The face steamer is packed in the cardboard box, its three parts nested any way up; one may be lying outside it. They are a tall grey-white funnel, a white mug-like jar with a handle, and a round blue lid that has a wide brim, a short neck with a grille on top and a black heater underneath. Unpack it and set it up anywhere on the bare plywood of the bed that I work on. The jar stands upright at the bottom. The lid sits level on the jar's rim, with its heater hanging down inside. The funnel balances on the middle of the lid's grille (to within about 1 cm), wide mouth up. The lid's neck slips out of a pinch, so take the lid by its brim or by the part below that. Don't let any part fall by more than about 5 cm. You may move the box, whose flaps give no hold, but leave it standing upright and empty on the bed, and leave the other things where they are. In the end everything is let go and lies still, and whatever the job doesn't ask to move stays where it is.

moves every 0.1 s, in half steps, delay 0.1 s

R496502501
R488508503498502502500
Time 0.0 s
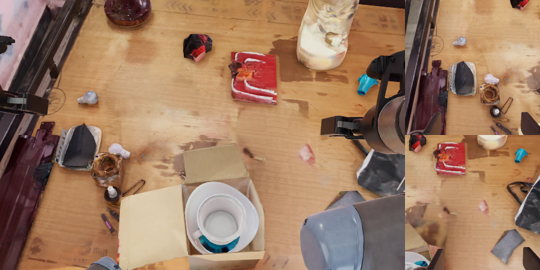C557 R566637341503587549599503489087 L415638356505588547600500490088

R475518505495506507500
R457530509492510512500
R439544511489514517500
R419556511484518520500
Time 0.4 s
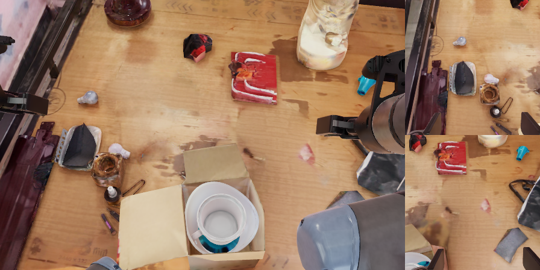C557 R564638342502588548599505487087 L415638356505588547600500490088

R402568511480522523500
R387578506479526525500
R375586500475530526500
R366592494472534524500
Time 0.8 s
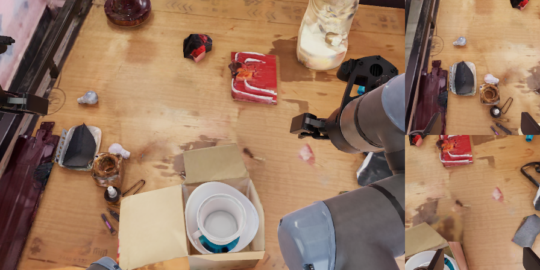C557 R553645343498591542597513478087 L415638356505588547600500490088

R360598485470536523500
R355600474468540521500
R353604464467542517500
R355604453466544513500
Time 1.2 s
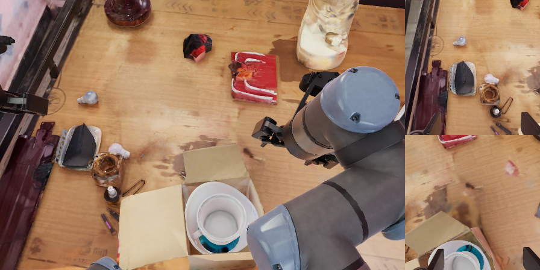C557 R537657342493595531591519462087 L415638356505588547600500490088

R362602446465544510500
R368600438466544505500
R377596430468544503500
R386592426471544500500
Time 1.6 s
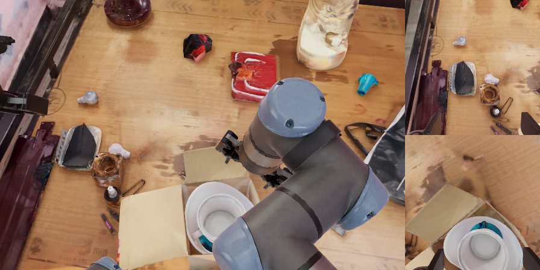C557 R520669336493598519581516444087 L415638356505588547600500490088

R398586424474542495500
R410580425476540495500
R421572429480536492500
R435562434484532491500
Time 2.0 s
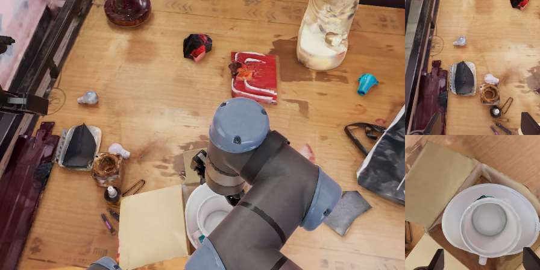C557 R507679328496600509570509429087 L415638356505588547600500490088

R447552442486528491500
R459542453490522492500
R472530465492516493500
R483520477495510497500
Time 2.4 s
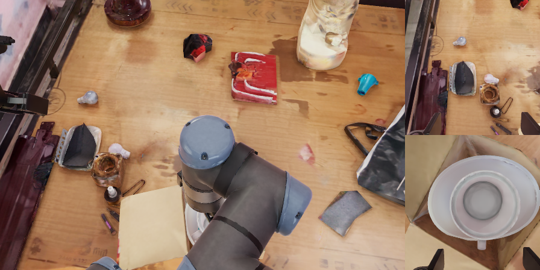C557 R500686321500600503561502421087 L415638356505588547600500490088

R491512486498506498500
R494508493
R497504497
hold
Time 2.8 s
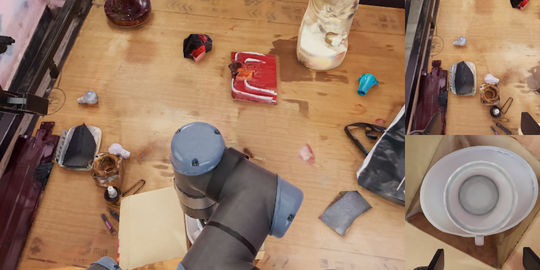C557 R498687319502600502558500419087 L415638356505588547600500490088

hold
hold
R495512497498500500460
R493524495498502500460
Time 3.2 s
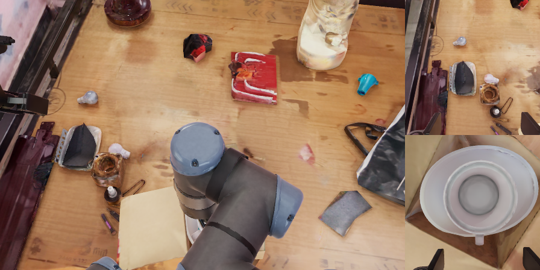C557 R498687319501600502558500418087 L415638356505588547600500490088

R491536496498502500460
R491542494
R491546494500502500460
R491548494500504500471
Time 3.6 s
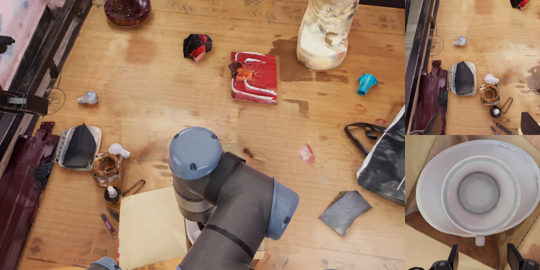C557 R497691318501600501557500418052 L415638356505588547600500490088

R491548496500502500482
R493550497500502500482
R496550499500502500494
R498538500
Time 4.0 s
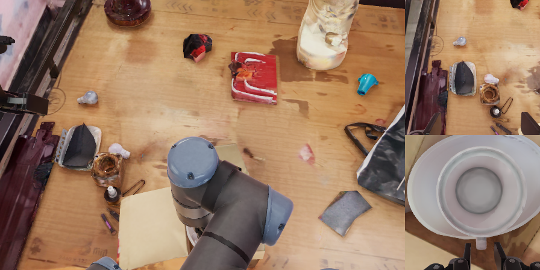C557 R496697318501600501556500417029 L415638356505588547600500490088

R500536500
R500534500
R500534500
R500534500
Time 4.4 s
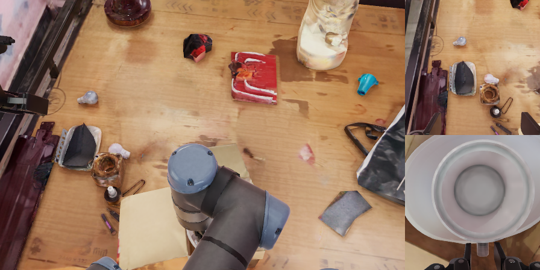C557 R496701318501600501556500417029 L415638356505588547600500490088

R500526500
R500522500
R500518500
R500512500
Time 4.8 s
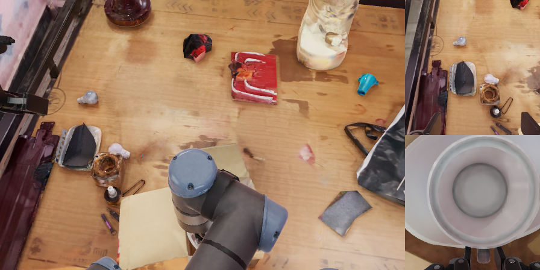C557 R496705318501600501556500417029 L415638356505588547600500490088

R500510500
R502506500500500500470
R502504500500500500470
R500502500500500500470
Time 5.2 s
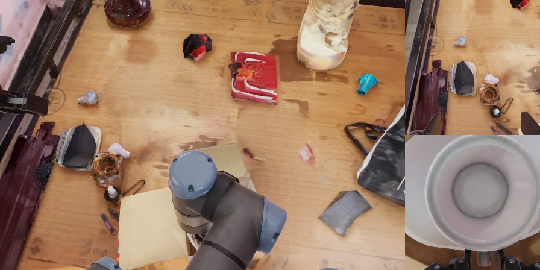C557 R496706318501600501556500417029 L415638356505588547600500490088

hold
R500500500500500500484
R500500500500500500485
R500492500500500500485
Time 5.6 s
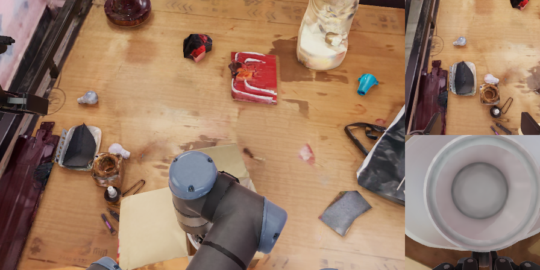C557 R496706318501600501556500417014 L415638356505588547600500490088

R500484500500500500485
R500462500
R498442500
R500448500
R500460500
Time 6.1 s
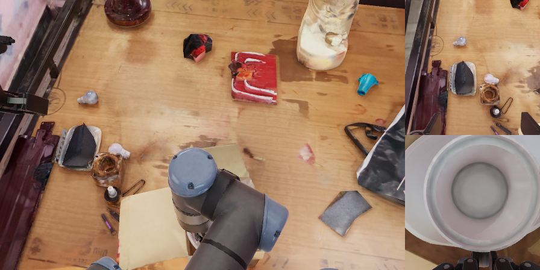C557 R496703318501600501556500417014 L415638356505588547600500490088

R500476500
R498486500
R498492502
R498494502
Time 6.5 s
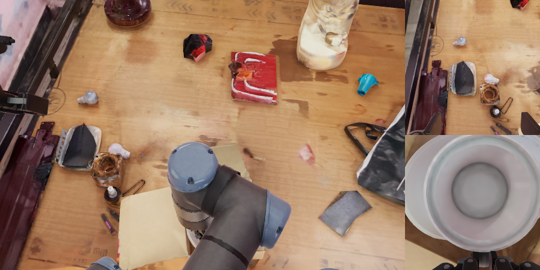C557 R496699317501600501556500417014 L415638356505588547600500490088

R498496500
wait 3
R500488500
R500478500
R500448502
R500424502
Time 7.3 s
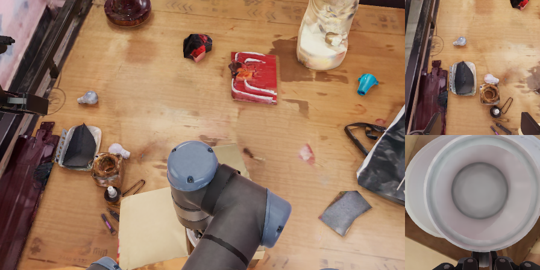C557 R496698317501600501556500417014 L415638356505588547600500490088

R502388508
R503360516
R513356550500496500490
R520360586
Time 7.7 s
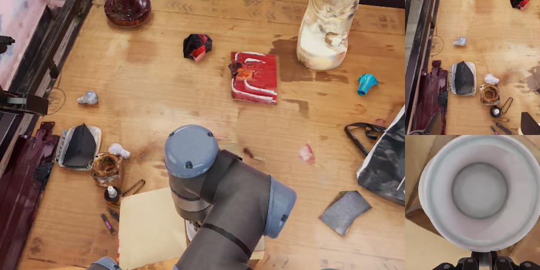C557 R496686318501600501556500417014 L415638356505588547600500490088

R529370616500492500490
R534378638500492500490
R528410611500494500490
R529412616500494500490
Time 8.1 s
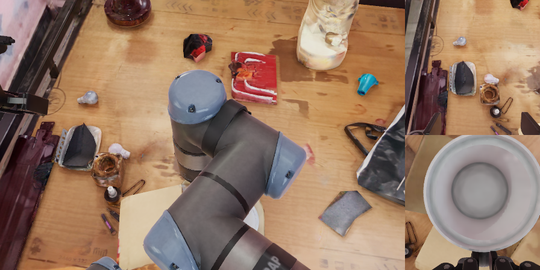C557 R499670330501600501558500419014 L415638356505588547600500490088

R530412622500494500490
R533404636500492500490
R536398648500492500490
R529420616500494500490
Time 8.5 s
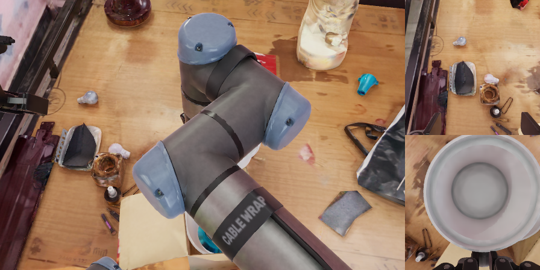C557 R502659345501600501560500420014 L415638356505588547600500490088

R522446581
R514470546
R507486523
R504494511
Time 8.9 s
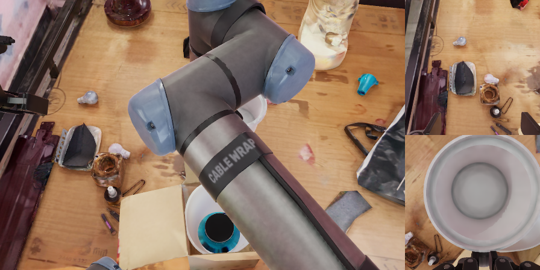C557 R505651356501600501562500422014 L415638356505588547600500490088

R503498505
hold
hold
hold
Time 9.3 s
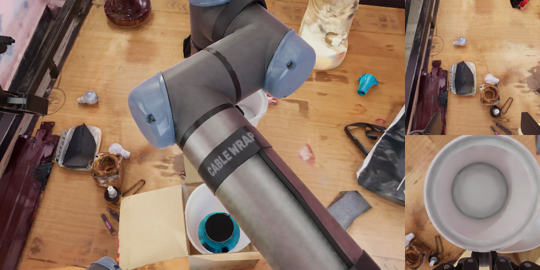C557 R505651357501600501562500422014 L415638356505588547600500490088

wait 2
R496510509
R491538535500498500490
R486584570500496500490
R487638611500494500490
R492692643500492500490
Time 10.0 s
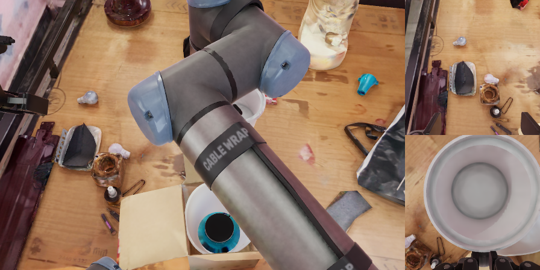C557 R504655361501600501563500422014 L415638356505588547600500490088

R495664620498492500490
R507698629498492500490
R522726630498490500490
R522686604500492500490
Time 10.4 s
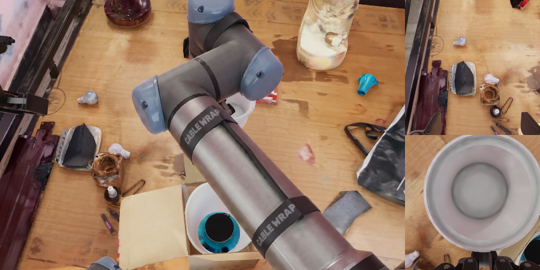C557 R503676377501600501565500424014 L415638356505588547600500490088

R537712605500492500490
R549724594500492500490
R559732585500492500490
R562718571500492500490
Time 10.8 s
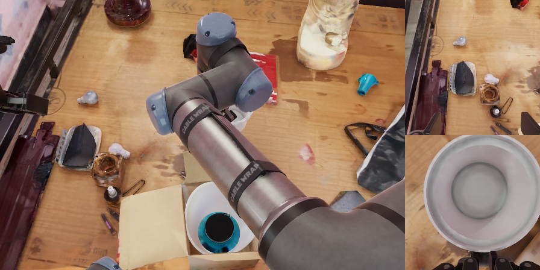C557 R507701390501600501568500426014 L415638356505588547600500490088

R554674550500494500490
R537618531
R524570515
R512536508
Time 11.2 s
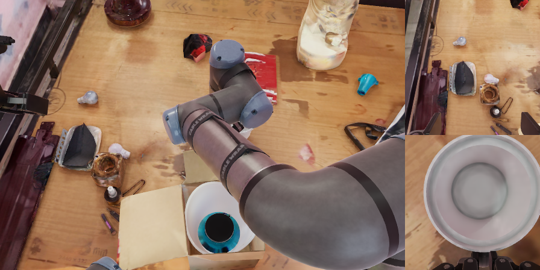C557 R514723397501600501570500428014 L415638356505588547600500490088

R507518503
R502510502
R502506500
hold
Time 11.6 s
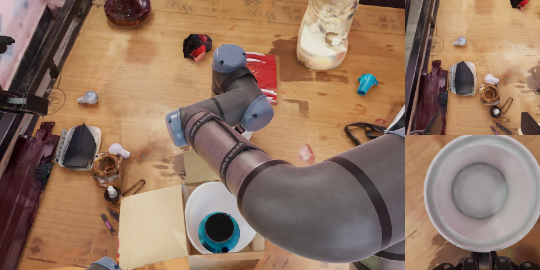C557 R515726398501600501570500428014 L415638356505588547600500490088

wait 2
R500506500
R500512500
R500516500
R500518500
R500518500
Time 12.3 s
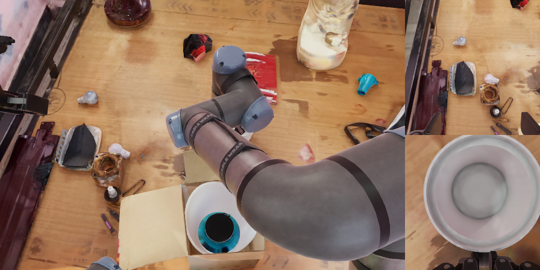C557 R515727398501600501570500428014 L415638356505588547600500490088

R500516500
R500514500
R500510500
R500508500500500500516
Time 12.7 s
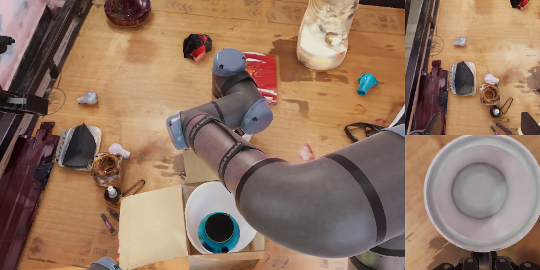C557 R515729398501600501570500428014 L415638356505588547600500490088

R500506500500500500516
R500502500500500500516
R500498500500500500516
R500472500500500500509
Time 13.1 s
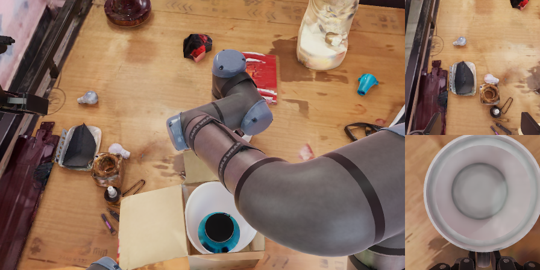C557 R515730398501600501570500428025 L415638356505588547600500490088

R500448500
R502402500
R506364501
R537350500508496507500
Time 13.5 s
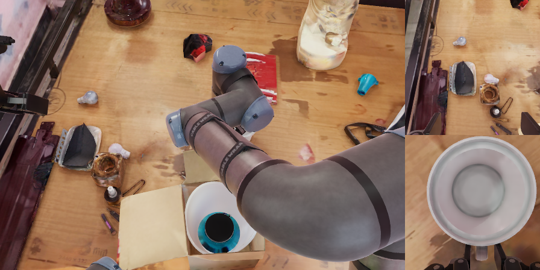C557 R515725397501600500570500428030 L415638356505588547600500490088

R567346498513492512500
R599352495520488516500
R585388496517488515500
R599396493518486517500
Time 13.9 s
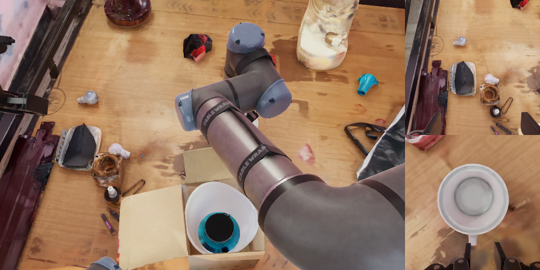C557 R521707397497600504572505430029 L415638356505588547600500490088

R609396491520486518500
R623388492523484522500
R637380491525484523500
R607406491520488518500
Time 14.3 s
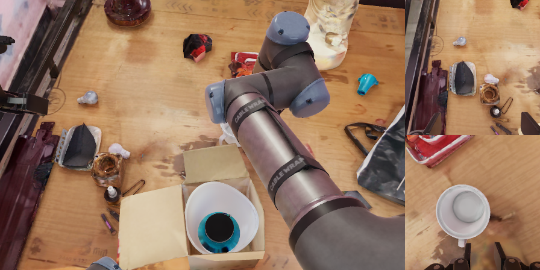C557 R534695397489599512575516436029 L415638356505588547600500490088

R610404491520486518500
R615400492522486518500
R625390492525484521500
R637378491525484523500
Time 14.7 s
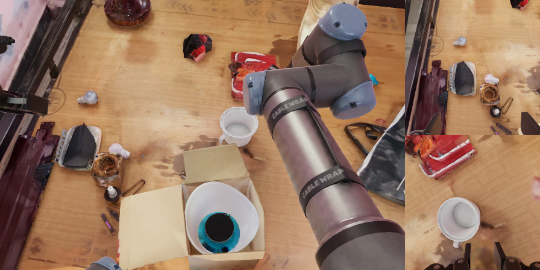C557 R548683396480596519577528442029 L415638356505588547600500490088

R607402493520488518500
R611400493520486518500
R615396492522486518500
R627386491525484521500
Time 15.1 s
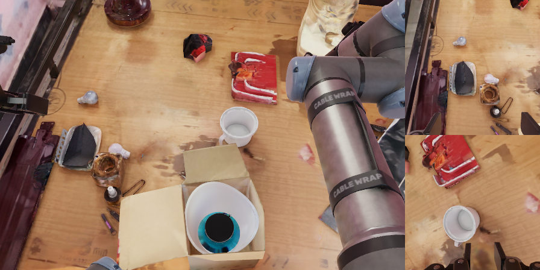C557 R563671395470592526577539450029 L415638356505588547600500490088

R601408493520488516500
R572434495515492511500
R540462497508496507500
R520480498505498503500
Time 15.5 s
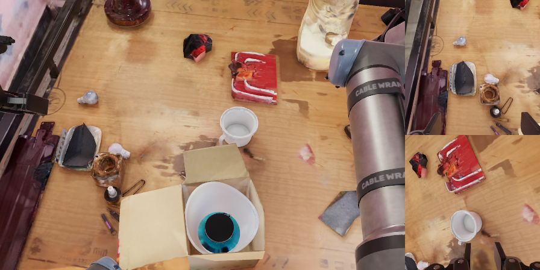C557 R575660394463587532576548457029 L415638356505588547600500490088

R510488500
R504494499
R502496500
hold
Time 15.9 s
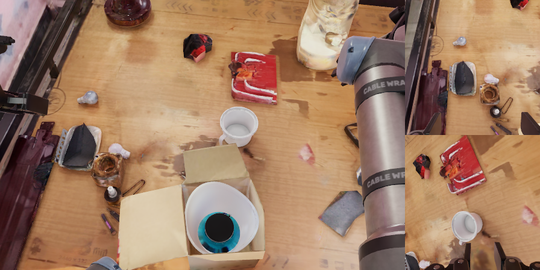C557 R577659394462586533576550458029 L415638356505588547600500490088

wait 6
L504502501500504500500
L516510507498512502500
L534524513495526507500
L558540520492544512500
L585558527491562516500
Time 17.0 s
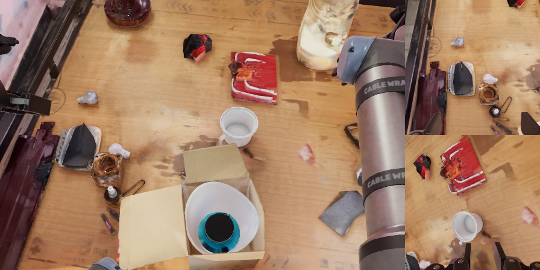C557 R577658394462586533576550458029 L417639357506589546599501486088

L613574531488580521500
L641590529487596525500
L669604523488610529500
L693618512488622531500
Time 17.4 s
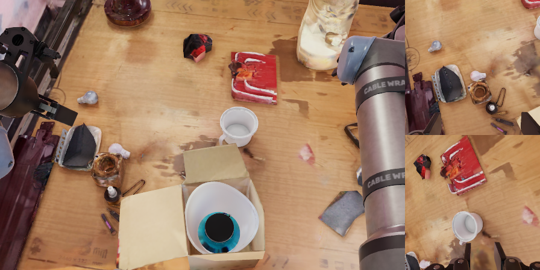C557 R577658394462586533576550459029 L429647360512591539590507456088

L714628495489632533500
L730638475489640535500
L680608474493608526500
L685612454494610528500
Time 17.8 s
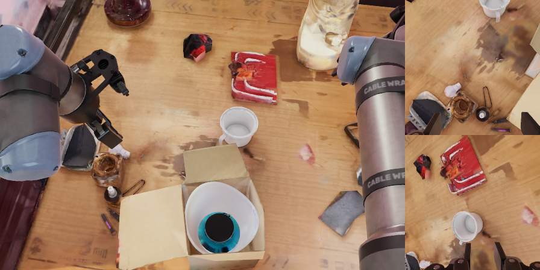C557 R577658394462586533576550458029 L454662361517595527554514417088

L689614435496614528500
L700624414496622529500
L658600425497598523500
L656602409499600523500
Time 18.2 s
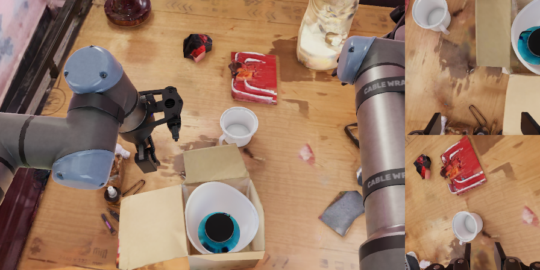C557 R577658394462586533576550458029 L476675355516597517508516402088

L650600398499600523500
L649604384501602522500
L641602378501600522500
L622592382500590520500
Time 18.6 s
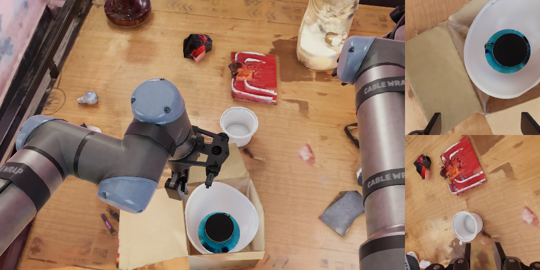C557 R577658394462586533576550458029 L495687343512599510466514407088

L596578396502576518500
L569558420501556512500
L544538448500536508500
L524522468499522504500
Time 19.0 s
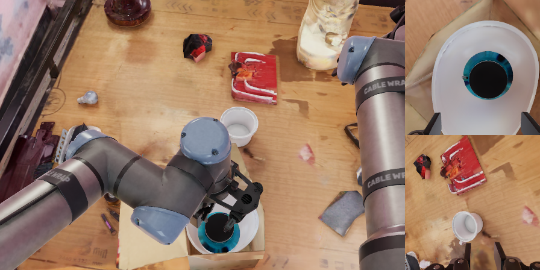C557 R577658394462586533576550458029 L507696331508599508437511423088

L513512483500510502500
L505506493
L501504496
hold
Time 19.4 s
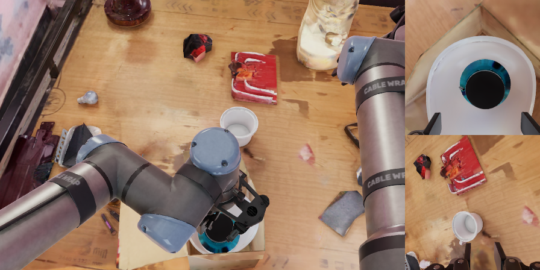C557 R577658394462586533576550458029 L510698328507599507432510427088

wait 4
L500502500500502500500
L500504500
L502506500498504500500
L502508500498506500500
L502508500498506500500
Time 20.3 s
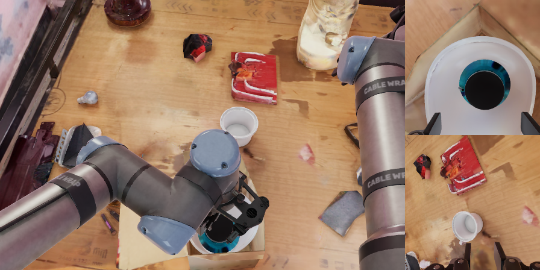C557 R577658394462586533576550458029 L510699328507599507431510428088

L500510500498506500500
L500510500498506500500
L500510500
L500508500500506500500
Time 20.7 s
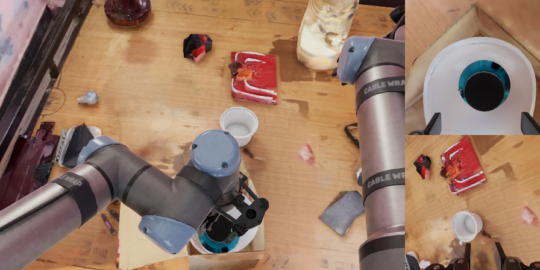C557 R577658394462586533576550458029 L510700328507600506429510430088

L500508500
L500508500500506498500
L500510500498506498500
L500510502498506498500
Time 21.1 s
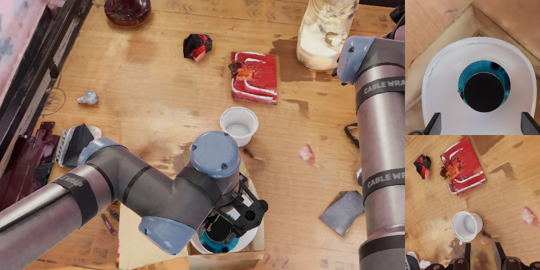C557 R577658394462586533576550458029 L510701327507600506428510432088

L500510502498506500500
L500510502
L500510500498504500500
L500510500498504500500
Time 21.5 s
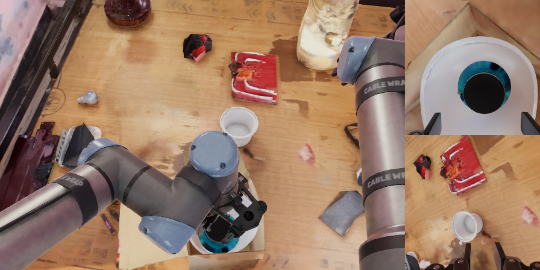C557 R577658394462586533576550458029 L510702328508600505426509433088

L500510500498506500500
L500510500
L500510500500506498500
L500508500500506498500
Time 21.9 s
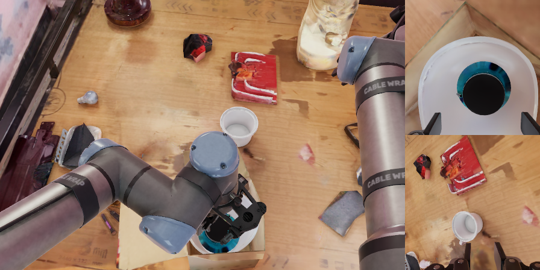C557 R577658394462586533576550458029 L510703327508600505425509435088

L500508500500506498500
L500508500
L500508500498506500500
L500508500
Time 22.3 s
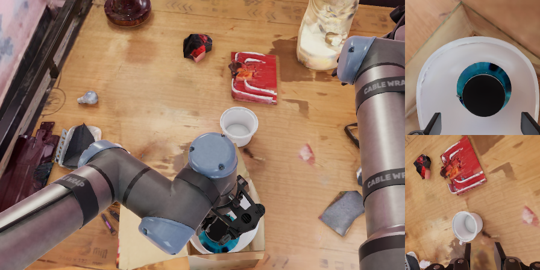C557 R577658394462586533576550458029 L510704327509600505423510437088

L500510502498506500500
L498510500
L498510500498506498500
L500510500
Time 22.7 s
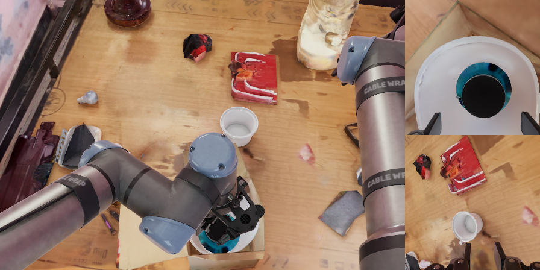C557 R577658394462586533576550458029 L510705327509600504422509438088

L500510500498506498500
L500510500
L500508502
L500508502500506500495
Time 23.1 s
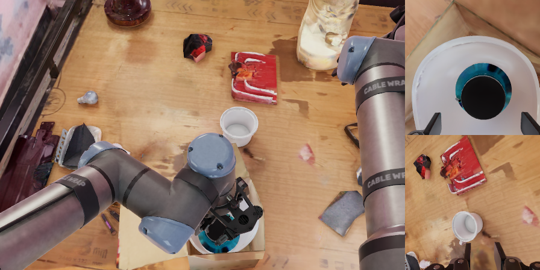C557 R577658394462586533576550458029 L510706327509600503420509440088

L500508502500506500495
L500510500500506500495
L500510500
L500510500498506500500
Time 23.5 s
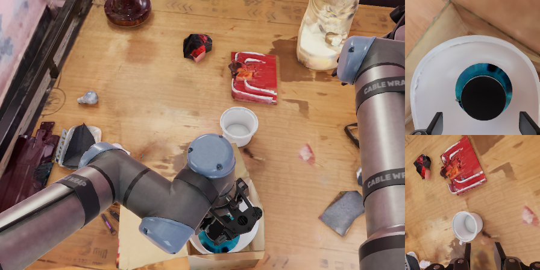C557 R577658394462586533576550458029 L510706327509600503419509442084

L500510500
L500510500498506500500
L500510500
L500510500498506498500
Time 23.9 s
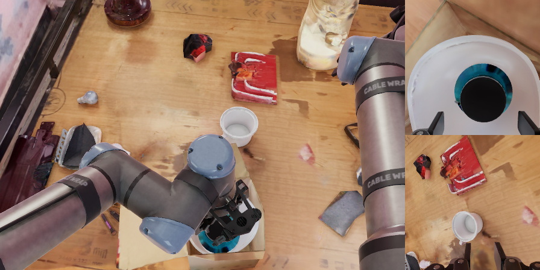C557 R577658394462586533576550458029 L510707327509600502418509444083

L500508500
L500508500498506498500
L500508500
L500510500498506500500
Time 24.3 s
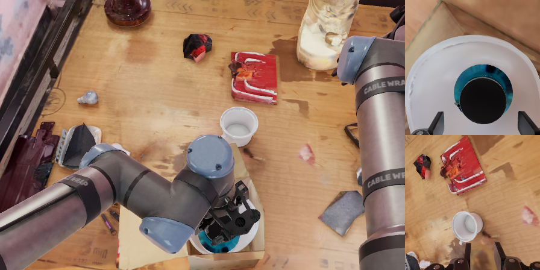C557 R577658394462586533576550458029 L510708327510600501417509446083

L500510500
L500510500500506500500
L500510500
L498510500
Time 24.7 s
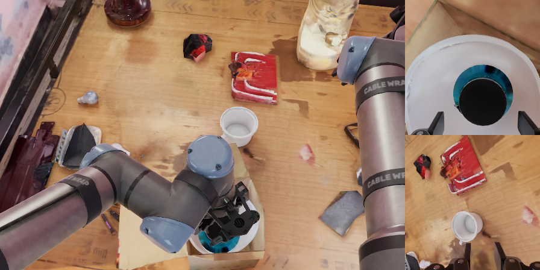C557 R577658394462586533576550458029 L510709327510600501415509447083

L500510500500504498500
L500510502
L500510502498504498500
L500510502
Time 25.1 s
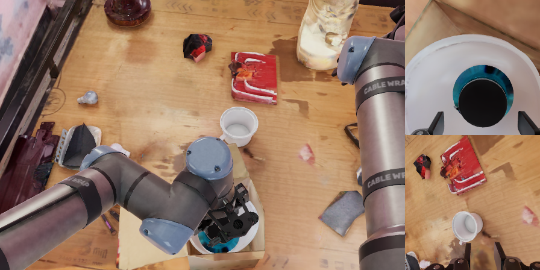C557 R577658394462586533576550458029 L510710327510599501415509449083

L498510500498504500500
L498510500
L498508500
L500508500
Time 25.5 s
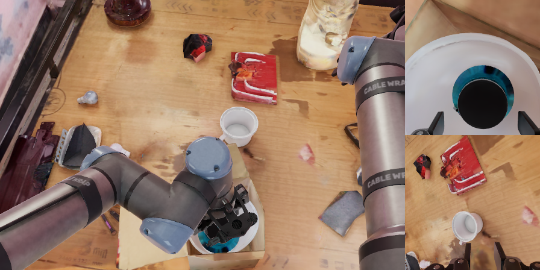C557 R577658394462586533576550458029 L510711327510599500414509450083

L500508500
L500508502
L500510500
L500510500
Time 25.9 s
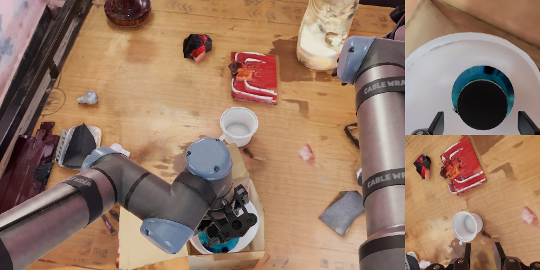C557 R577658394462586533576550458029 L510712327510599500414509450083

L500510500
L500510500
L500510500
L498510500
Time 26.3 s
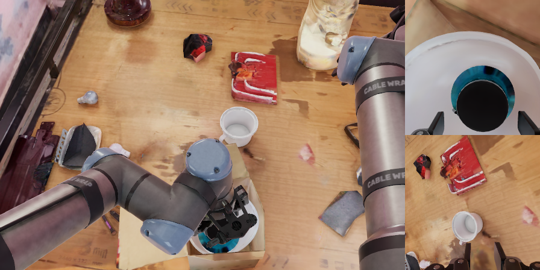C557 R577658394462586533576550458029 L510713327510599500414509450083

L498510500
L498510500
L500510502
L500510502
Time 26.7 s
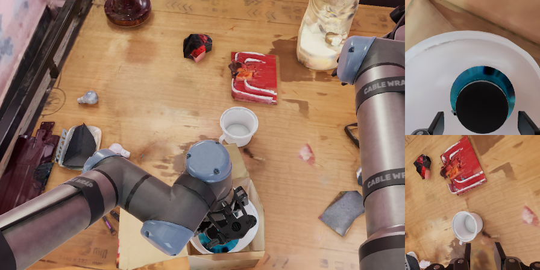C557 R577658394462586533576550458029 L510714327510599500414509450083

L500510502
L498510502
L498508500
L498508500
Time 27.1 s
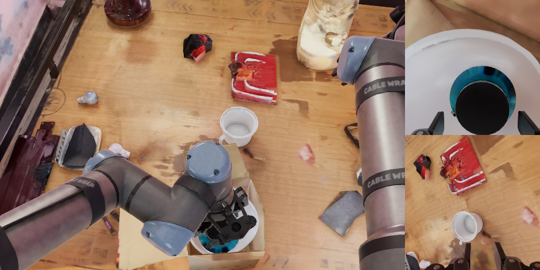C557 R577658394462586533576550458029 L510715327510599500414509450083

L498508500
L500508500
L500510502
L500510502
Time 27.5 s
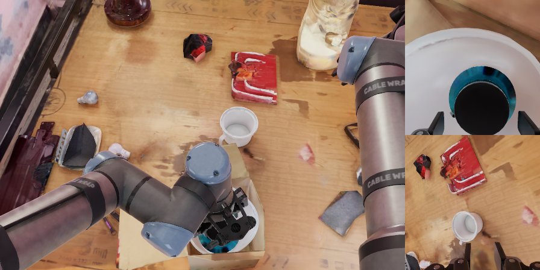C557 R577658394462586533576550458029 L510716327510599500414509450083

L498510502
L498510500
L498510500
L498510500
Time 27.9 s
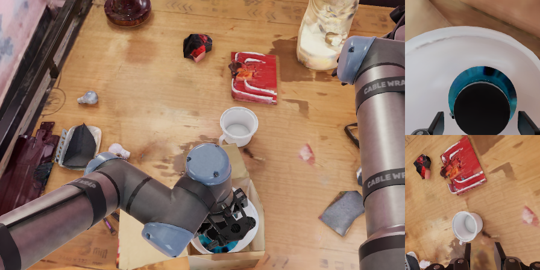C557 R577658394462586533576550458029 L510717327510599500414509450083

L500510500
L500510502
L500510502
L500510502
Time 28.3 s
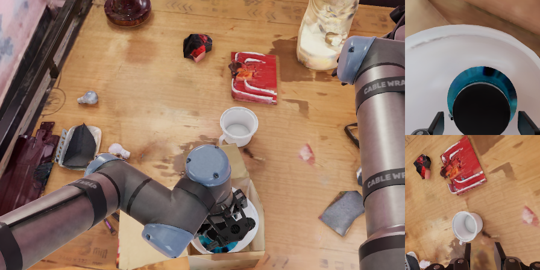C557 R577658394462586533576550458029 L510718327510599500414509450083

L498510500
L498510500
L498508500
L498508500
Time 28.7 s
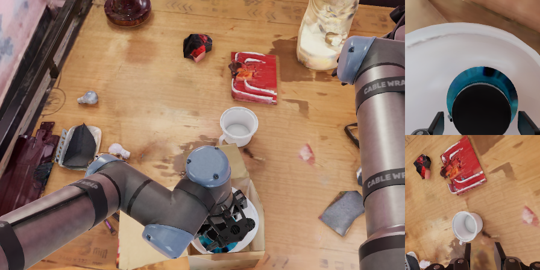C557 R577658394462586533576550458029 L510719327510599500414509450083

L500508502
L500508502
L500510502
L500510500
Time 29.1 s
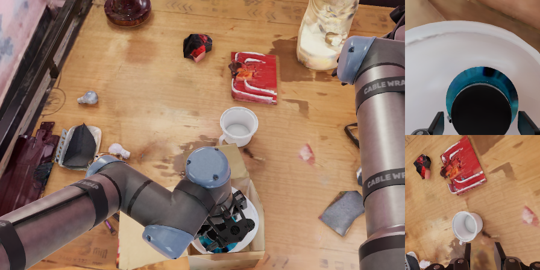C557 R577658394462586533576550458029 L510720327510599500414509450083

L498510500
L498510500
L498508500
L500508500
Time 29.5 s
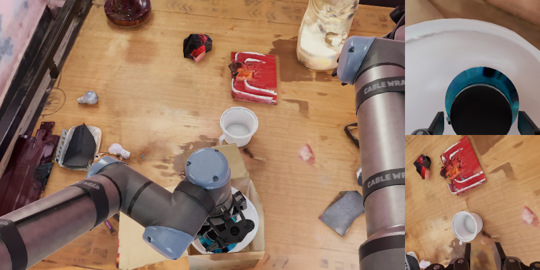C557 R577658394462586533576550458029 L510721327510599500414509450083

L500510502
L500508502
L500508502
L500508500
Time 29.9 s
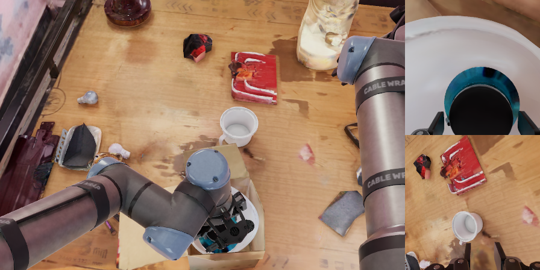C557 R577658394462586533576550458029 L510722327510599500414509450083

L500508500
L500508500
L500508500
L500508500
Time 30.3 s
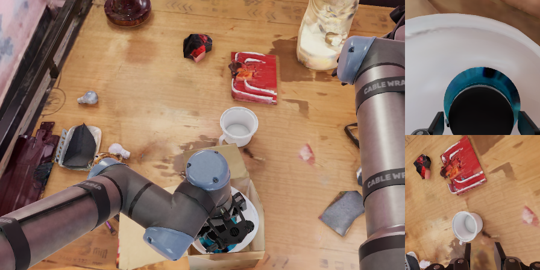C557 R577658394462586533576550458029 L510722327510599500414509450083

L500508500
L500508500
L502508500
L502508500
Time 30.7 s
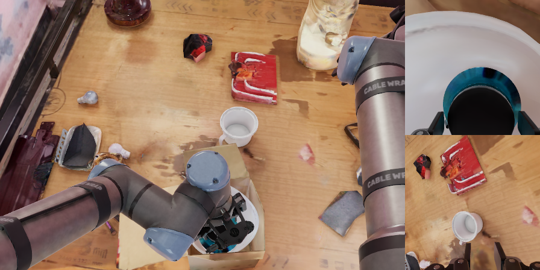C557 R577658394462586533576550458029 L510723327510599500414509450083

L502508500
L500506500
L500508500
L500508500
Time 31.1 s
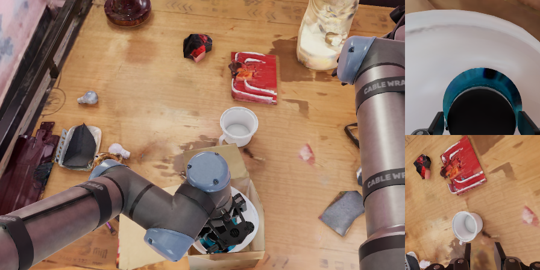C557 R577658394462586533576550458029 L510724327510599500414509450083

L500508500
L500508500
L500506500
L500504500
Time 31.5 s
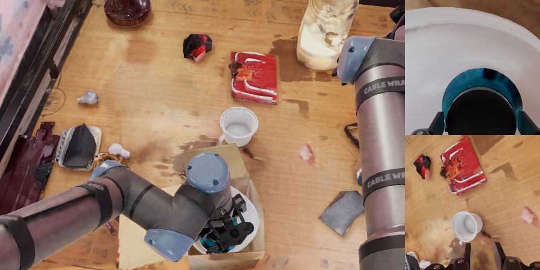C557 R577658394462586533576550458029 L510724327510599500414509450083

hold
hold
hold
L500502500500502500460
L500500500500502500460
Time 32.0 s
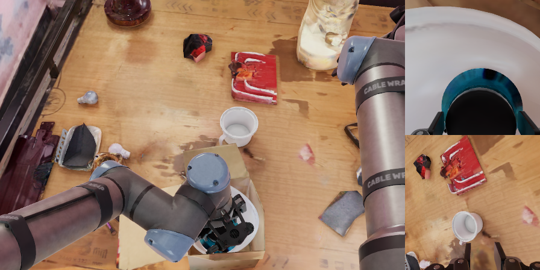C557 R577658394462586533576550458029 L510725327510599500414509450083

L500500502500502500460
hold
L500500500500500500460
L500498500500500500460
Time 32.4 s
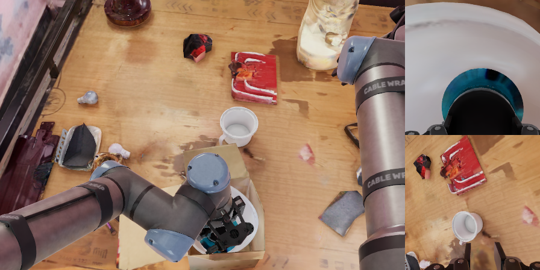C557 R577658394462586533576550458029 L510725327510599500413509451060

L500498500500500500460
L500498502500500500460
L500492502
L500486502
L500468502
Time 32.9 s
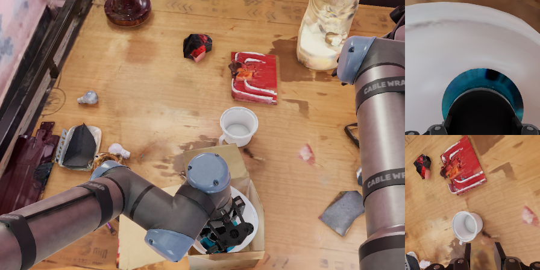C557 R577658394462586533576550458029 L510725327510599500413509451060

L502450502
L502454502
L502464502
L500476502
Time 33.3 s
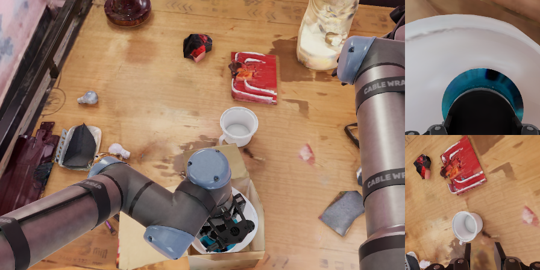C557 R577658394462586533576550458029 L510721327510600500413508451060

L500486502
L500492502
hold
hold
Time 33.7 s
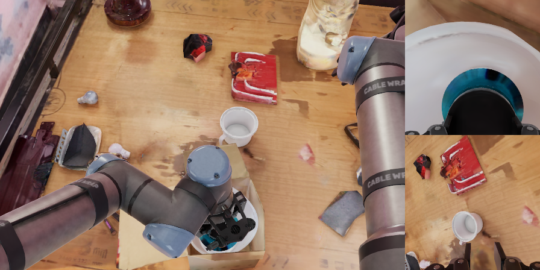C557 R577658394462586533576550458029 L510719327510599500413509451060

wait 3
L500492500
L500482500
L500452500
L500424500
L500390500
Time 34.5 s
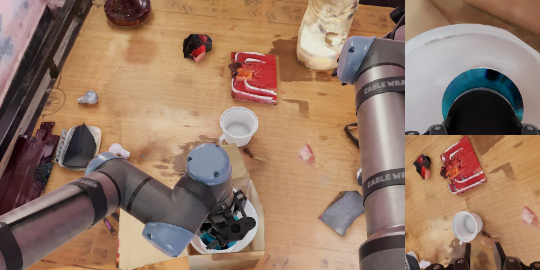C557 R577658394462586533576550458029 L510716327510599500413509451060

L500366498
L500348498
L500338498
L503334505500496500490
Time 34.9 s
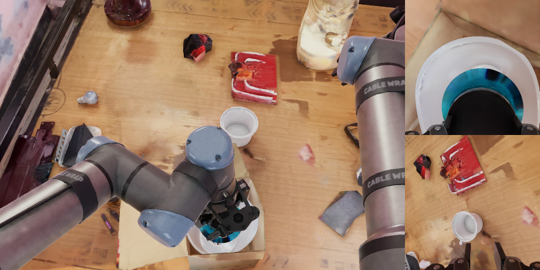C557 R577658394462586533576550458029 L510702327510599500413509451060

L507334513500492500490
L517340533500480500490
L527346549500470500490
L524386544500472500490
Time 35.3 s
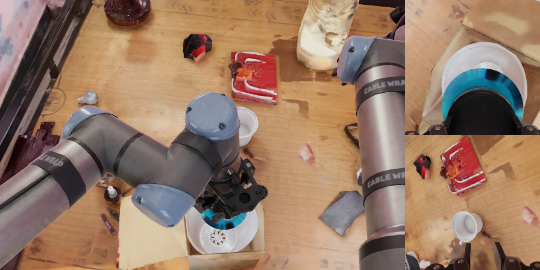C557 R577658394462586533576550458029 L511682329510599501415509448060

L517424533498478500490
L510458518498488500490
L504480509498494500490
L503492503
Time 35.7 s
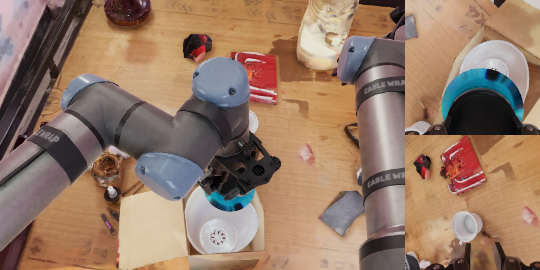C557 R577658394462586533576550458029 L514671334510599501420509440060

hold
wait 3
L507502503498498498490
L525502513492498493490
L554504531484496485490
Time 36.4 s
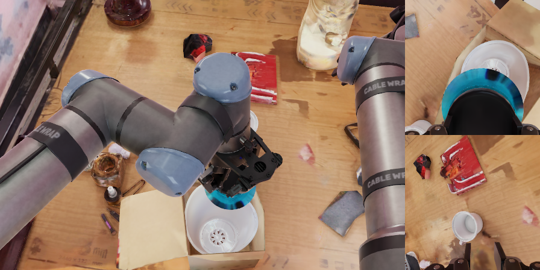C557 R577658394462586533576550458029 L514670334510599501421509439060

L587506555474492475490
L620508581464488465490
L646508610455486454490
L665508639449482445490
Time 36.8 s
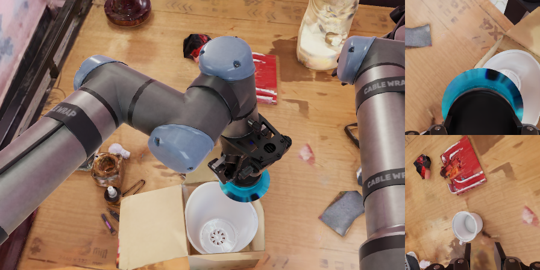C557 R577658394462586533576550458029 L523671340520598492424510436060

L674508665446478438490
L672508690445476434490
L661510709444474430490
L618508667458478446490
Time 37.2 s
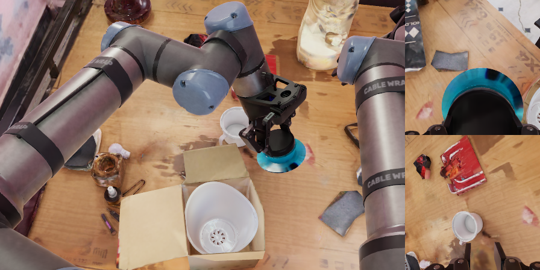C557 R577658394462586533576550458029 L544672358544586474432512428060

L601508675460478447490
L585510678462476447490
L572512685464476446490
L559514682466476448490
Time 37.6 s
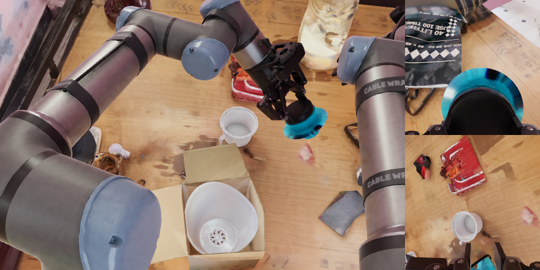C557 R577658394462586533576550458029 L558673379565568465443513419060

L543514661470478455490
L527512625478482466490
L516508583485488477490
L507504550491494488490
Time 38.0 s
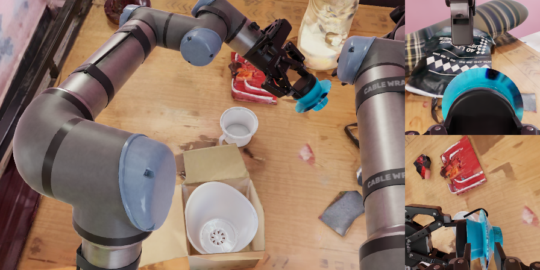C557 R577658394462586533576550458029 L564674399579549464453513413060

L503502526496496493490
L501502512
L499502506
hold
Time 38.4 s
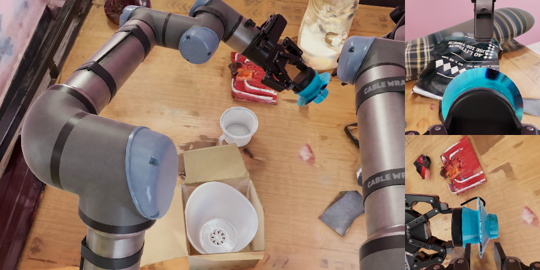C557 R577658394462586533576550458029 L564674403582545465455512411060

hold
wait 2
R497508505
R495518507
R494524511
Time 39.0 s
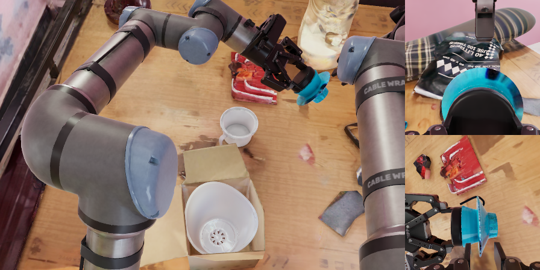C557 R577658394462586533576550459029 L564675403582545465456513411060

R492526510
R492528510
R492526510
R492526510
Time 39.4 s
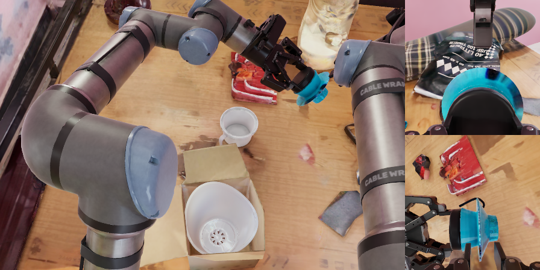C557 R576661395462586533576550458029 L564675403582545465456513411060

R492524510
R493522508
R493520508
R493518506
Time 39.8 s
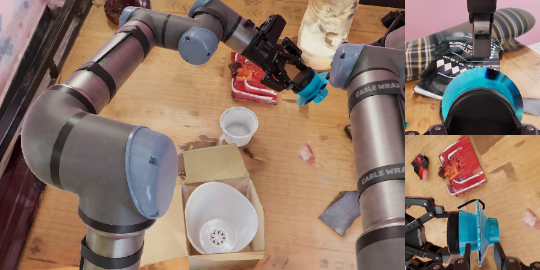C557 R576664396462586533576550458029 L564675403582545465456513411060

R493516506
R493516506
R495514505
R495514505
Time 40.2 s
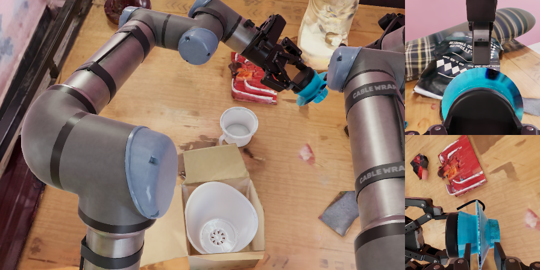C557 R575666397462586533576550458029 L564675403582545465456513411060

R495512503
R495512503
R495510503
R495510503
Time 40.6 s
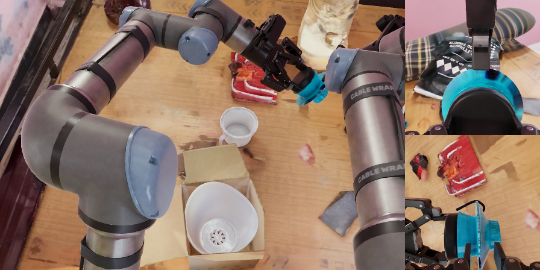C557 R574667397462586533576550458029 L564675403582545465456513411060

R497510503
R497510503
R497510503
R497508503
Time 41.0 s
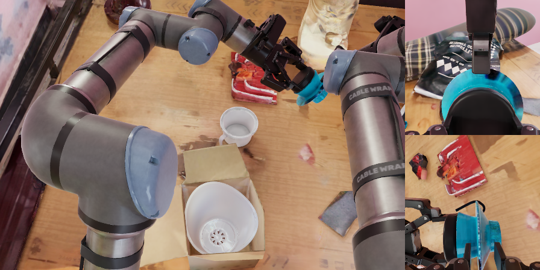C557 R574668398462586533576550458029 L564675403582545465456513411060

R497508503
R497508503
R495508503
R497508503
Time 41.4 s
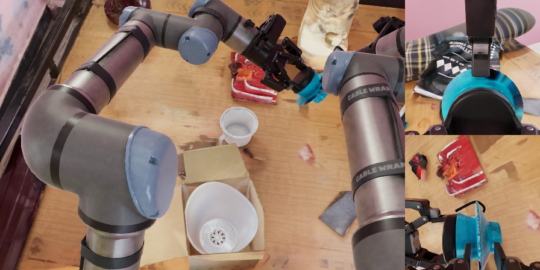C557 R574669398462586533576550458029 L564675403582545465456513411060

R496506501
R496506501
R498504500500498500470
R498504500500498500470
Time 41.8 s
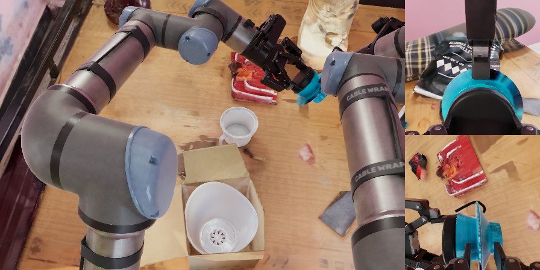C557 R573669398462586533576550459029 L564675403582545465456513411060

R498504500500498500470
hold
R498502500500500500484
R498502500500500500490
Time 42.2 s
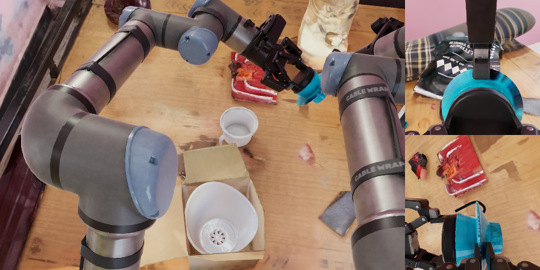C557 R573669398461586533576550459010 L564675403582545465456513411060

R498502500500500500490
R498502500500500500490 L500500500500500500528
L500498500500500500528
L500498500500500500528
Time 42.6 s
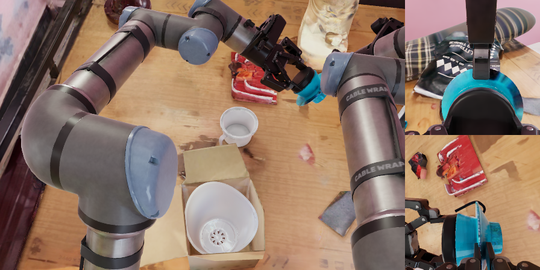C557 R573670398461586533576550459010 L564675403582545465456513411060

L500498500500500500528
L489490506500500500527
L478484511500500500513
L442460527
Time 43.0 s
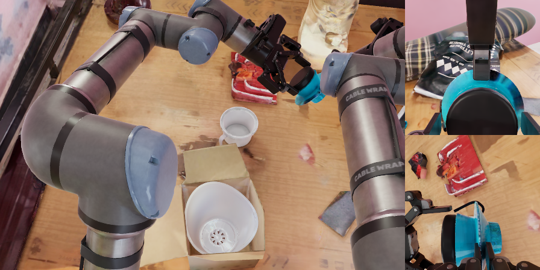C557 R573670398461586533576550459009 L564675404582545465456513411088

L411440542
L390422522506508501489
L380412495515518503489
L376408467521526504477
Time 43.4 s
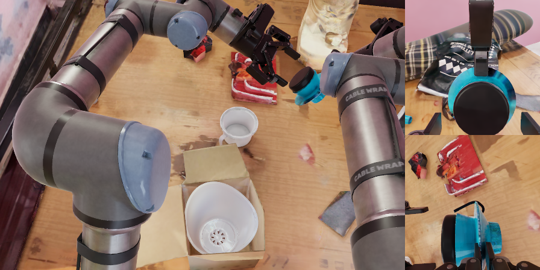C557 R573670398461586533576550459009 L555669407582545465455513412088

L377406449525530503477
L376406439528534504472
L375406433528534504477
L375406431528534504461
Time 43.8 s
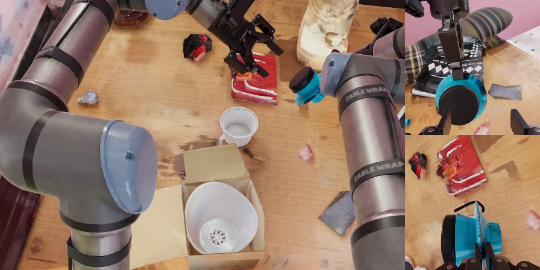C557 R573670398461586533576550459009 L541659402577550460445520419067

L375406431528534504466
L377406430528536504472
L377406430529536504477
L407428446521528504486
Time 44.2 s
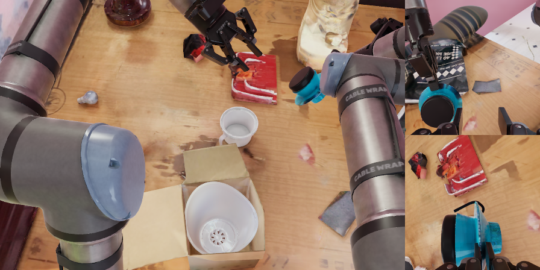C557 R573670398461586533576550459009 L526648394570556455433528431037

L435448463515518503500
L462470477508510500500
L479484488504504501500
L491490494
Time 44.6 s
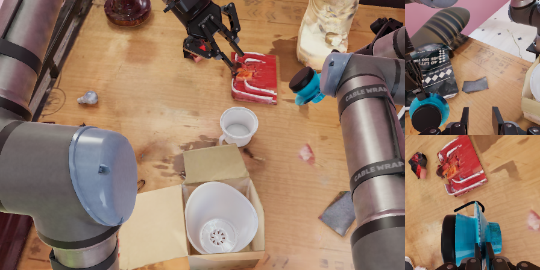C557 R573670398461586533576550459009 L517641389565560453427532440030

L495494497
L498496498
L498496498
L498496498
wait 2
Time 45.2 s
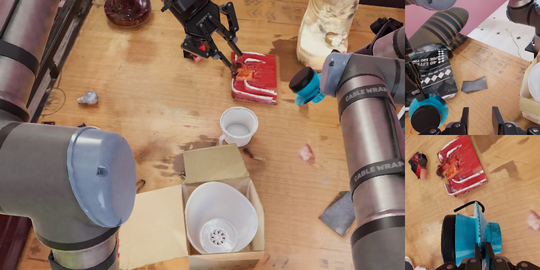C557 R573670398461586533576550459009 L516640389564561453427532440030

hold
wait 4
R498502500498502502491
R494508501493506506491
R484518501484512514491
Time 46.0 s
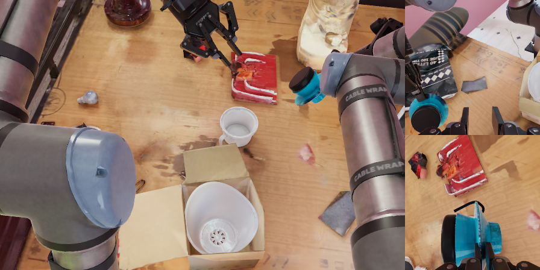C557 R573670398461586533576550459009 L516640389564561454427532440030

R474530503472518520491
R464540504459526529491
R452550504446536536491
R442558504434544543491
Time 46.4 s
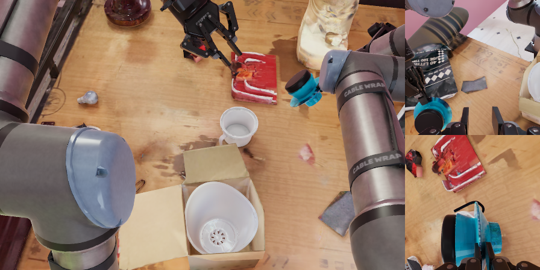C557 R570673398457586527569551449009 L516640389564561454427532440030

R433564504420552546491
R425568504408560548491
R421568505398564548491
R417566505388570549491
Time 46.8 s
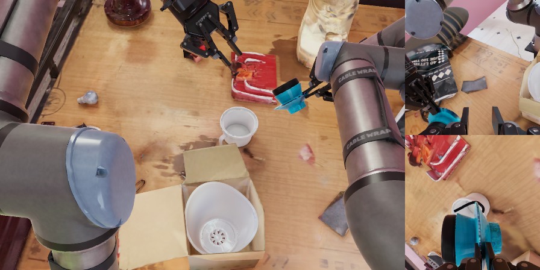C557 R563681399445583511547541422009 L516640389564561454427532440030

R416564508381572544491
R417560512372574542491
R419556515367574537491
R423552521362574532491
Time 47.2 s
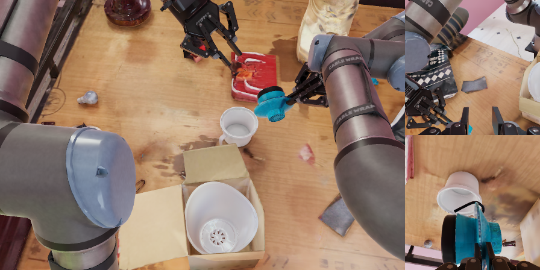C557 R553689399430570492515503401009 L516640389565561454427532440030

R426550526359570528491
R431546531360566524491
R436544536361562520491
R443542539366556516491
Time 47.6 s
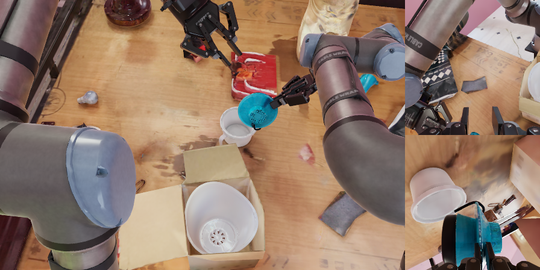C557 R544695402417551479490448415009 L516640389564561454427532440030

R449542540374552513491
R455540540384544511491
R463538539397538508491
R469532535411532507491
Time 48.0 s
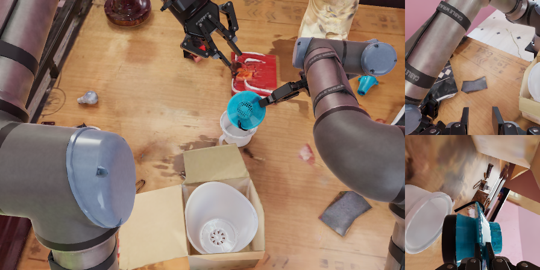C557 R538700407409533476479412457009 L516640389564561454427532440030

R476528530429524505491
R482520522447518503491
R489514515465510501491
R494508509480506500491
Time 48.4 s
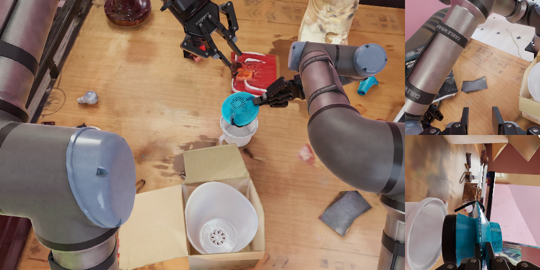C557 R535703410406524477478403489009 L516640389564561454427532440030

R495504505490502500491
R497502503
hold
hold
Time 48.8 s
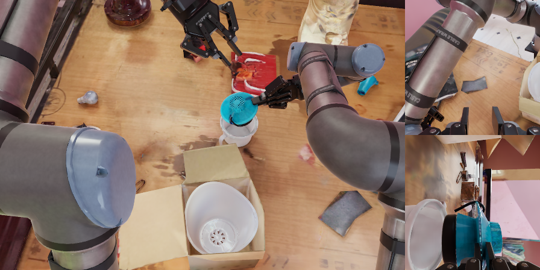C557 R534704411405522477478402496009 L516640389564561454427532440030

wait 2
R502512500
R504524499
R504532501
R506540499
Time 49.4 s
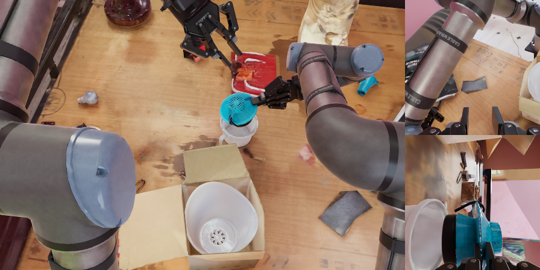C557 R534705411405522477478402496009 L516640389564561454427532440030

R506546499
R506544499
R506546499
R503548497
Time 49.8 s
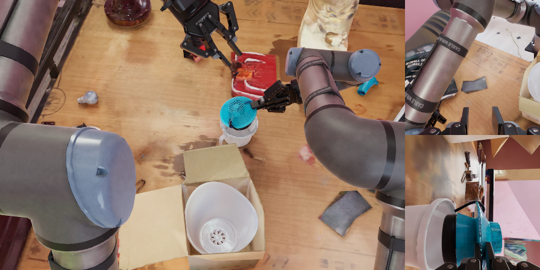C557 R534710411405522477478402496009 L516640389564561454427532440030

R503546497
R503538497
R503530497
R503520497
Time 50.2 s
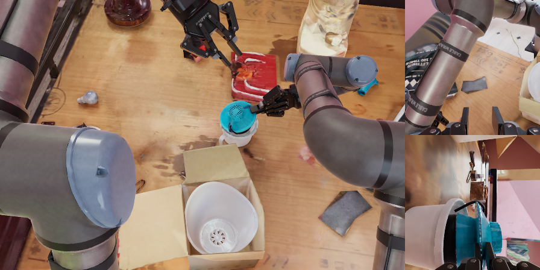C557 R534715411405522477478402496009 L516640389564561454427532440030

R503514497
R503510497500502500514
R504506499500502500513
R504504499500502500513
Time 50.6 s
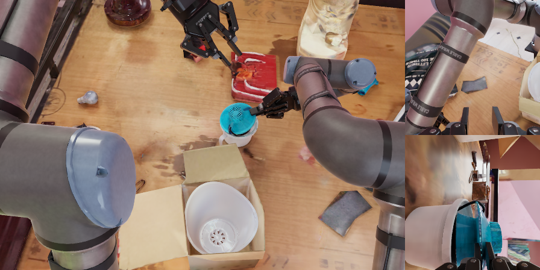C557 R535717411405522477478402496009 L516640389564561454427532440030

R504500501500500500513
R515496503500500500505
R526494505
R537490509
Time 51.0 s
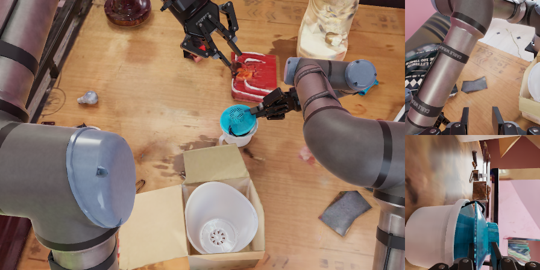C557 R535717411405522477478402496022 L516640389564561454427532440030

R543488509
R539490508
R562468513
R584448519
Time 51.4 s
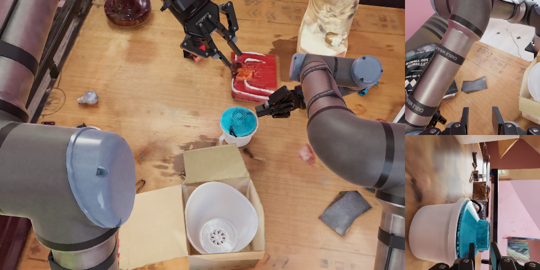C557 R539716412405522477478402496021 L516640389564561454427532440030

R608428526
R623416529
R631408529
R635404528
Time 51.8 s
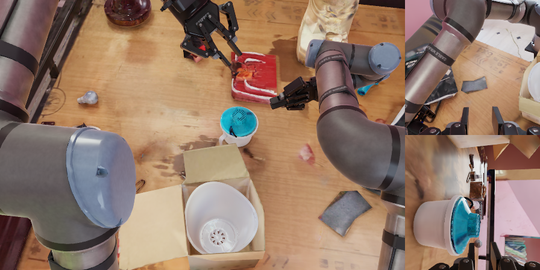C557 R551709415405522477478402496021 L516640389564561454427532440030

R637402528
R631406529
R604426519
R572448509
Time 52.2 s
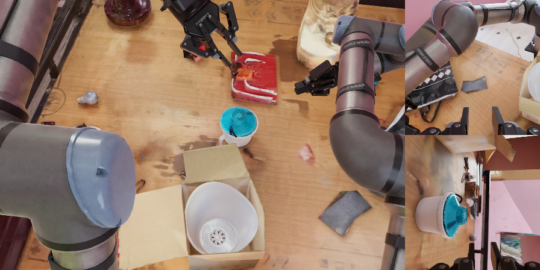C557 R567698420405522477478402496021 L516640389564561454427532440030

R543470499
R522484495
R511492496
R505496497
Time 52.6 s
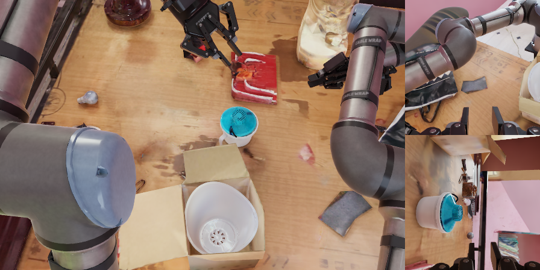C557 R573693421405522477478402496021 L516640389564561454427532440030

R504498499
hold
hold
hold
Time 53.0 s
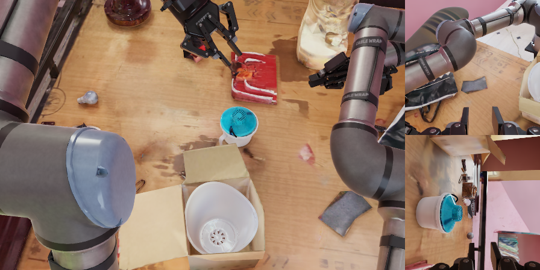C557 R573693421405522477478402496021 L516640389564561454427532440030

hold
hold
hold
hold
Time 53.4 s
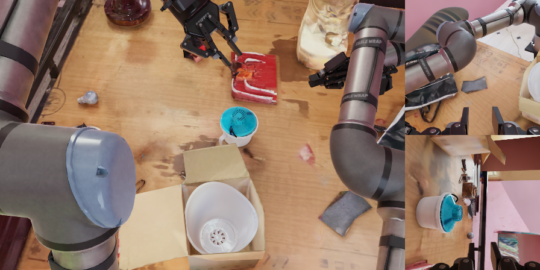C557 R574693421405522477478402496021 L516640389564561454427532440030

hold
L499504496502502500500
L499516486508508500500
L496532470518518500500
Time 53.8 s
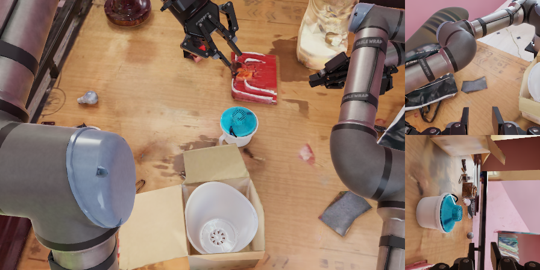C557 R574693421405522477478402496021 L516640389564561454427532440030

L493552448529530502500
L489574429542542503500
L483596410550552506500
L475616395559562506500
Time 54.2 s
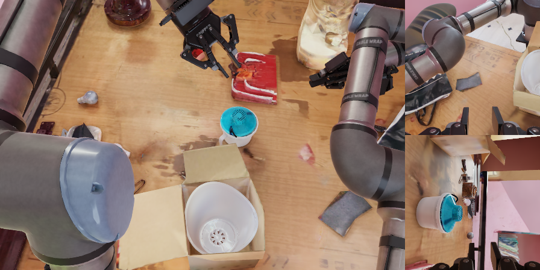C557 R574693421405522477478402496021 L515646383559566454421537452030

L467632382565570509500
L457644376570576510500
L448652370572580511500
L441656369570582512500
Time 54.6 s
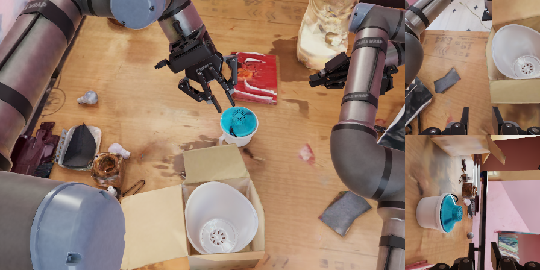C557 R574693421405522477478402496021 L512661370544579458411543486030

L436656373568582514500
L431650378565580515500
L431640386559574516500
L431626396552568515500
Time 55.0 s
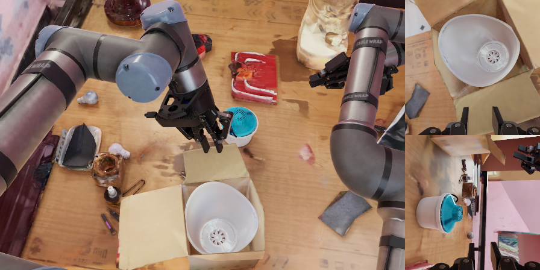C557 R574693421405522477478402496021 L505679355528592471411536528030

L438608411546558515500
L448588427537548512500
L460564447526534509500
L474542467518522506500
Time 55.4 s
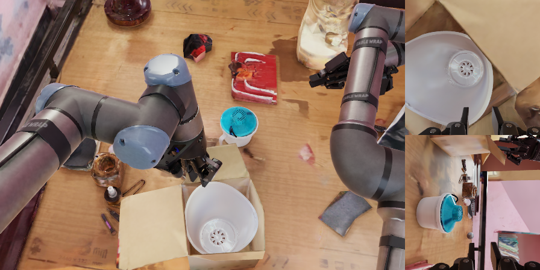C557 R574693421405522477478402496021 L497693343516597484420522556030

L484524481509512504500
L492512490504506501500
L497504495
hold
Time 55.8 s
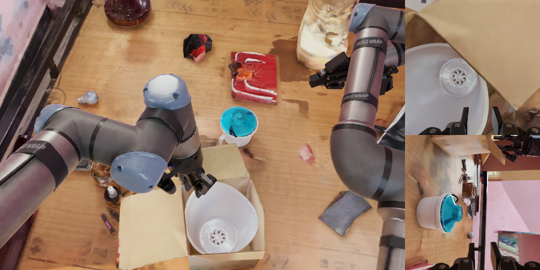C557 R574693421405522477478402496021 L495697340513598488424518562030

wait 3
L500508498
L500516498500502500500
L501522496
L501524496
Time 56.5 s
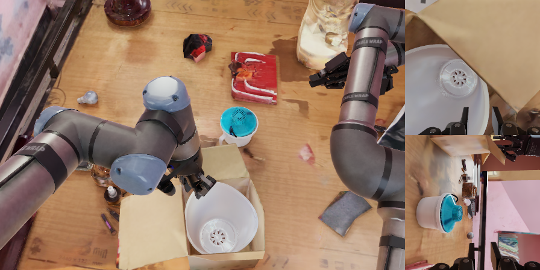C557 R574693421405522477478402496021 L495698340513598489424518563030

L501526496
L503526495
L503524497
L503522497
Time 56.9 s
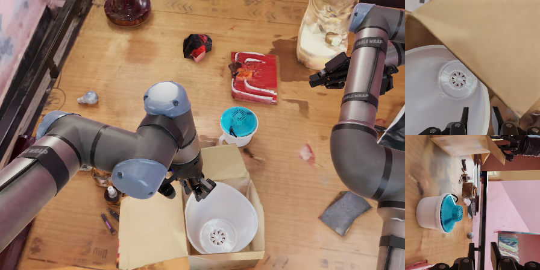C557 R574693421405522477478402496021 L495700339513598489425518563030

L502520498
L502518498
L502514498
L502514498
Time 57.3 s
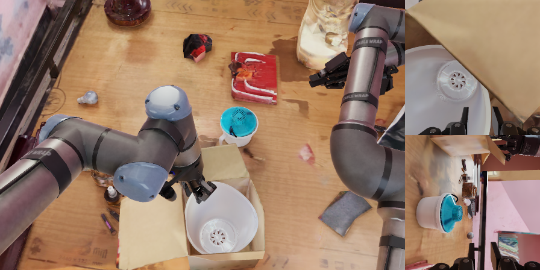C557 R574693421405522477478402496021 L495702339513598489425518563030

L502512498
L502512498
L502512500
L502512500
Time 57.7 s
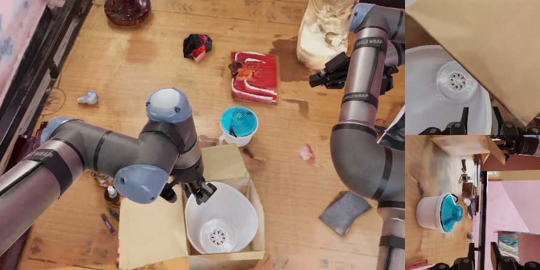C557 R574693421405522477478402496021 L495704339513598489425518563030

L502512500
L502512500
L502510498
L502510498
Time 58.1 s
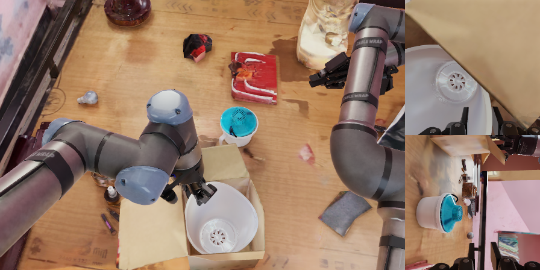C557 R574693421405522477478402496021 L495705339513598489425518563030

L502510498
L502510498
L502510500
L502510500
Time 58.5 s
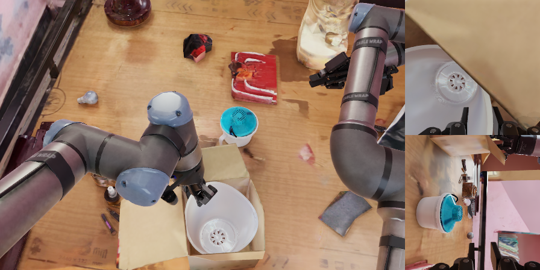C557 R574693421405522477478402496021 L496706339513598489425518563030

L502508500500502502470
L500508500500502502470
L500506498500502502470
L500506498
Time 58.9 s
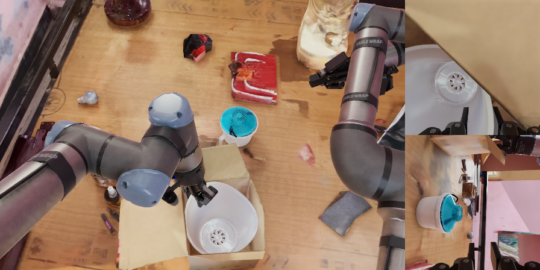C557 R574693421405522477478402496021 L496707339513598489425517564025

L500504498500500500480
L500504500500500500494
hold
hold
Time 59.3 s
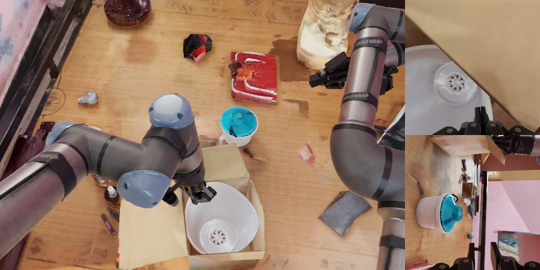C557 R574693421405522477478402496021 L496707338513599489425517564004

hold
L500492500
L500482500
L500452500
L500424500
L500386502
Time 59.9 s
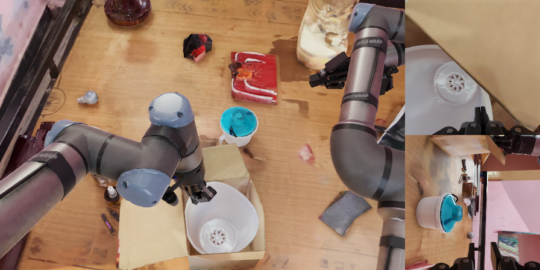C557 R574693421405522477478402496021 L496705338513599489425517564004

L500358500
L500336500
L500324500
L500318500
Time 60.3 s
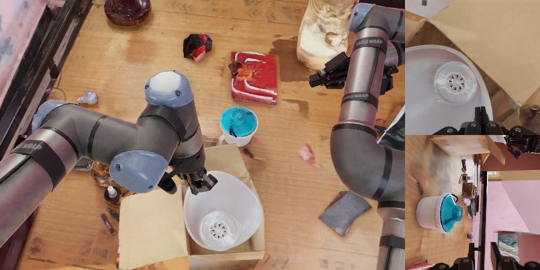C557 R574693421405522477478402496021 L496690338513599489425517564004

L500360500
L500358500
L501364516
L505358532500496500497
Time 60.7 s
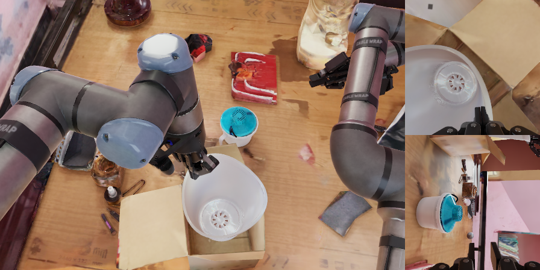C557 R574693421405522477478402496021 L496669339513599489425517564004

L510362565500492500497
L513370591500488500497
L519378617500484500497
L522386632500482500497
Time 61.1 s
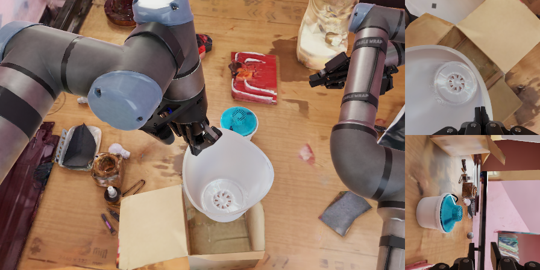C557 R574693421405522477478402496021 L497654345513599489424517562004

L524390640500480500497
L523392646500480500497
L524394648500480500497
L524394648500480500497
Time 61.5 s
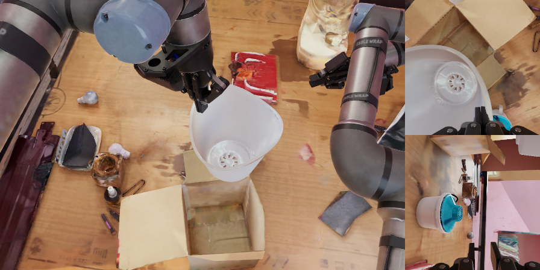C557 R574693421405522477478402496021 L500641361514599490419517556004

L518420615500486500497
L512448577500490500497
L506472546
L503488524
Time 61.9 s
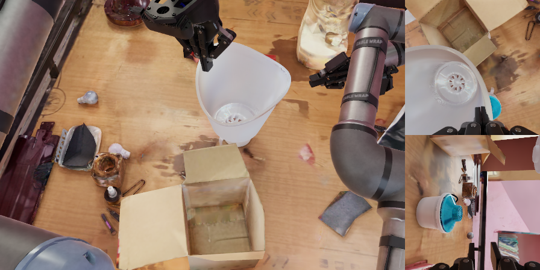C557 R574693421405522477478402496021 L502630375515599491416517551004

L501494512
L501498506
hold
hold
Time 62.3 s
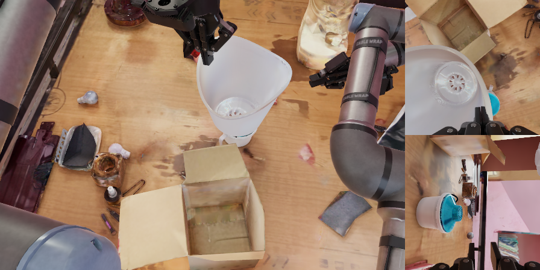C557 R574693421405522477478402496021 L502629377515599492415517550004

hold
L505520522500498500497
L516570572500492500497
L527640635500484500497
L536714689500478498497
L531690663500480498497
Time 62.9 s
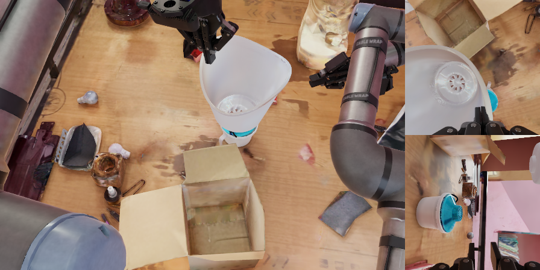C557 R574693421405522477478402496021 L505639388515599492413517547004

L529724672500478498497
L520668621500484498497
L515680619500482500497
L512654596498484500497
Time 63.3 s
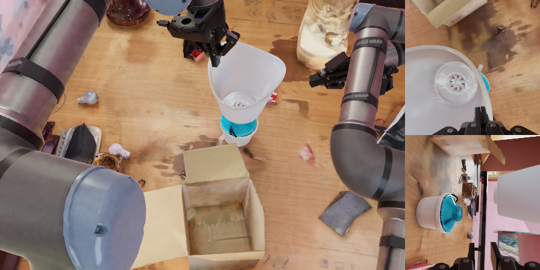C557 R574693421405522477478402496021 L508660405517598493410518540004

L507616570498488500497
L503578544498492500497
L501544524
L501524512
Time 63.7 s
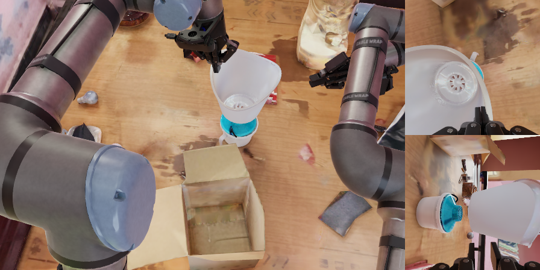C557 R574693421405522477478402496021 L509675414517598494408518535004

L499512506
L500508502
L500504500
L500504500
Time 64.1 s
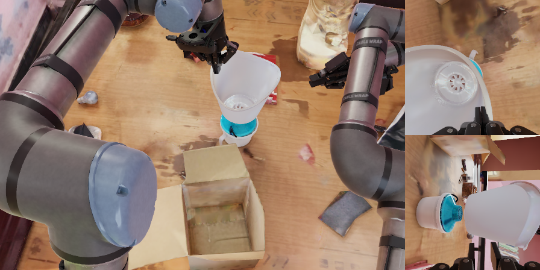C557 R574693421405522477478402496021 L509677415517598494408518535004

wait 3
L500508500
L502514498
L502520498
L503522497
L503522497
L503518497
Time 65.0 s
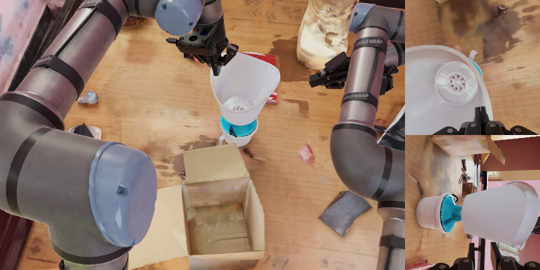C557 R574693421405522477478402496021 L509679415517598494408518534004

L502516500
L502512500
L502508500500500500526
L500506500500500500526
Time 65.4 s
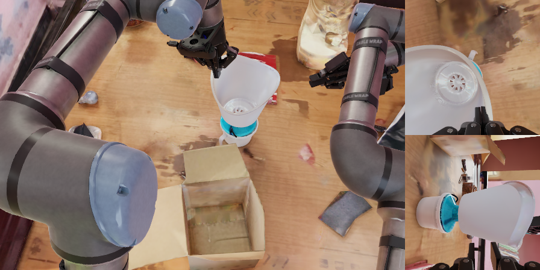C557 R574693421405522477478402496021 L509681415517598494408518534004

L500502500500500500526
L500500498500500500526
L496474501500500500519
L492448502
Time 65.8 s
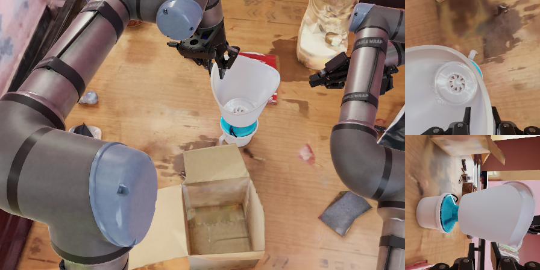C557 R574693421405522477478402496021 L509681415517598494408518534030

L485408505
L479374509
L473348510
L471334508
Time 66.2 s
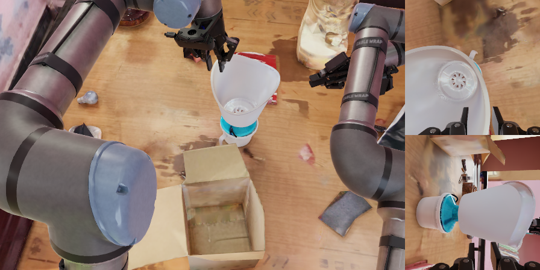C557 R574693421405522477478402496021 L508673416517598493408518534030

L477370507
L484412503
L490450502
L494474501
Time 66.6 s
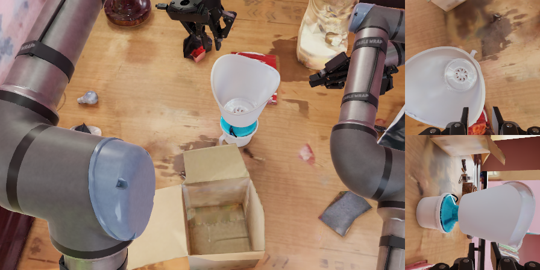C557 R574693421405522477478402496021 L505656416517598494408518534030

L496488501
L498494500
hold
hold
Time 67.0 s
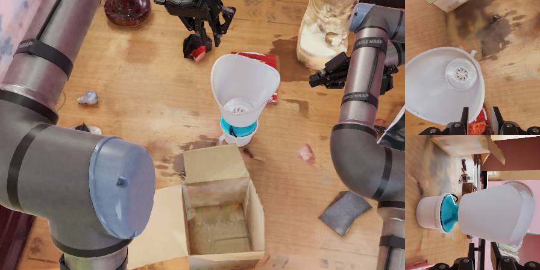C557 R574693421405522477478402496021 L505654416517598494408518534030

hold
hold
hold
hold
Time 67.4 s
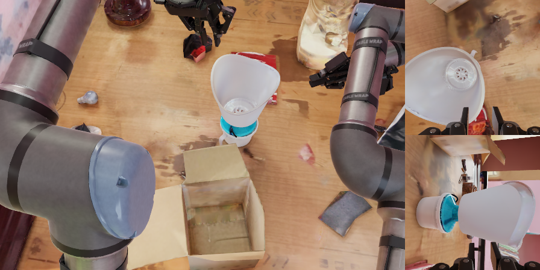C557 R574693421405522477478402496021 L505654416517598494408518534030

hold
hold
hold
hold
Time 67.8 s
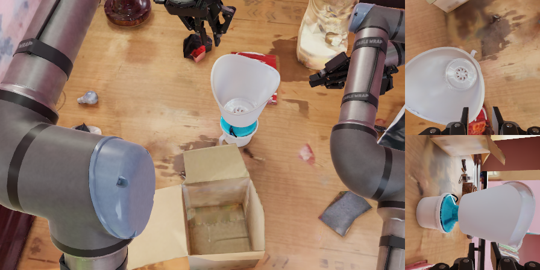C557 R574693421405522477478402496021 L505654417517598494408518534030

hold
hold
hold
hold
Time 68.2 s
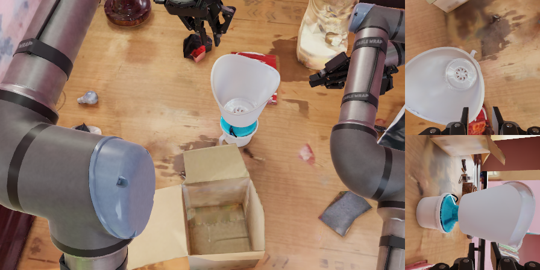C557 R574693421405522477478402496021 L505654417517598494408518534030

done
